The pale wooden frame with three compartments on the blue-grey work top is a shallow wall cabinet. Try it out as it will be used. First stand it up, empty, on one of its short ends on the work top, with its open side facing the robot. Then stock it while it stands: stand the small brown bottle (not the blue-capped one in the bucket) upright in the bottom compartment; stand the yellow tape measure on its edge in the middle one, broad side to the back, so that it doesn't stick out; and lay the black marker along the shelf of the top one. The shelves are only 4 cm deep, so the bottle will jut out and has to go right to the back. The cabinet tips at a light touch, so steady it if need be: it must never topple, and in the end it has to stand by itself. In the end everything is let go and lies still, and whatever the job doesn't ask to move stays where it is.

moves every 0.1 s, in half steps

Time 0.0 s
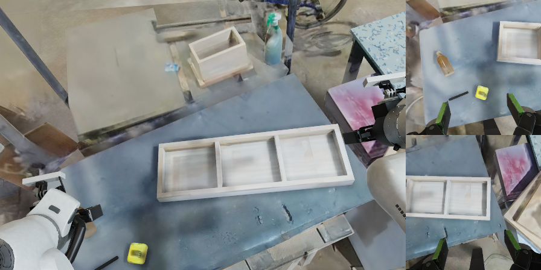C558 R579691363488587547598502520088e598647214 L399689319486586548596501526087e455649179

R494512504496500500490 L492512504494498498500
R487524509494502500490 L486526507488496495500
R479538517492504500485 L475538515482494493500
R475542521492504500493 L471540518480492491500
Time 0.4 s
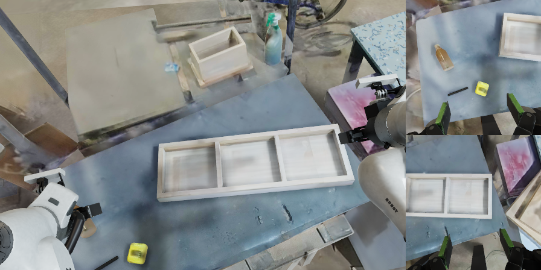C558 R577696365490590543598502518074e597643218 L396695321488591540595499530087e453642185

R473544518492502500489 L469542516480492491500
R473542520492502500495 L469542516482494493500
R473542520492502500491 L471542516484494493500
R475544521492502500495 L469542518484492493500
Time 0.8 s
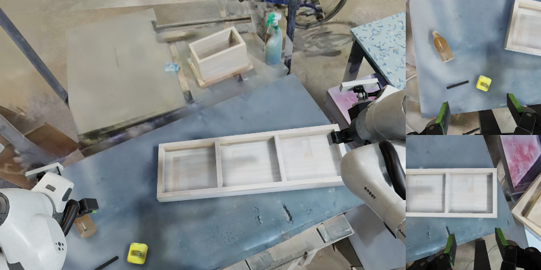C558 R572706369491592538599503517062e595636226 L390705324492596527594498535087e448632199

R475542521492504500492 L469540520484492493500
R475540521492504500500 L469540520484494493500
R473540520492502500493 L469540518484494493500
R473542520492502500500 L469542516484494493500
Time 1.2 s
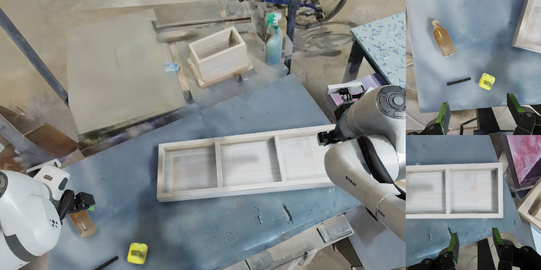C558 R567715373492594532599503514054e593630237 L384714328496599516592497540087e442625214

R473542520492502500500 L469540518484492493500
R473542520492502500500 L469540518484492491500
R473540520492502500500 L469540520486494491500
R473540520494502498500 L469540520486494493500
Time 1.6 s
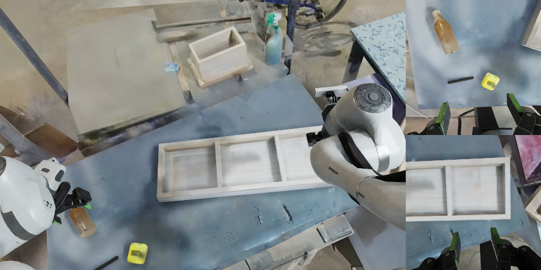C558 R562723376493596527599504513052e591625247 L378722331501600506589497545087e436622228

R473542520494502498500 L471540520486494493500
R475542521492502500500 L471538520486494493500
R475542523492504500500 L469540520486492493500
R473540522492504500500 L469540520488492493500
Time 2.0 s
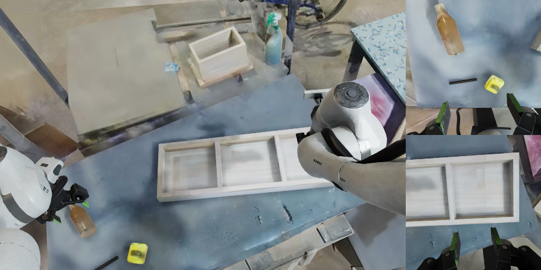C558 R557733380495598521599503510052e587622262 L371732335506600495586497550087e428622245

R471542520494502498500 L469540520488494493500
R473542520494502500500 L469538520488494493500
R475542521494502500500 L469538520488494493500
R475542521492502500500 L469540522488494493500
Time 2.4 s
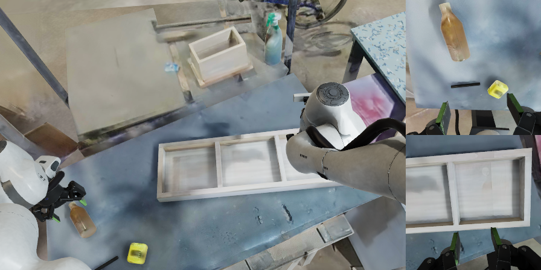C558 R552741384496599517600503509052e583621273 L365740338510599488584498554087e423625257

R473542520492502498500 L471540520488494493500
R471542520494502498500 L469540522490494493500
R473542520494502498500 L469538522490494493500
R475542521494502500500 L469538520490496493500
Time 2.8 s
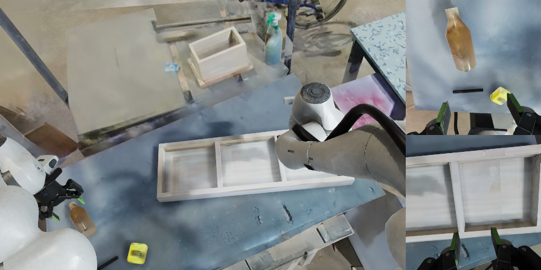C558 R546751388497599511600502507052e579623287 L358750343516597480581499558087e415632272

R475542523494502500500 L471540522490496493500
R475544521494500498500 L471540522490494493500
R473544518494500498500 L469540520490494493500
R475542521494502498500 L469540520492496494500
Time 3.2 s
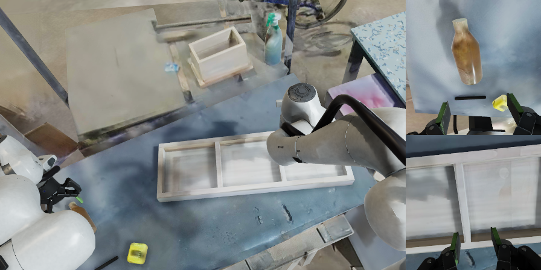C558 R541761391498600506600501506052e576626298 L352759347521594474579499561087e409641282

R485524513 L483522513496498496500
R487522511496500500500 L487520511496498496500
R487522509496502500500 L487518511496498496500
R483530511 L481528513494496496500
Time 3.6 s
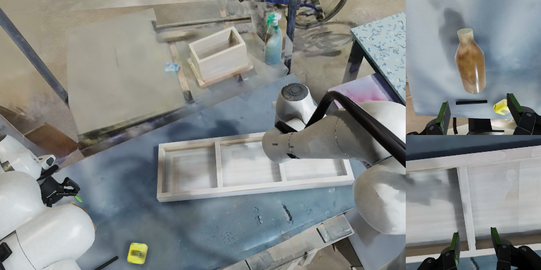C558 R538766394499600503600501505052e574629304 L348764349524593472578499563087e405647287

R487518509 L489520509
R494510506498500498500 L496510506
R496512504 L496508504498500498500
R494516504 L494516504
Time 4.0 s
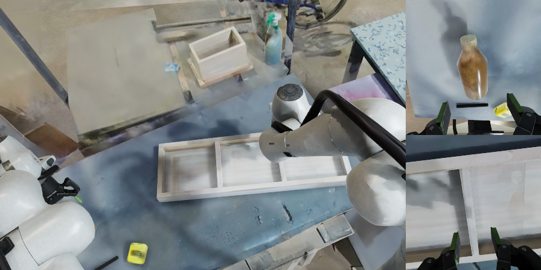C558 R537769395500600501600500505052e572631308 L347767350525592470577500563087e402651290

R494516506498500500500 L494516506498498498500
R496512504 L496512506498498498500
R494512504 L496510504
R494514504498500500500 L496514504498498498500
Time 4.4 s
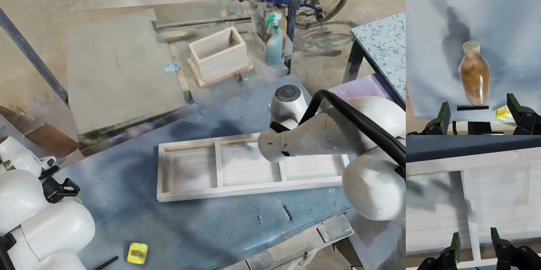C558 R536772395500600500600500505052e571632311 L346770350526592469577500564087e401654292

R494508504 L500508502
R498504502
L500498502
hold
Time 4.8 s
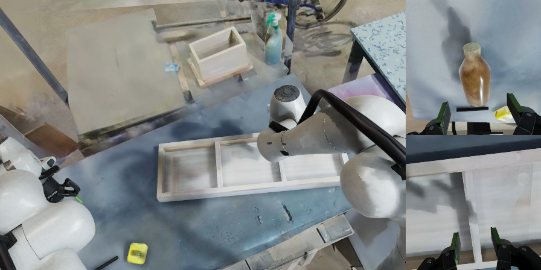C558 R536773396500600500600500505052e571633312 L345770350527591469577500564087e400655292

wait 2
R498510500500500500495 L504512498
R498522500500500500495 L506524494
R498538502500500500488 L506540492500502500493
R500546506500500500493 L506546492500502500493
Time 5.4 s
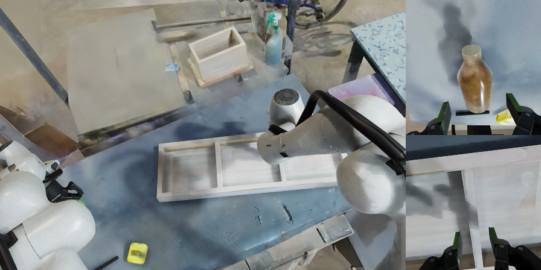C558 R536778395500600499600500504043e570634314 L347776349527591468577499564083e400656293

R500542506500500498491 L506542492500502500493
R498536506 L509536490
R498528504 L509528490
R500526504 L506526492
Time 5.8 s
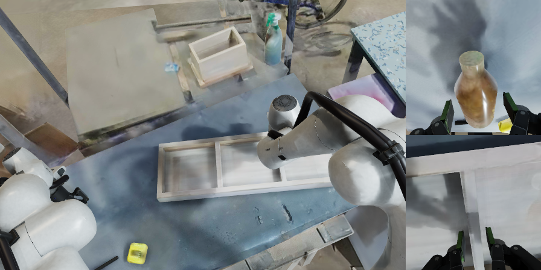C558 R536785395500600499600500504037e568638319 L349783347527591468577499564079e399657294

R502522504 L504522494
R498520504 L504518494
R498512504502500500465 L502510496502500500464
R500506504502500500465 L500504500502500500464
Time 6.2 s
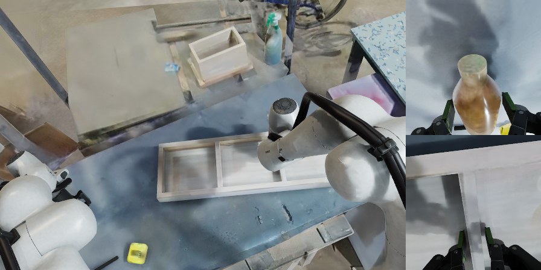C558 R536788396500600500600500504029e568639321 L349787346527591469577499564071e399658294

R500502502500500500467 L500500500500500500467
R500502502500500500477 L500498500500502500477
R498502500500500500481 L500498500500502500482
R498502500500500500481 L500498500500500500482
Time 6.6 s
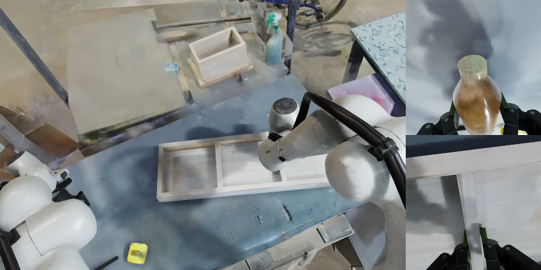C558 R536788396500600500600500504020e568639321 L349787346527591469577499563061e399658294

R498502500500500500481 L500498500500500500482
hold
R498490500 L500488500
R498480500 L500478500
R498464500 L500466498
R500448502 L500464498
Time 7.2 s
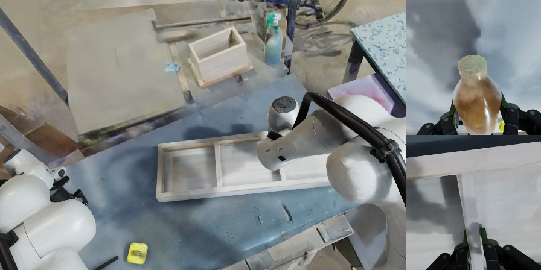C558 R535786396500600499600500504020e568639320 L349783346527591469577499563061e400656293

R502442502 L500464498
R502448500 L500464498
R502468502 L500478498
R498480504 L500494498
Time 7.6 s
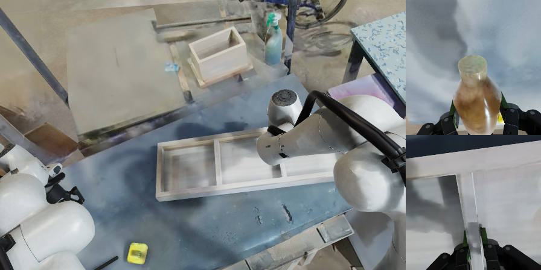C558 R536778395501600499600499504020e570635315 L349776346527591469577499563061e401653291

R500490502 L500504498
R498488504
R498488506
R498488506
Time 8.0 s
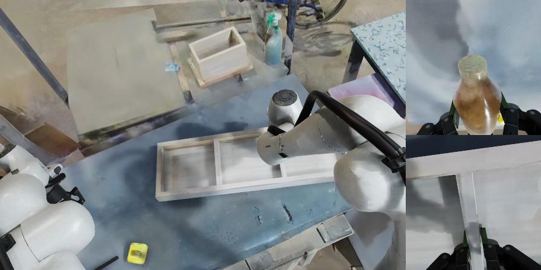C558 R536778396501600499600499504020e570635315 L349776346527591469577499563061e401653291

R500490504
R500494500
hold
hold
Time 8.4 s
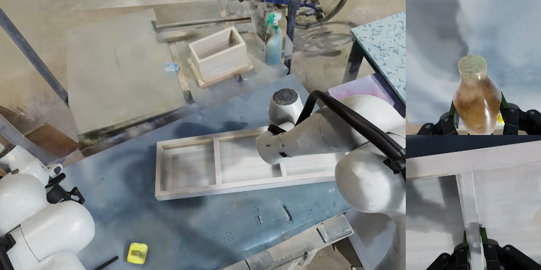C558 R536777396500600500600500504020e570634314 L349776346527591469577499563061e401653291

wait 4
R500484502500498496490 L506494506504498504490
R498470504500496492490 L511486515508498506490
R496450506501494488490 L521482523512498509490
R496446508501496486490 L527486526514496509490
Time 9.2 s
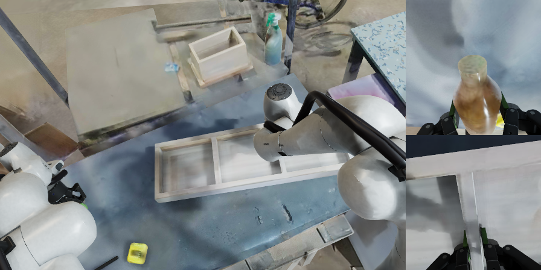C558 R535769396505600500600495508020e570632311 L352773350523594474576499564061e404649289

R497446510503494484490 L528494528514496509490
R497446512503494484490 L533496526514496509490
R493448510503494486490 L530494528514496509490
R493446512501494486490 L532494528514496509490
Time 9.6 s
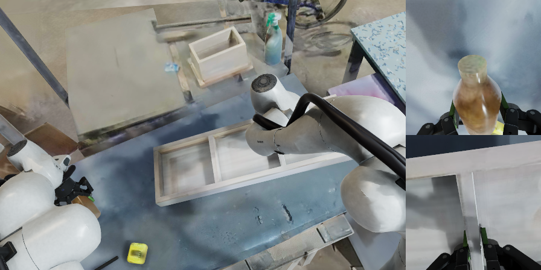C558 R533758398515599502598485512020e569630306 L358772356517597484575498566061e409644286

R495446514503494484490 L533496526512498509490
R495446512503494484490 L533496524511498511490
R493446514503494486490 L533496524513498511490
R491446514503494486490 L533496522513498511490
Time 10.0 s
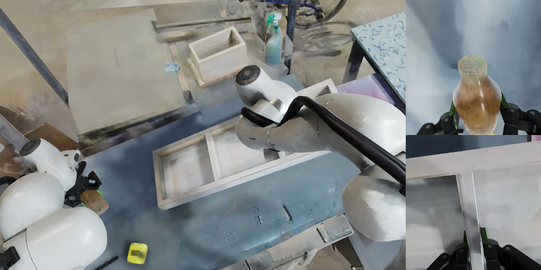C558 R531746400525597504595475517020e569629304 L364771362509599493574498567061e414640284

R491446516503494484490 L533498520514498509490
R491446514505492484490 L535498522512500509490
R491446514505492484490 L535496522511500511490
R493444514505492484490 L535496520511498511490
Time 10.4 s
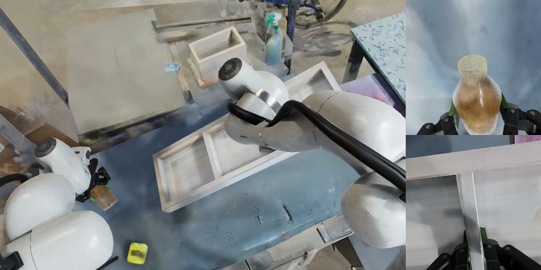C558 R529736402533594508592466521020e567629302 L371770366504600500574497567061e418637282

R491444516503494484490 L535496518513498511490
R489446517505492484490 L533498518513500511490
R487448519505492484490 L533496520511500511490
R489448517505490484490 L535498518511500511490
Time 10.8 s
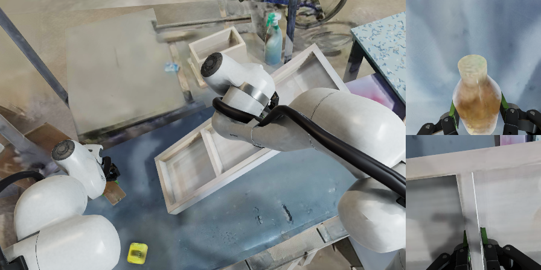C558 R526723404543589513585455526020e565629301 L379769372495599510574497567061e423635280

R489448517505490484490 L533496516511500511490
R487444519507490484490 L535496514513500511490
R487446519507492482490 L535496516511502511490
R485448519507490482490 L535496516511502511490
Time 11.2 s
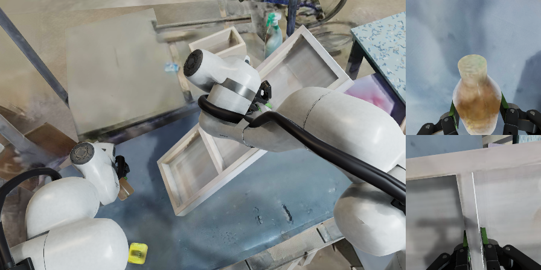C558 R523712406551584520578445531020e563630301 L387769375488598518575497566061e427634279

R485448521509490482490 L535498516511500511490
R485446519509488484490 L535496516513500511490
R483446521509488482490 L535496514513502511490
R483446521509488482490 L535496514513502511490
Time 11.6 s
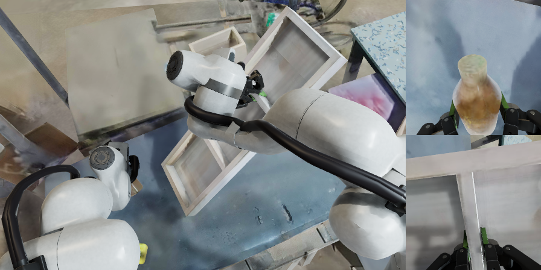C558 R520701409557577529569436534020e561630301 L395768379481595527576497565061e432634280

R481448523509488482490 L535496512511502511490
R481448523509486482490 L537498514511502511490
R479446523511486481490 L537500514513502511490
R475448523513484481490 L535500514513502511490
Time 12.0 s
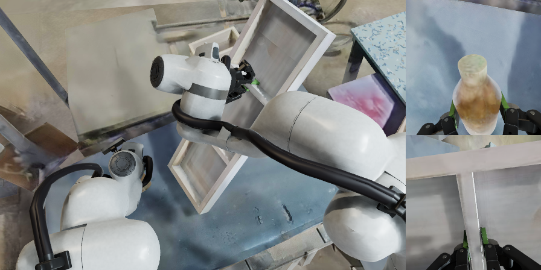C558 R516692411561569538559428536020e558631301 L402768382475591534577497564061e439634281

R473450522513484483490 L535500512513502511490
R475448523513484483490 L535496514513502511490
R473448524515482483490 L537498512513504511490
R467452524517480481490 L537498512512504509490
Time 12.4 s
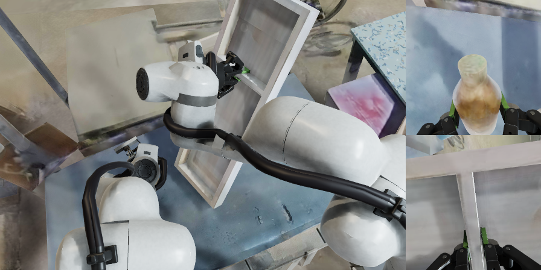C558 R509681415563557553544418537020e556631300 L411767385469585543579498561061e456638282

R463456524517476483490 L535498512514502509490
R463456524517476483490 L535496512513502511490
R463458524519474483490 L538498508513504511490
R461458522521474483490 L537498510513504511490
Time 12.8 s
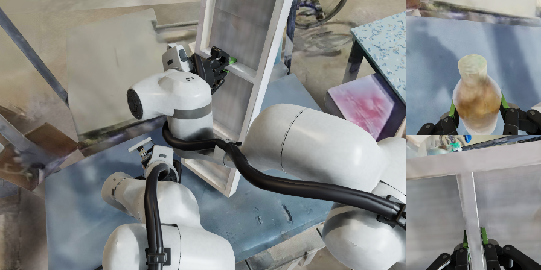C558 R500672418557544570528410533020e556631298 L420767387464578551581498559061e472645281

R453466521521470485490 L533496510514504509490
R451466521521470487490 L535496510514504509490
R449470519521468487490 L538498508514504509490
R447476517521468489490 L534496508515502511490
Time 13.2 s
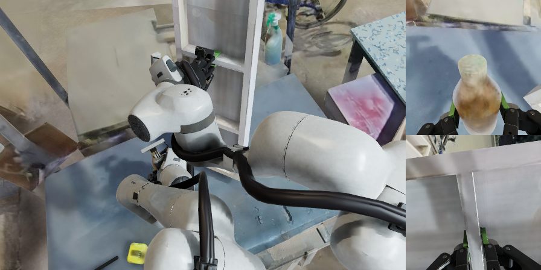C558 R490667421543530585514405526020e558629295 L428767389461571559583498556061e487654278

R443482515521464491490 L536498508515504511490
R441484513521464491490 L538498506513504511490
R443488511520464493490 L536496506514504509490
R441492509518466495490 L534494508516504509490
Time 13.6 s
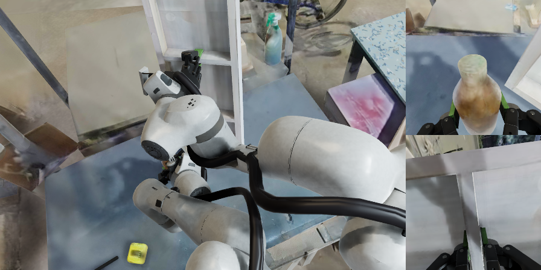C558 R478665422521517596504402517020e560628293 L437767391459562566584499554061e500666272

R440498504516464497490 L538496508516504509490
R440498503514464499490 L536498508515504511490
R442502499512464499490 L538496508515506511490
R442502499512466499490 L534496508516504509490
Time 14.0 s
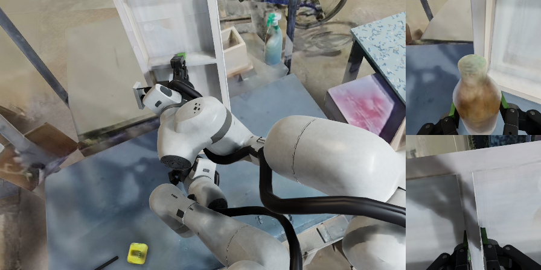C558 R466666422496510599500401510020e562627293 L445767392457552574586500550061e509679264

R466500500508480500490 L518496505510502505490
R468502498506482500490 L516496505508502504490
R464504496506480498490 L516496507508504504490
R458508496506476500490 L522498507510504507490
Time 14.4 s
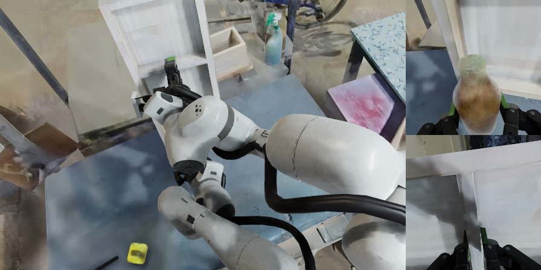C558 R459667420482507598500400507020e562627293 L450766393457547577588500548061e513687260

R480504503506488500490 L514500501508502504490
R484504501504490498490 L506498504506500504490
R480504497504490500490 L504496508506502502490
R478506497504488500490 L506498508506502502490
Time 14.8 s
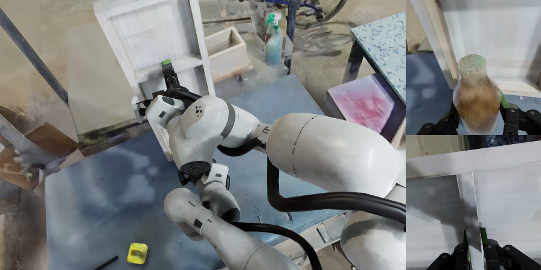C558 R455669419475506597500400506020e562628294 L453766394457543580588500547061e515693256

R482506501504490500490 L506498504506502502490
R484506501502490500490 L506498504506502504490
R482504499502490500490 L506498506506502504490
R482504499504490498490 L506500506506500502490
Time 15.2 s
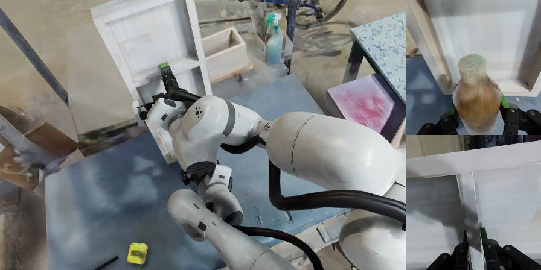C558 R453670418469505595499400505020e561628294 L455767395458539582589500546061e516698255

R488502501504494500490
R492500504 L498498500
R494496504 L494496500
R494496504 L494496500
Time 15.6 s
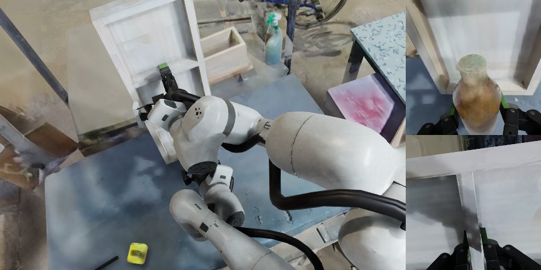C558 R452671418468505595500400505020e561628295 L455767395457539582589500547061e516700254

R496498504 L494496500
R496500504 L496496500
R496498504 L496498500
hold
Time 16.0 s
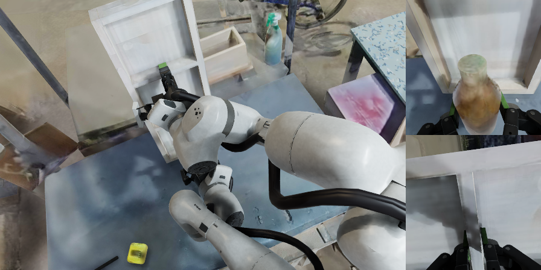C558 R452671419467504594500400504020e561628295 L455766395457538582588500547061e516700254

hold
hold
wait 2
R500508500
R500514500
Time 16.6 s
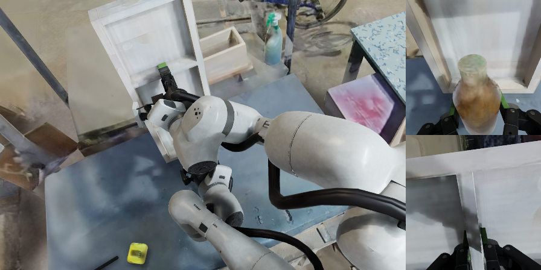C558 R452671419467504594499400504020e561628295 L455766395457538582589500547061e516700254

R500512500
R500508500
R500508500
R500510500
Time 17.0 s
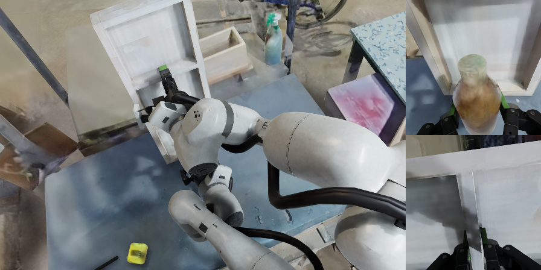C558 R452674419467504594499400504020e560629296 L455766395457538582589500547061e516700254

R500512500
R500510500
R502510500
R502510502
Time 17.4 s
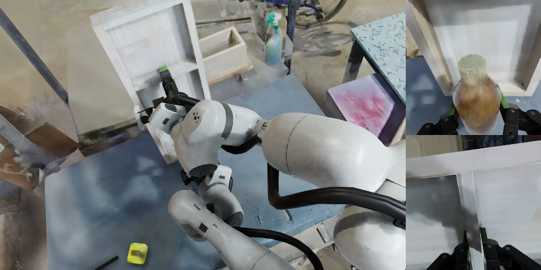C558 R451674419467503594500400503020e560629296 L455766395457538582589500547061e516700254

R502510500
R502510500
R502510500
R502510502
R502510502
R502510500
R502510500
R502510500
R502510502
R502510502
R502508502
R502508500 L495500514
R502508500 L491502525
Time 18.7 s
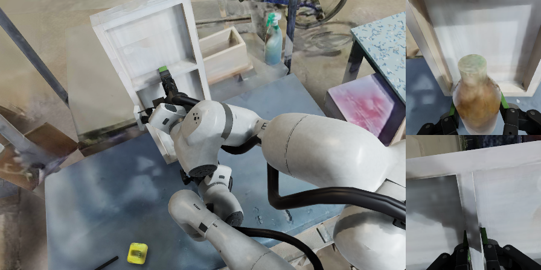C558 R451674419467503594500400503020e560629296 L454767396457538582588500547061e515700255

R502510500 L485504543
R502510500 L483506549
R502508500 L483508549
R502508500 L483508545
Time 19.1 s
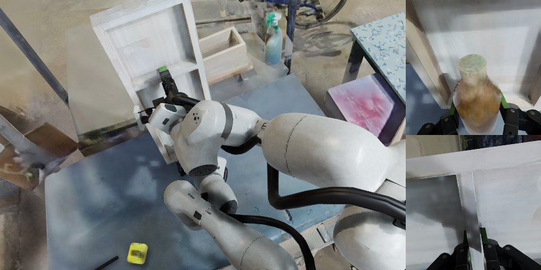C558 R451674419467503594500400503020e560629296 L450768406457538582588500547061e513701265

R502510500 L486508541
R502510500 L490506535
R502508500 L495504524
R502508500 L497504518
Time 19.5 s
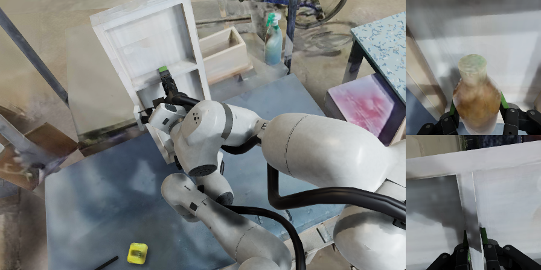C558 R451674419467503594500400503020e560629296 L448769412457538582589500547061e510703271

R502510500 L495506516
R502510500 L495506518
R502508500 L495506518500498500490
R502508500 L497506514
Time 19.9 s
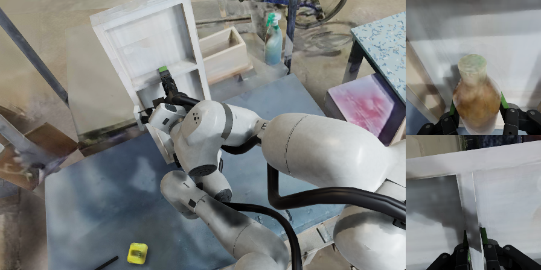C558 R451674419467503594500400503020e560629296 L447770414457538582588500547061e509704273

R502510500 L497506512
R502508500 L498508508
R502508500 L496510508
R502510500 L498508506
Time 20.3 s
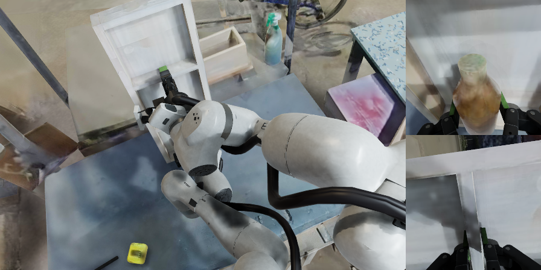C558 R451674419467503594500400503020e560629296 L446771415457538582588500547061e509705274

R502510500 L500506504
R502508500 L500506504
R502508500 L500506504
R502508500 L500506502
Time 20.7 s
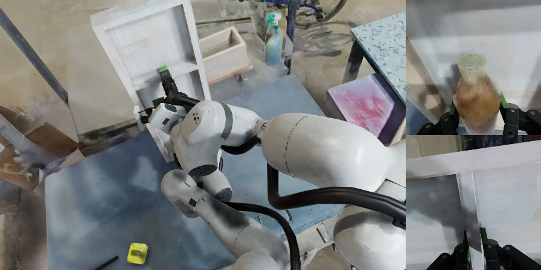C558 R451674419467503594500400503020e560629296 L446771416456538582588500547061e509706274

R502508500 L500506502
R502508500 L500506500
R502508500 L500506500
R502508500 L500506500
R502508500 L500506500
R502508500 L500506500
R502508500 L500506500
R504508500 L500504500
R504508500 L500504504
R504508500 L498504506
R502508500 L498506506
R502508500 L498506504
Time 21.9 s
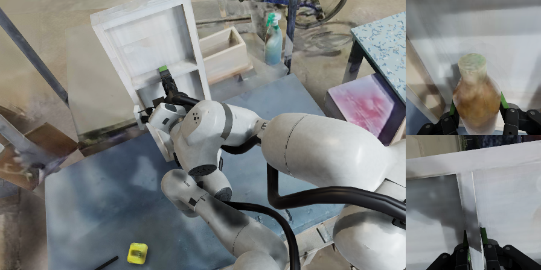C558 R451674419467503595500400503020e560629296 L446771416457538582588499547061e509706274

R502508498 L498506502
R502508498 L498506502
R502508498 L498506500
R502508498 L498506500
R502508498 L498506500
R502508498 L498506500
R502508498 L498506500
R502508498 L498506500
R502508498 L498506500
R502508498 L498506500
R502508498 L498506500
R502508498 L498506504
R502508498 L496506506
R502508498 L496506506
R502508498 L496506504
R502508498 L496506504
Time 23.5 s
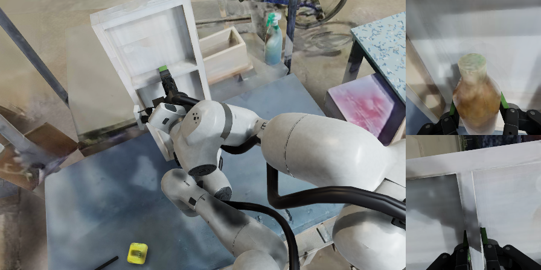C558 R451674419467503595500400503020e559629296 L446771417457538582588499547061e508707274

R502508498 L496506502
R502508498 L496506502
R502508498 L496506502
R502508498 L496506502
R502508498 L496506502
R502508498 L496506502
R502508498 L496506502
R502508498 L496506502
R502508498 L496506502
R502508498 L496506502
R502508498 L498504498504498502490
R502508498 L498504496508498504490
R502508498 L498504496506498504490
R502508498 L498504496
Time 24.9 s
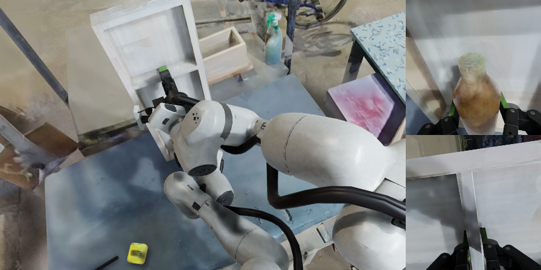C558 R451674419467503594500400503020e559629296 L446771416455533583588499548061e509712272

R502508498 L498506498498500498514
R504508498 L498506498498500500514
R504508498 L498504498498500500514
R504508498 L502496500500500500506
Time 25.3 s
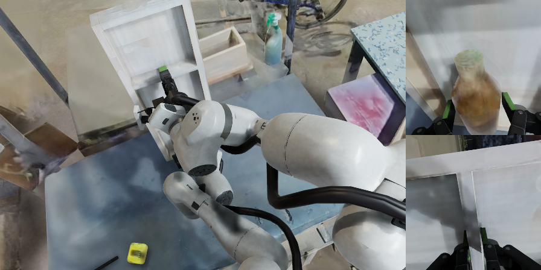C558 R451674419467503594500400503020e559629296 L446772416455534583588499548075e509712273

R504508498 L502494498
R504508498
R504508498
R504508498
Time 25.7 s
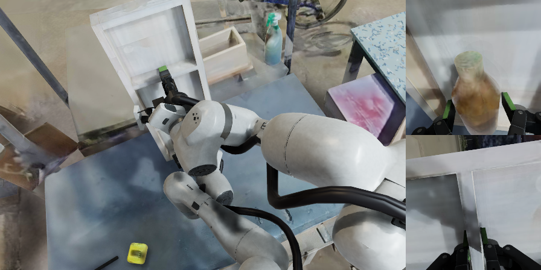C558 R451674419467503594500400503020e559629296 L446772416455534583588500548075e509711272

R504508498
R504508498
R504508498
R504508498
R504508498
R504508498
R504508498
R502508502494500498490 L506496492
R500506508494500498490 L511492483
R500508508 L518486469
R500506502 L518482459
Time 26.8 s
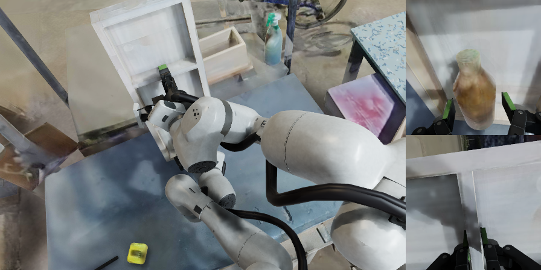C558 R451674420467504594499400504020e559629297 L449770412456534583588499547075e511709268

R500506498498500500522 L521480455
R502506498498500500522 L523480455
R502506498498500500522 L511490455496498502500
R498498498498498500514 L499500452490498503500
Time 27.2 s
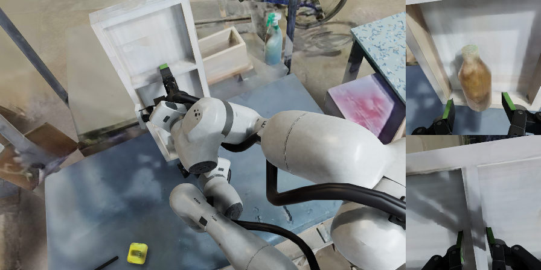C558 R452676420467506594499400506040e559629297 L452767402455535582588501548075e515705259

R494494498500498500505 L487510451486498503500
R498494498 L483512453486500503500
R505498488 L479514455486500503504
R507498476 L479516455484500503500
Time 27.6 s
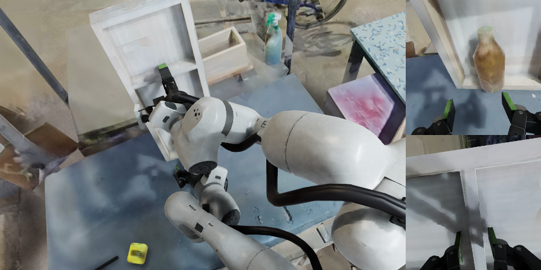C558 R452675419467506594499400506043e560629296 L448770392453542577587509548077e515696256

R514496459 L479514455482500501505
R519496451 L478512457482502499500
R523498447 L476514457480504499500
R527498451500502498500 L476514457480504499500
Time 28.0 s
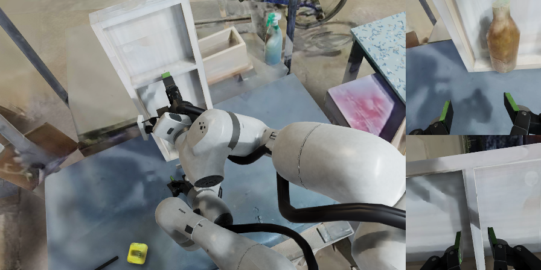C558 R455675409467506594498400505043e565626290 L443772382453553571588516546080e512684258

R540496472498506496509 L476512459478504499500
R551494489496506494509 L476512457478504499500
R556496501496506494516 L474510458478504499500
R556498501498504496509 L474508458476504497500
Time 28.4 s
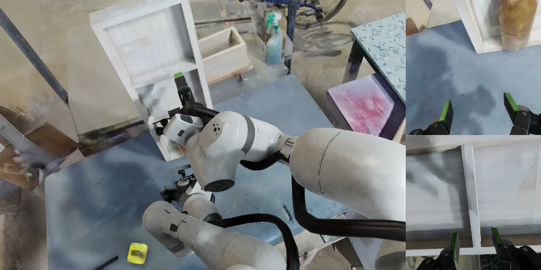C558 R466674408471508595495400507058e571623284 L438775373455564563589522540080e506669262

R554498501498506496514 L474508458476504497506
R554496501498506496507 L474506458474506496506
R554494501498506496512 L472506458474506496506
R554496499498504496507 L474506458472506494500
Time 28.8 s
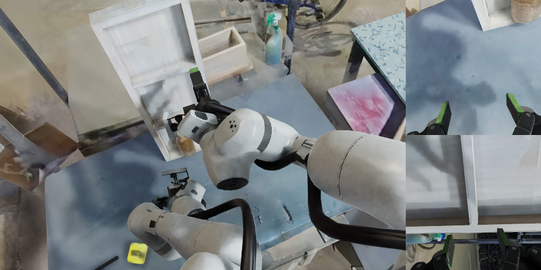C558 R477673408476510597492401508073e576622280 L433777363459576551591527532087e494654266

R554498497498504498512 L472504458472506494500
R556496497498504498507 L472504458472506492500
R554496495500506498511 L472504458472508492500
R554498495500506498506 L474500458472508492500
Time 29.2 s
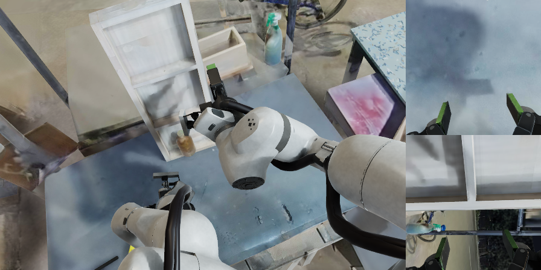C558 R489672408480511597492401509086e581621274 L427778354465587536593528522087e475639269

R552498493500506498505 L470498460470508492500
R555496491500506498500 L472500458468508492500
R555494489500506500500 L472498460471508490500
R555496487500506500500 L472496462471508490500
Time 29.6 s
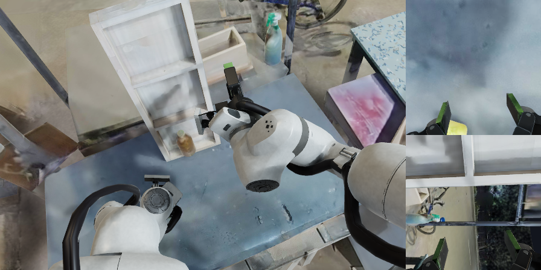C558 R501671406485510598491401509088e586621268 L421778344473595517596526510087e453629267

R553498487500504500500 L472496460469508490500
R553498485502504502500 L470494462469506490500
R553496485502506502500 L472494462469506488500
R553496483502506502500 L476494461469508488500
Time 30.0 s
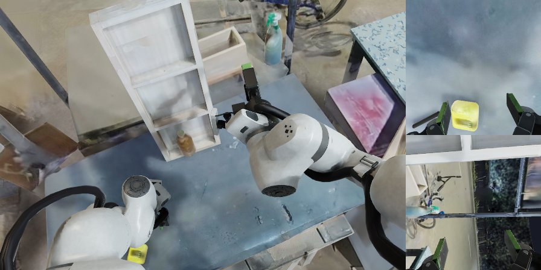C558 R511671404489510599493401509088e591622263 L415778336479598498598521501087e440626263

R551496481502506502500 L476492463467508488500
R553496479502506504500 L474490462467506486500
R547496479504506504500 L476492469471504486500
R537498480504506502500 L477494477477504491500
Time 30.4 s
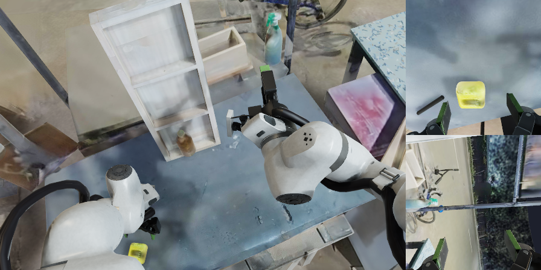C558 R523670400494508600496400508088e596624254 L410776326489596474599509491087e439626265

R527498484502504502500 L485496483482504493500
R515498491 L492498492490502495500
R514496493502502502500 L492500494492502496500
R514500493 L492502492490502497500
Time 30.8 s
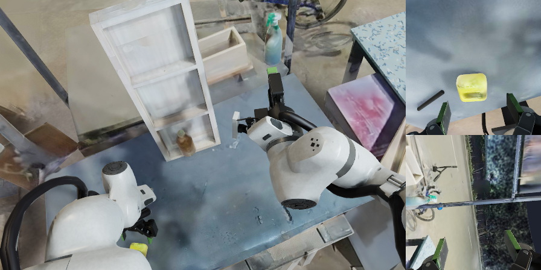C558 R526670398496507600498400507088e599625251 L408776323491593466599505488087e440627268

R517498491502502502500 L492502494488500497500
R515496491 L492502498490502495500
R512498493502502502500 L494502496492502496500
R513500491 L492502496492500496500
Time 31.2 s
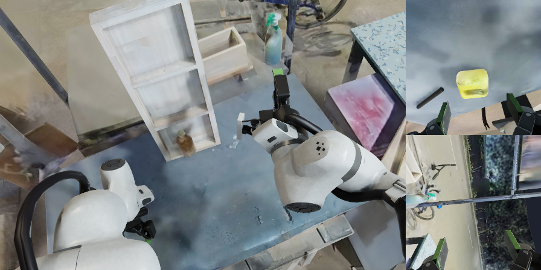C558 R529670396497506600499400506088e600626249 L407776321493591459599501487087e442629271

R513498491502502502500 L494502496492500496500
R506496494 L494502502
L498500504
hold
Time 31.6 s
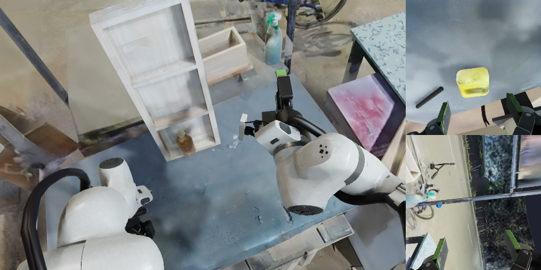C558 R530670395498505600500400505088e601627247 L406776320495590456599500487087e443630273

hold
L496512498
L494524492
L491540485500500502491
L493546486500500502491
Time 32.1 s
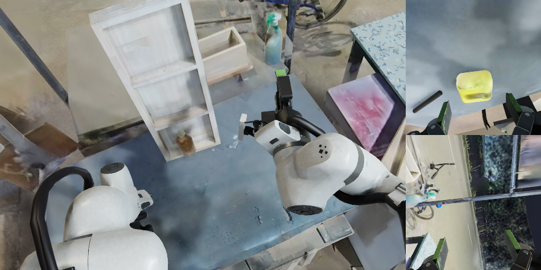C558 R530670395498505600500400505088e601627247 L405782318494590456599500487081e444632276

L495540488502500500493
L495534490
L497524490
L498522492
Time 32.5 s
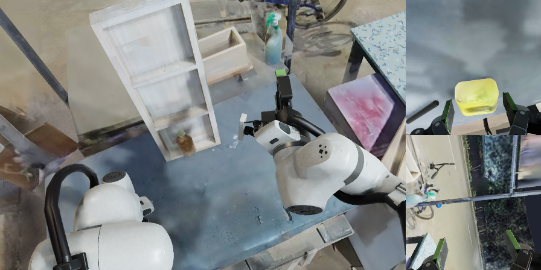C558 R530670395498505600500400505088e601627247 L405788315495590457599500487078e445634280

L498514498500500500464
L498506502500500500464
L498502504500500500467
L500500502500500500478
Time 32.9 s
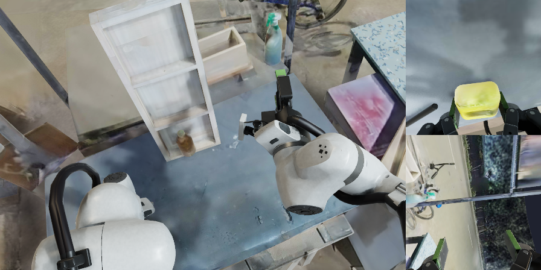C558 R530670395498505600500400505088e601627247 L405789315494590457599500487060e445635281

L498502502500500500481
L498502502500500500482
L498488502500500500482
L498474502
L500454500
L502444498
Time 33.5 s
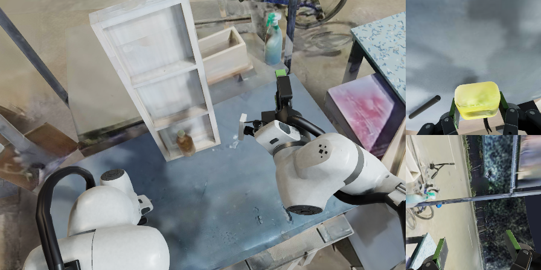C558 R530670395498505600500400505088e601627247 L404783315495590457599500487060e444632277

L500466496
L500490496
L500504496
hold
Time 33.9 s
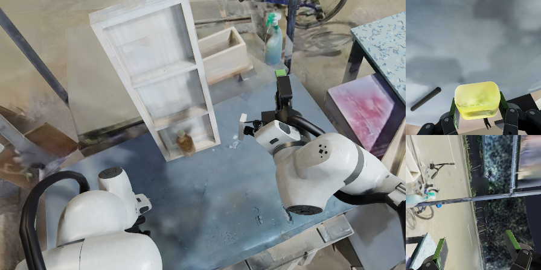C558 R530670395498505600500400505088e601627247 L404780315494590457599500487060e442630274

hold
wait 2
L507480516510498501490
L514462531520496503490
L525442548530494504490
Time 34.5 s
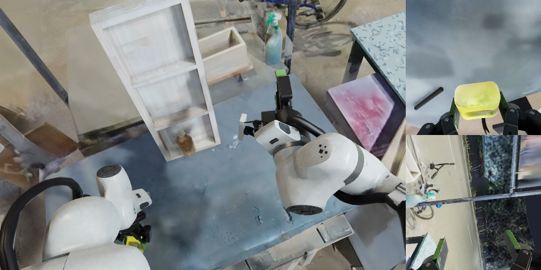C558 R530670395498505600500400505088e601627247 L407775320494594466599502490060e437627266

L529440554532492504490
L530444562534492506490
L530448562532492506490
L532450562532492506490
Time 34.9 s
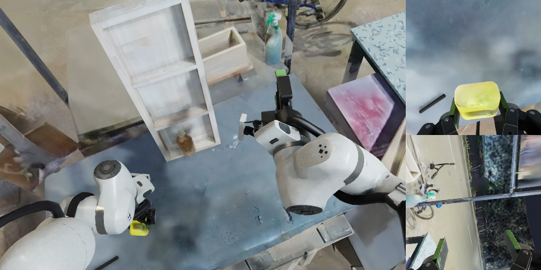C558 R530670395498505600500400505088e601627247 L414763334493599490600507497060e426623250

L533450560530490506490
L531452560530490506490
L531454560530490506490
L529454560530492506490
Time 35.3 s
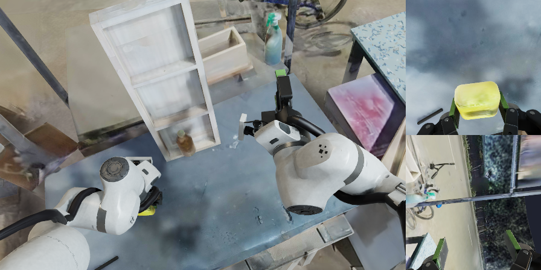C558 R530670395498505600500400505088e601627247 L421752348490599512599510507060e423622243

L529456558528492506490
L529456558528490504490
L529456560528492506490
L529458560528492506490
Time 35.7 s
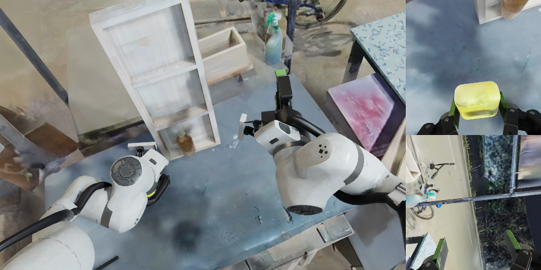C558 R530670395498505600500400505088e601627247 L427743360486594531598510515060e425622242

L529460558528492506490
L529464560528492506490
L529464558528492506490
L529464558526494506490
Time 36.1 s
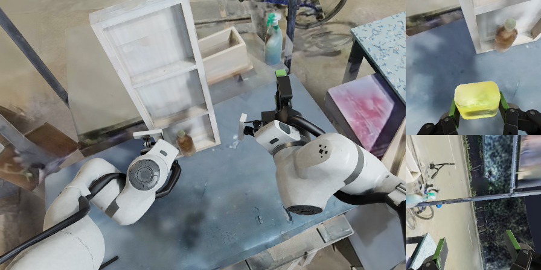C558 R530670395498505600500400505088e601627247 L434734372481585548597509523060e429622244

L529464558526494504490
L529468556526494504490
L529470554526496506490
L529472554524496505490
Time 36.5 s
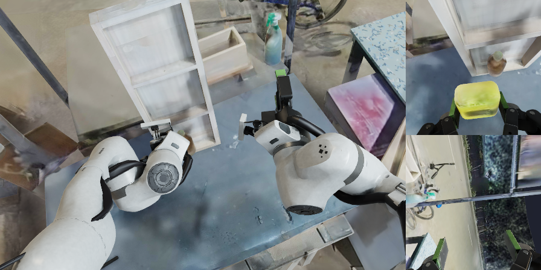C558 R530670395498505600500400505088e601627247 L440727383477575562596507528060e433622249

L527472554524496503490
L525476550522496503490
L527480546522498503490
L527480546522498505490
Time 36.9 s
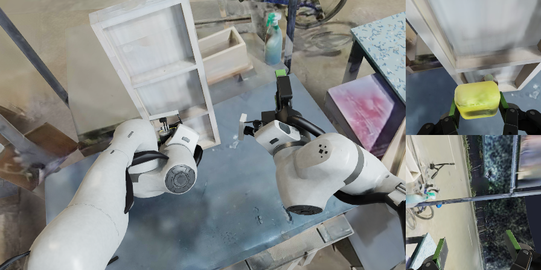C558 R530670395498505600500400505088e601627247 L446722393474563573595504531060e436623254

L529482546522498505490
L516490529512498503490
L515494525510500501490
L510492527512500501490
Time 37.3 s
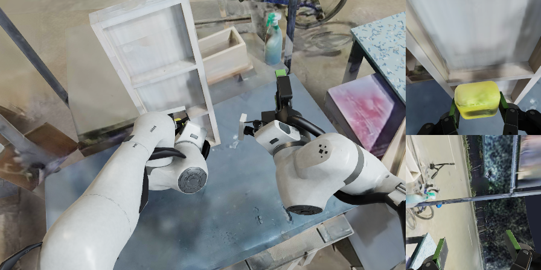C558 R530670395498505600500400505088e601627247 L449720398472557577594502533060e439624257

L520492531514500503490
L517500519508500502490
L507502516506500502490
L501500518508500500490
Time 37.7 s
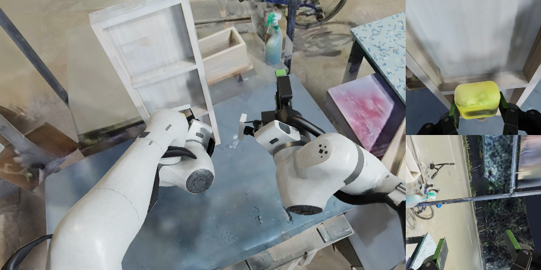C558 R530670395498505600500400505088e601627247 L452719402471550581594501533060e441625260

L505502520508500500490
L507506516508500502490
L505502516508500502490
L507502516508502502490
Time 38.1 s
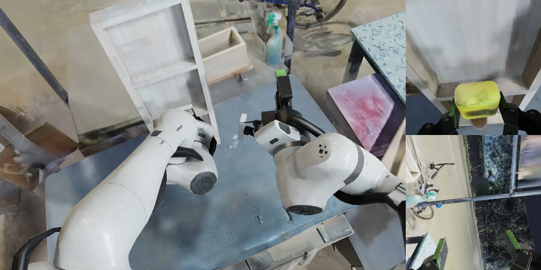C558 R530670395498505600500400505088e601627247 L453719406470545584594500533060e442626263

L505502514
L503500510
L502500504
hold
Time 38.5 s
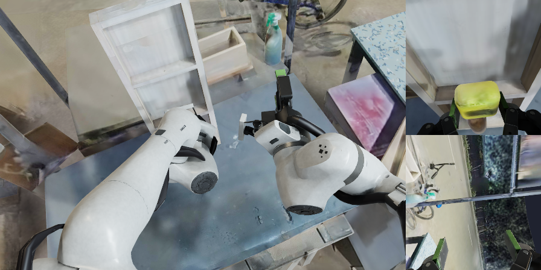C558 R530670395498505600500400505088e601627247 L453719407470544585594500533060e443626264

hold
hold
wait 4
L497502514
L492504528
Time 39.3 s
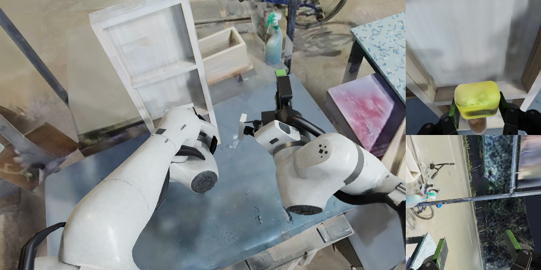C558 R530670395498505600500400505088e601627247 L453720409470544585594500533060e443627266

L490506539
L492506538502502500490
L494502526
L497502518
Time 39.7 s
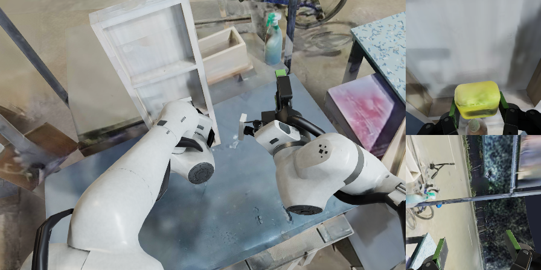C558 R530670395498505600500400505088e601627247 L451721415471543586595500532060e444629271

L495502518500502498490
L495504518
L495506516
L497504512500502500490
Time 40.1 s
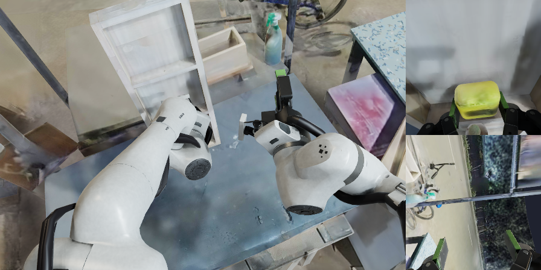C558 R530670395498505600500400505088e601627247 L450722418472543586595500531060e445631274

L499502512
L497506510500504500490
L500510506
L500506504500502500514
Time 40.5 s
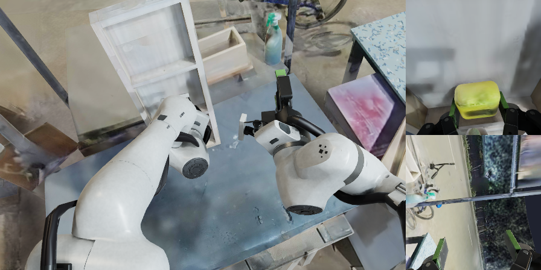C558 R530670395498505600500400505088e601627247 L450722420474543586596500529060e445631276

L500506500500500500514
L500506500498500500514
L502504500500500500506
hold
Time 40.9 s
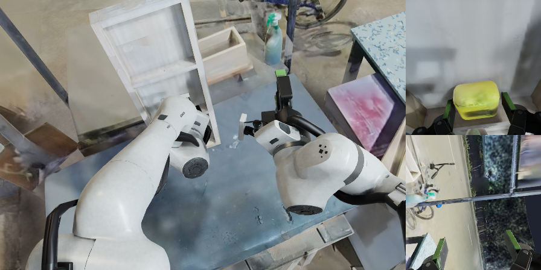C558 R530670395498505600500400505088e601627247 L450723420474543586596500529074e445632276

hold
hold
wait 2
L503496488
L505490478
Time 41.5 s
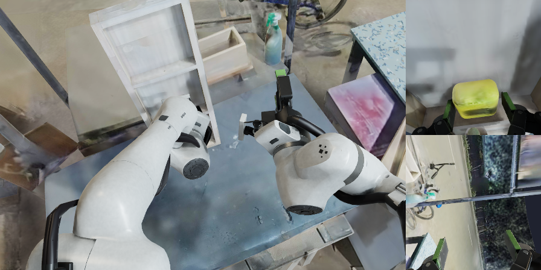C558 R530670395498505600500400505088e601627247 L450723419474543586596500529074e445631275

L510478459
L513472447
L501488444490502503500
L489506449482504507500
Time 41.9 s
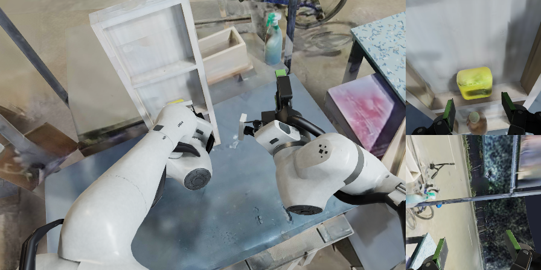C558 R530670395498505600500400505088e601627247 L452720409474546585596503527074e442627266

L472524460476506507493
L470528464478508507493
L468530464478508507490
L468530466479506509495
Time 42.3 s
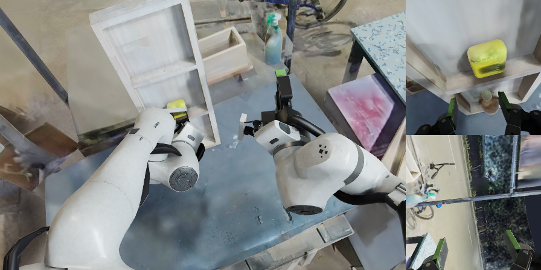C558 R530670395498505600500400505088e601627247 L446726402476558578597513521064e439626264

L470528466480508507492
L470530464480508507500
L468528464480508505493
L468526464480508505500
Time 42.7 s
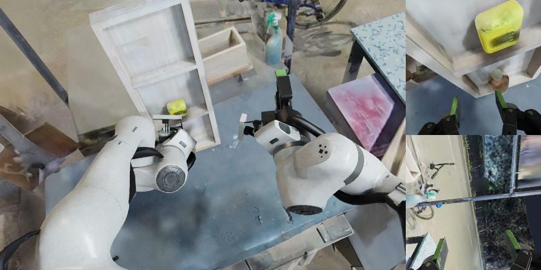C558 R530670395498505600500400505088e601627247 L439733395477568570597520512056e437625263

L470526464480510505493
L466526464480510505500
L468526464482510505494
L470526464482510505500
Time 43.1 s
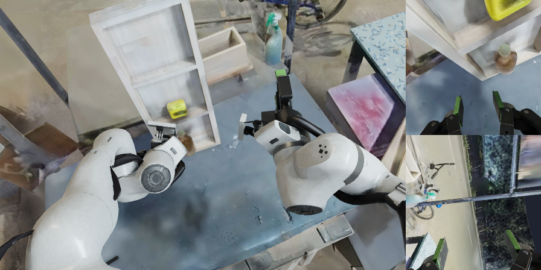C558 R530670395498505600500400505088e601627247 L432739387478576561597526502049e435625261

L470524462484510503495
L470524462484512503500
L468522462484512503495
L470524464484510503500
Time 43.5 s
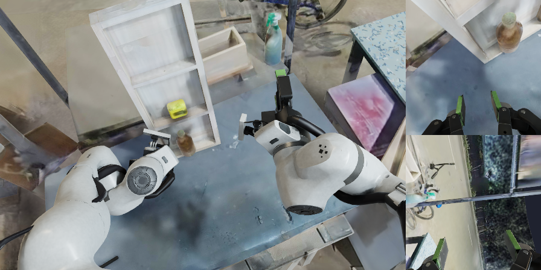C558 R530670395498505600500400505088e601627247 L425745379480582553595529491043e433624259

L470522462484512501494
L470520462484512501500
L468520460484512501494
L470520462486512503500
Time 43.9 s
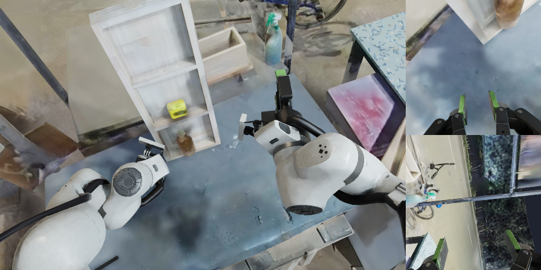C558 R530670395498505600500400505088e601627247 L419750371483588544593529479037e432624257

L470520462486512501500
L468520462486512501500
L468518460488512501500
L470518460488512501500
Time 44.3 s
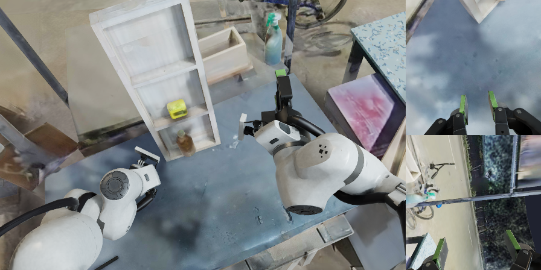C558 R530670395498505600500400505088e601627247 L412755363485592537591528468036e431623255

L468518460488512501500
L468518460488512499500
L470516460488512499500
L472516460488514499500
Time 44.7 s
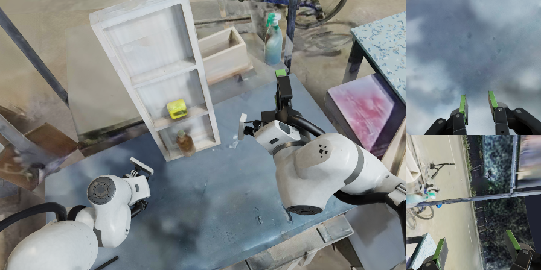C558 R530670395498505600500400505088e601627247 L405760354487595529587525457036e430623254

L472516460490514499500
L470516460490512499500
L470516458490512499500
L470514460490514499500
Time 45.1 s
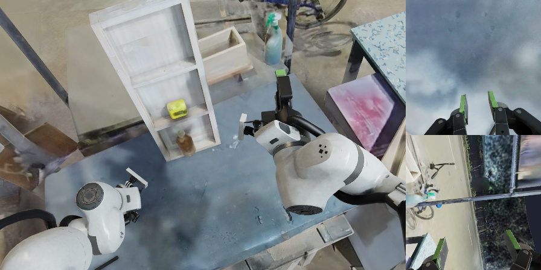C558 R530670395498505600500400505088e601627247 L399764345489597522582521447036e428623252

L470514458490514497500
L470514458492512498500
L470512458492514500500
L470514456492514500500
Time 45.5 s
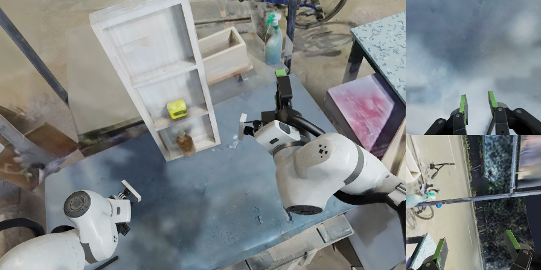C558 R530670395498505600500400505088e601627247 L393768336492598515576516437036e427623251

L470514456492514498500
L472512458492514498500
L472512458492512498500
L470512458494512498500
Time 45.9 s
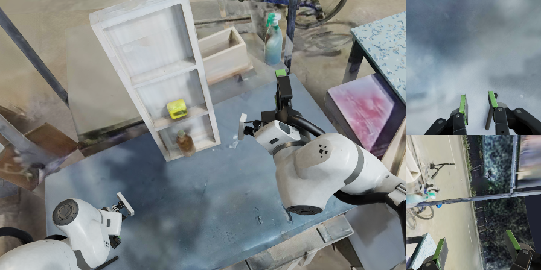C558 R530670395498505600500400505088e601627247 L388770328494599510571511430036e425623250

L470512456494514498500
L473514454494514498500
L472512456494514498500
L470514456494514498500
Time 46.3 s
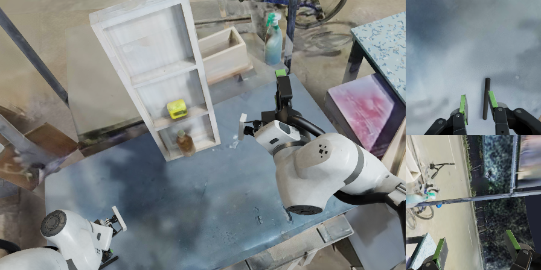C558 R530670395498505600500400505088e601627247 L381774317497600505562506422036e424623249

L481508475496508498500
L485508481498506498500
L485508479498508498500
L480510471496508498500
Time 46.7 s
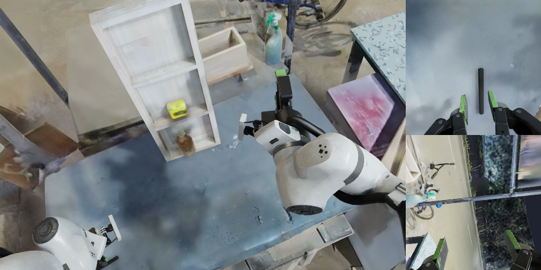C558 R530670395498505600500400505088e601627247 L378776311499600502557503418036e423623250

L489504483
L492506492500504500500
L490508491500506500500
L491510487498506500500
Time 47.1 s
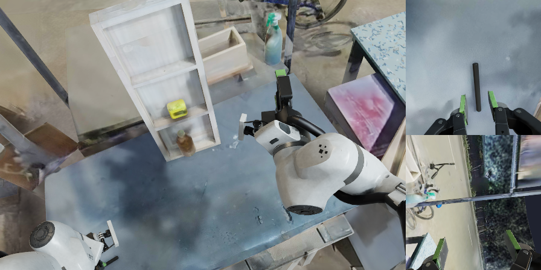C558 R530670395498505600500400505088e601627247 L377777309499600501554501416036e423624251

L493506490
L492506492500504500500
L491506489500506498500
L491508489
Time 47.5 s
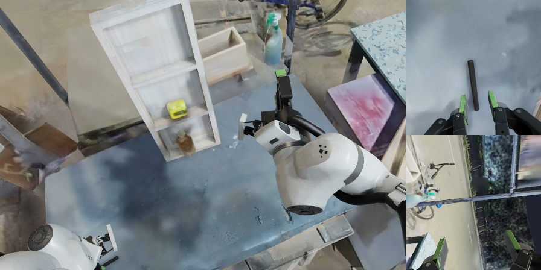C558 R530670395498505600500400505088e601627247 L376778306500600500551500414036e423624252

L492504496
L494500500
hold
hold
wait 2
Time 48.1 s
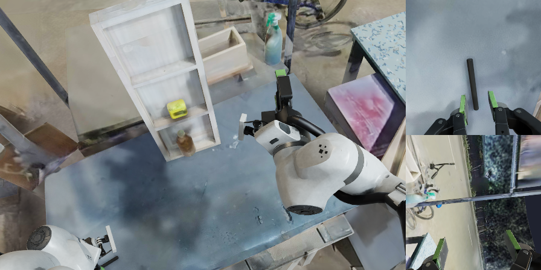C558 R530670395498505600500400505088e601627247 L375779306500600500551500414036e423624253

hold
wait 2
L500510502
L498518504
L496530506498500502495
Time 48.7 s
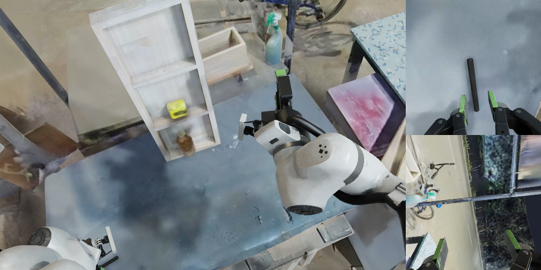C558 R530670395498505600500400505088e601627247 L374781306500600500551500414036e423625257

L494536508498500502495
L496536506500500500495
L496534502
L498526502
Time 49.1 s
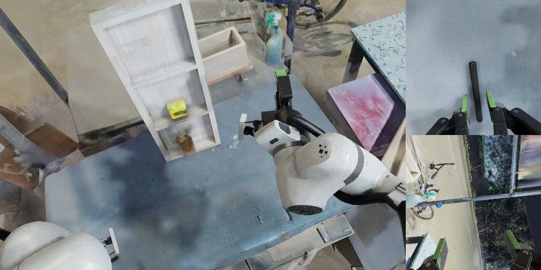C558 R530670395498505600500400505088e601627247 L374788306500600500551500414030e424629268

L500522502
L500512502500500500470
L500504502500500500470
L500500502500500500473
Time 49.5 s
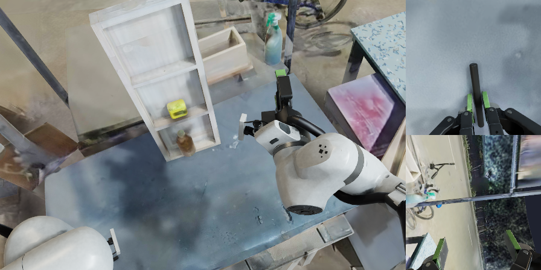C558 R530670395498505600500400505088e601627247 L373790307500600500551500414014e423630271

L502500500500500500483
L502502500500500500489
L502502500500500500489
L502488500500500500489
L502474500
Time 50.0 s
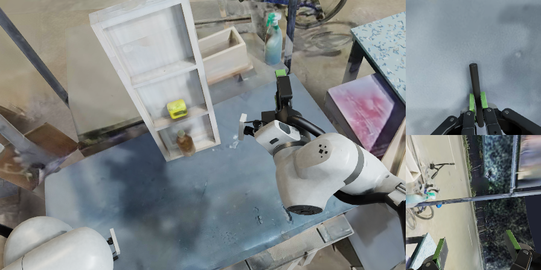C558 R530670395498505600500400505088e601627247 L373789307500600500551500414011e423629269

L502454500
L502448498
L502468496
L502492496
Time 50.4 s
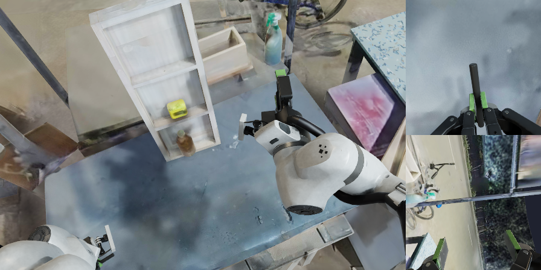C558 R530670395498505600500400505088e601627247 L373781307500600500551500414011e423625258

L502506498
L500504502
hold
hold
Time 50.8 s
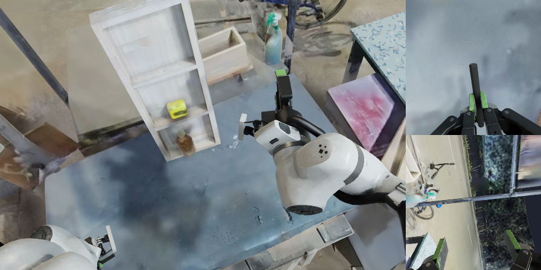C558 R530670395498505600500400505088e601627247 L374781307500600500551500414011e423625259

hold
hold
L507482514500502498490
L514462529
L529438552500502494490
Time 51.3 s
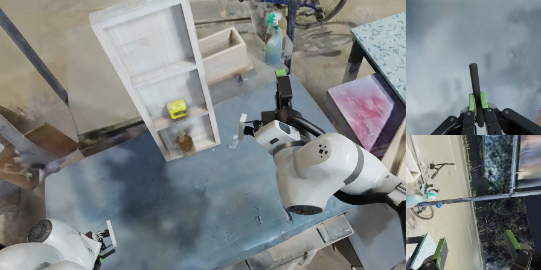C558 R530670395498505600500400505088e601627247 L376776311501600500550500413011e423624254

L537430560500502494490
L544430567502502494490
L544432565502502496490
L545434561502502496490
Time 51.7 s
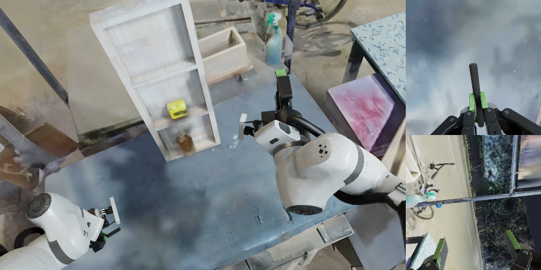C558 R530670395498505600500400505088e601627247 L384762326505600503548500412011e423622243

L543432561502502496490
L544430563502504498490
L545430561504502498490
L547430561504502498490
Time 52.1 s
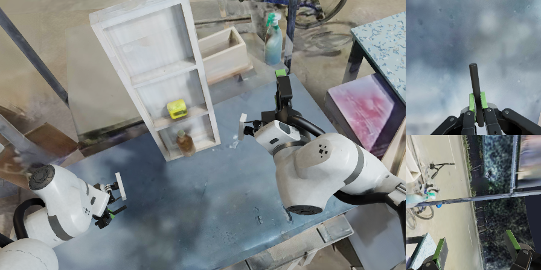C558 R530670395498505600500400505088e601627247 L394747340506600506546502411011e424622239

L549430561504502498490
L549428561506502498490
L549426561506502500490
L547428557506502500490
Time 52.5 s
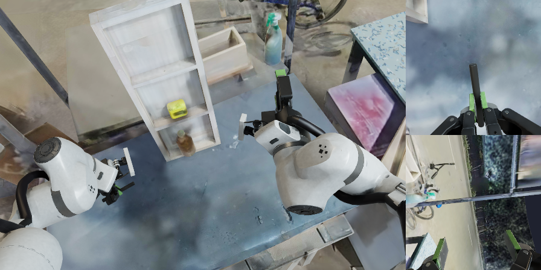C558 R530670395498505600500400505088e601627247 L404732353507599511544507410011e426622238

L547428559508502500490
L549426559508502502490
L549426559508502502490
L551424559508502504490
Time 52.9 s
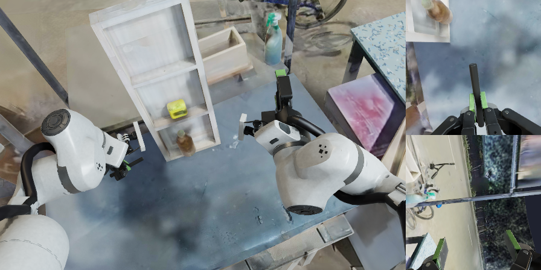C558 R530670395498505600500400505088e601627247 L415716366505598517542514410011e427622240

L547426561510502505490
L547426559510502507490
L547424559512502509490
L549424559512502509490
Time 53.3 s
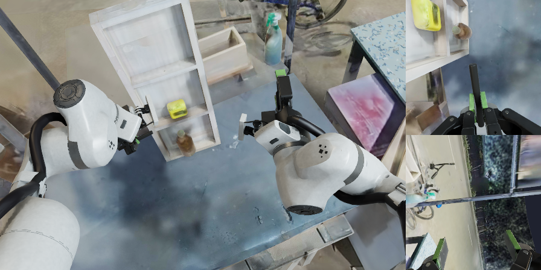C558 R530670395498505600500400505088e601627247 L426700380502596526538524411011e430622243

L549424559514502509490
L547422559513502511490
L549420557513502511490
L551422557515502513490
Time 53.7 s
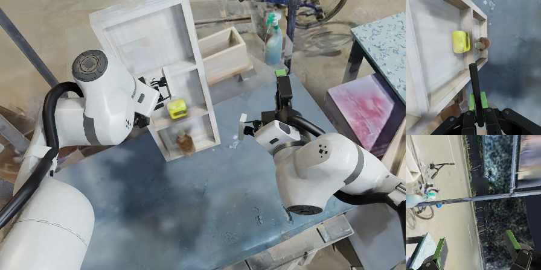C558 R530670395498505600500400505088e601627247 L437683392496593537534536413011e434622248

L547422559515502513490
L549424559517502515490
L547422561517502515490
L543432559519500517490
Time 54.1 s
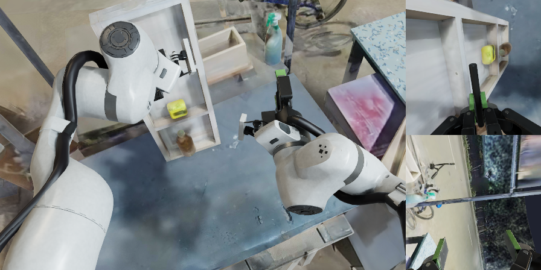C558 R530670395498505600500400505088e601627247 L449667405488586549527550418011e438623254

L537442560519500517490
L518472535510500509490
L501492510
L488496495
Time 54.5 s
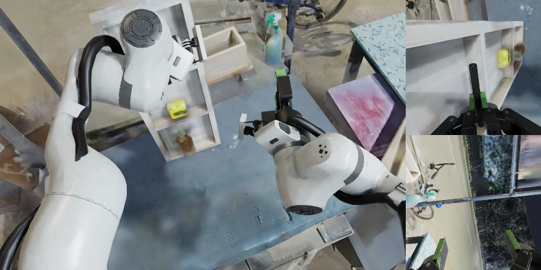C558 R530670395498505600500400505088e601627247 L452662411484583554524556421011e440624259

L496494496
L500498496
hold
L496498498
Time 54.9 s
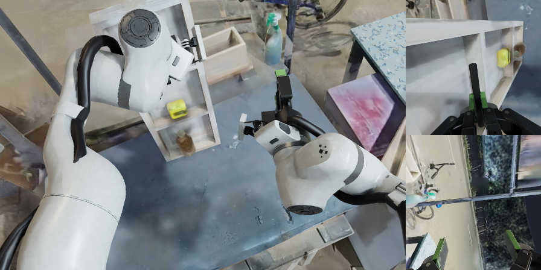C558 R530670395498505600500400505088e601627247 L452662411484583554524556421011e440624259

hold
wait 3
L498508508
L495518518
L495524524
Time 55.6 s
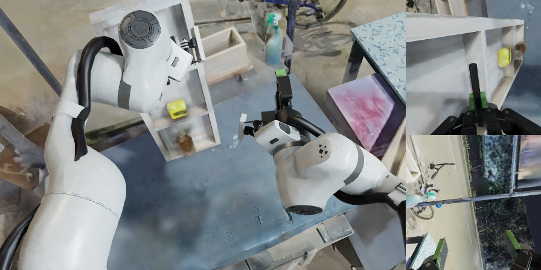C558 R530670395498505600500400505088e601627247 L451664412483583554524556421011e440625260

L497522522
L499512516
L499508514
L499510514
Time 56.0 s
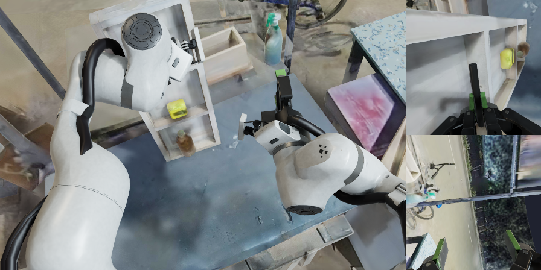C558 R530670395498505600500400505088e601627247 L451667415483583554524557421011e441625262

L499510514500500502490
L497508512
L497508514
L497506510
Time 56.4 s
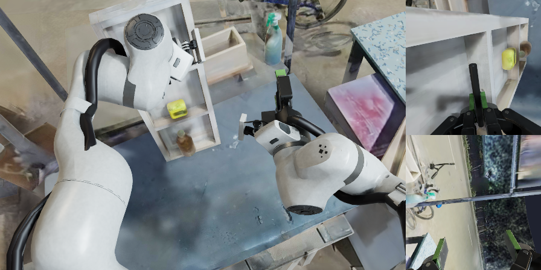C558 R530670395498505600500400505088e601627247 L450669417482582554523557421011e442626264

L500502506500500500514
L502500502500500498509
L502500502500500498509
hold
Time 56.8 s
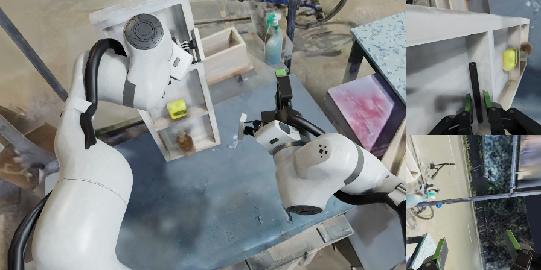C558 R530670395498505600500400505088e601627247 L450669417483582554524557421021e442626264

hold
hold
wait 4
L502492494
L505486486
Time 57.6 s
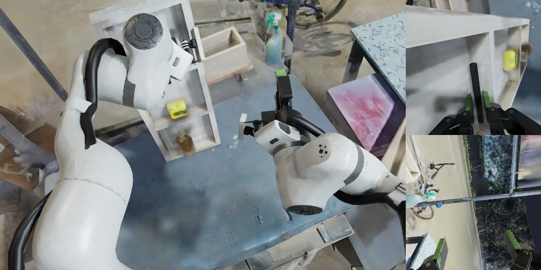C558 R530670395498505600500400505088e601627247 L450668417483582554524557421020e441626264

L510472471
L510462461
L513450449500498504500
L515446441502494506500
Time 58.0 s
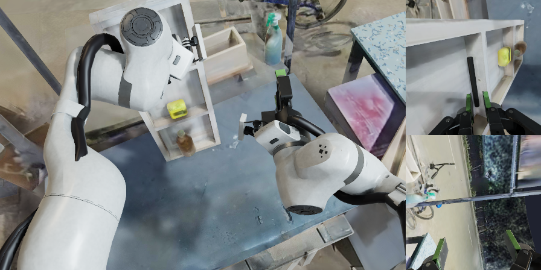C558 R530670395498505600500400505088e601627247 L453659409482582554524557421020e440624258

L522446435502494504516
L520448433500498502516
L514450435498502498540
L514448435498504496540
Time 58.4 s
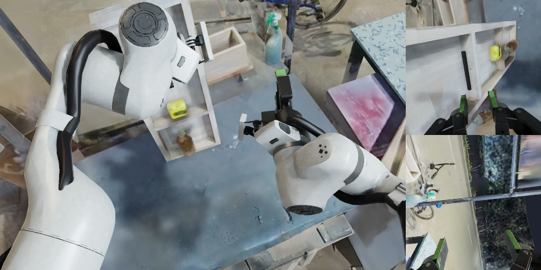C558 R530670395498505600500400505088e601627247 L457648396482582554524557422040e438622249

L508472460498504498540
L501496486500500500540
L500510504500500500535
L500502502500500500525
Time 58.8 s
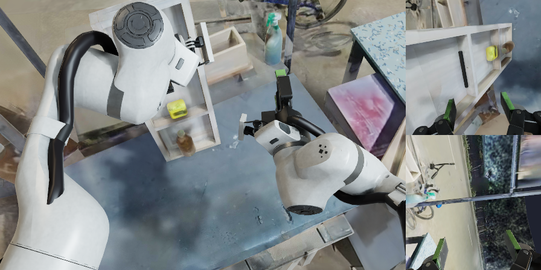C558 R530670395498505600500400505088e601627247 L458646393483582554523557421077e437622246

L498496498500500500515
L500500496500500500506
hold
hold
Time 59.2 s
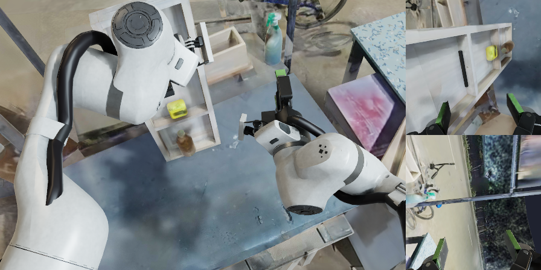C558 R530670395498505600500400505088e601627247 L458645393483582554523557421087e437622245

hold
hold
hold
hold
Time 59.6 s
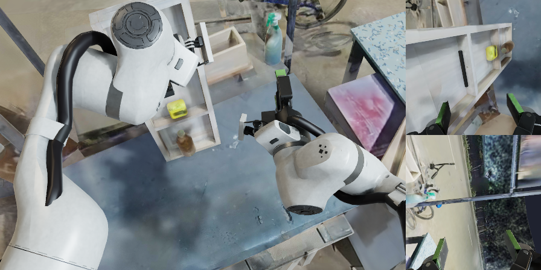C558 R530670395498505600500400505088e601627247 L458645393483582554524557421087e436622245

hold
hold
hold
hold
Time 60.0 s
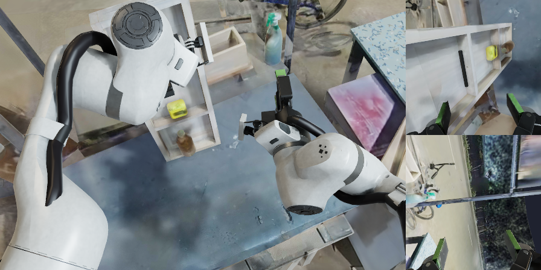C558 R530670395498505600500400505088e601627247 L458645393483582554523557421087e436622245

hold
hold
hold
hold
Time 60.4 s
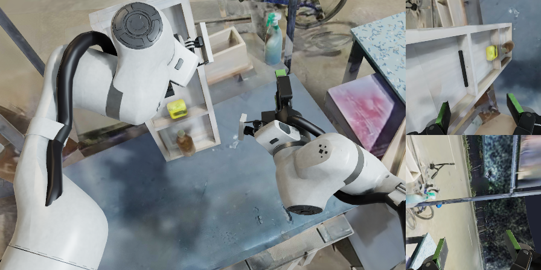C558 R530670395498505600500400505088e601627247 L458645393483582554523557421087e436622245

done
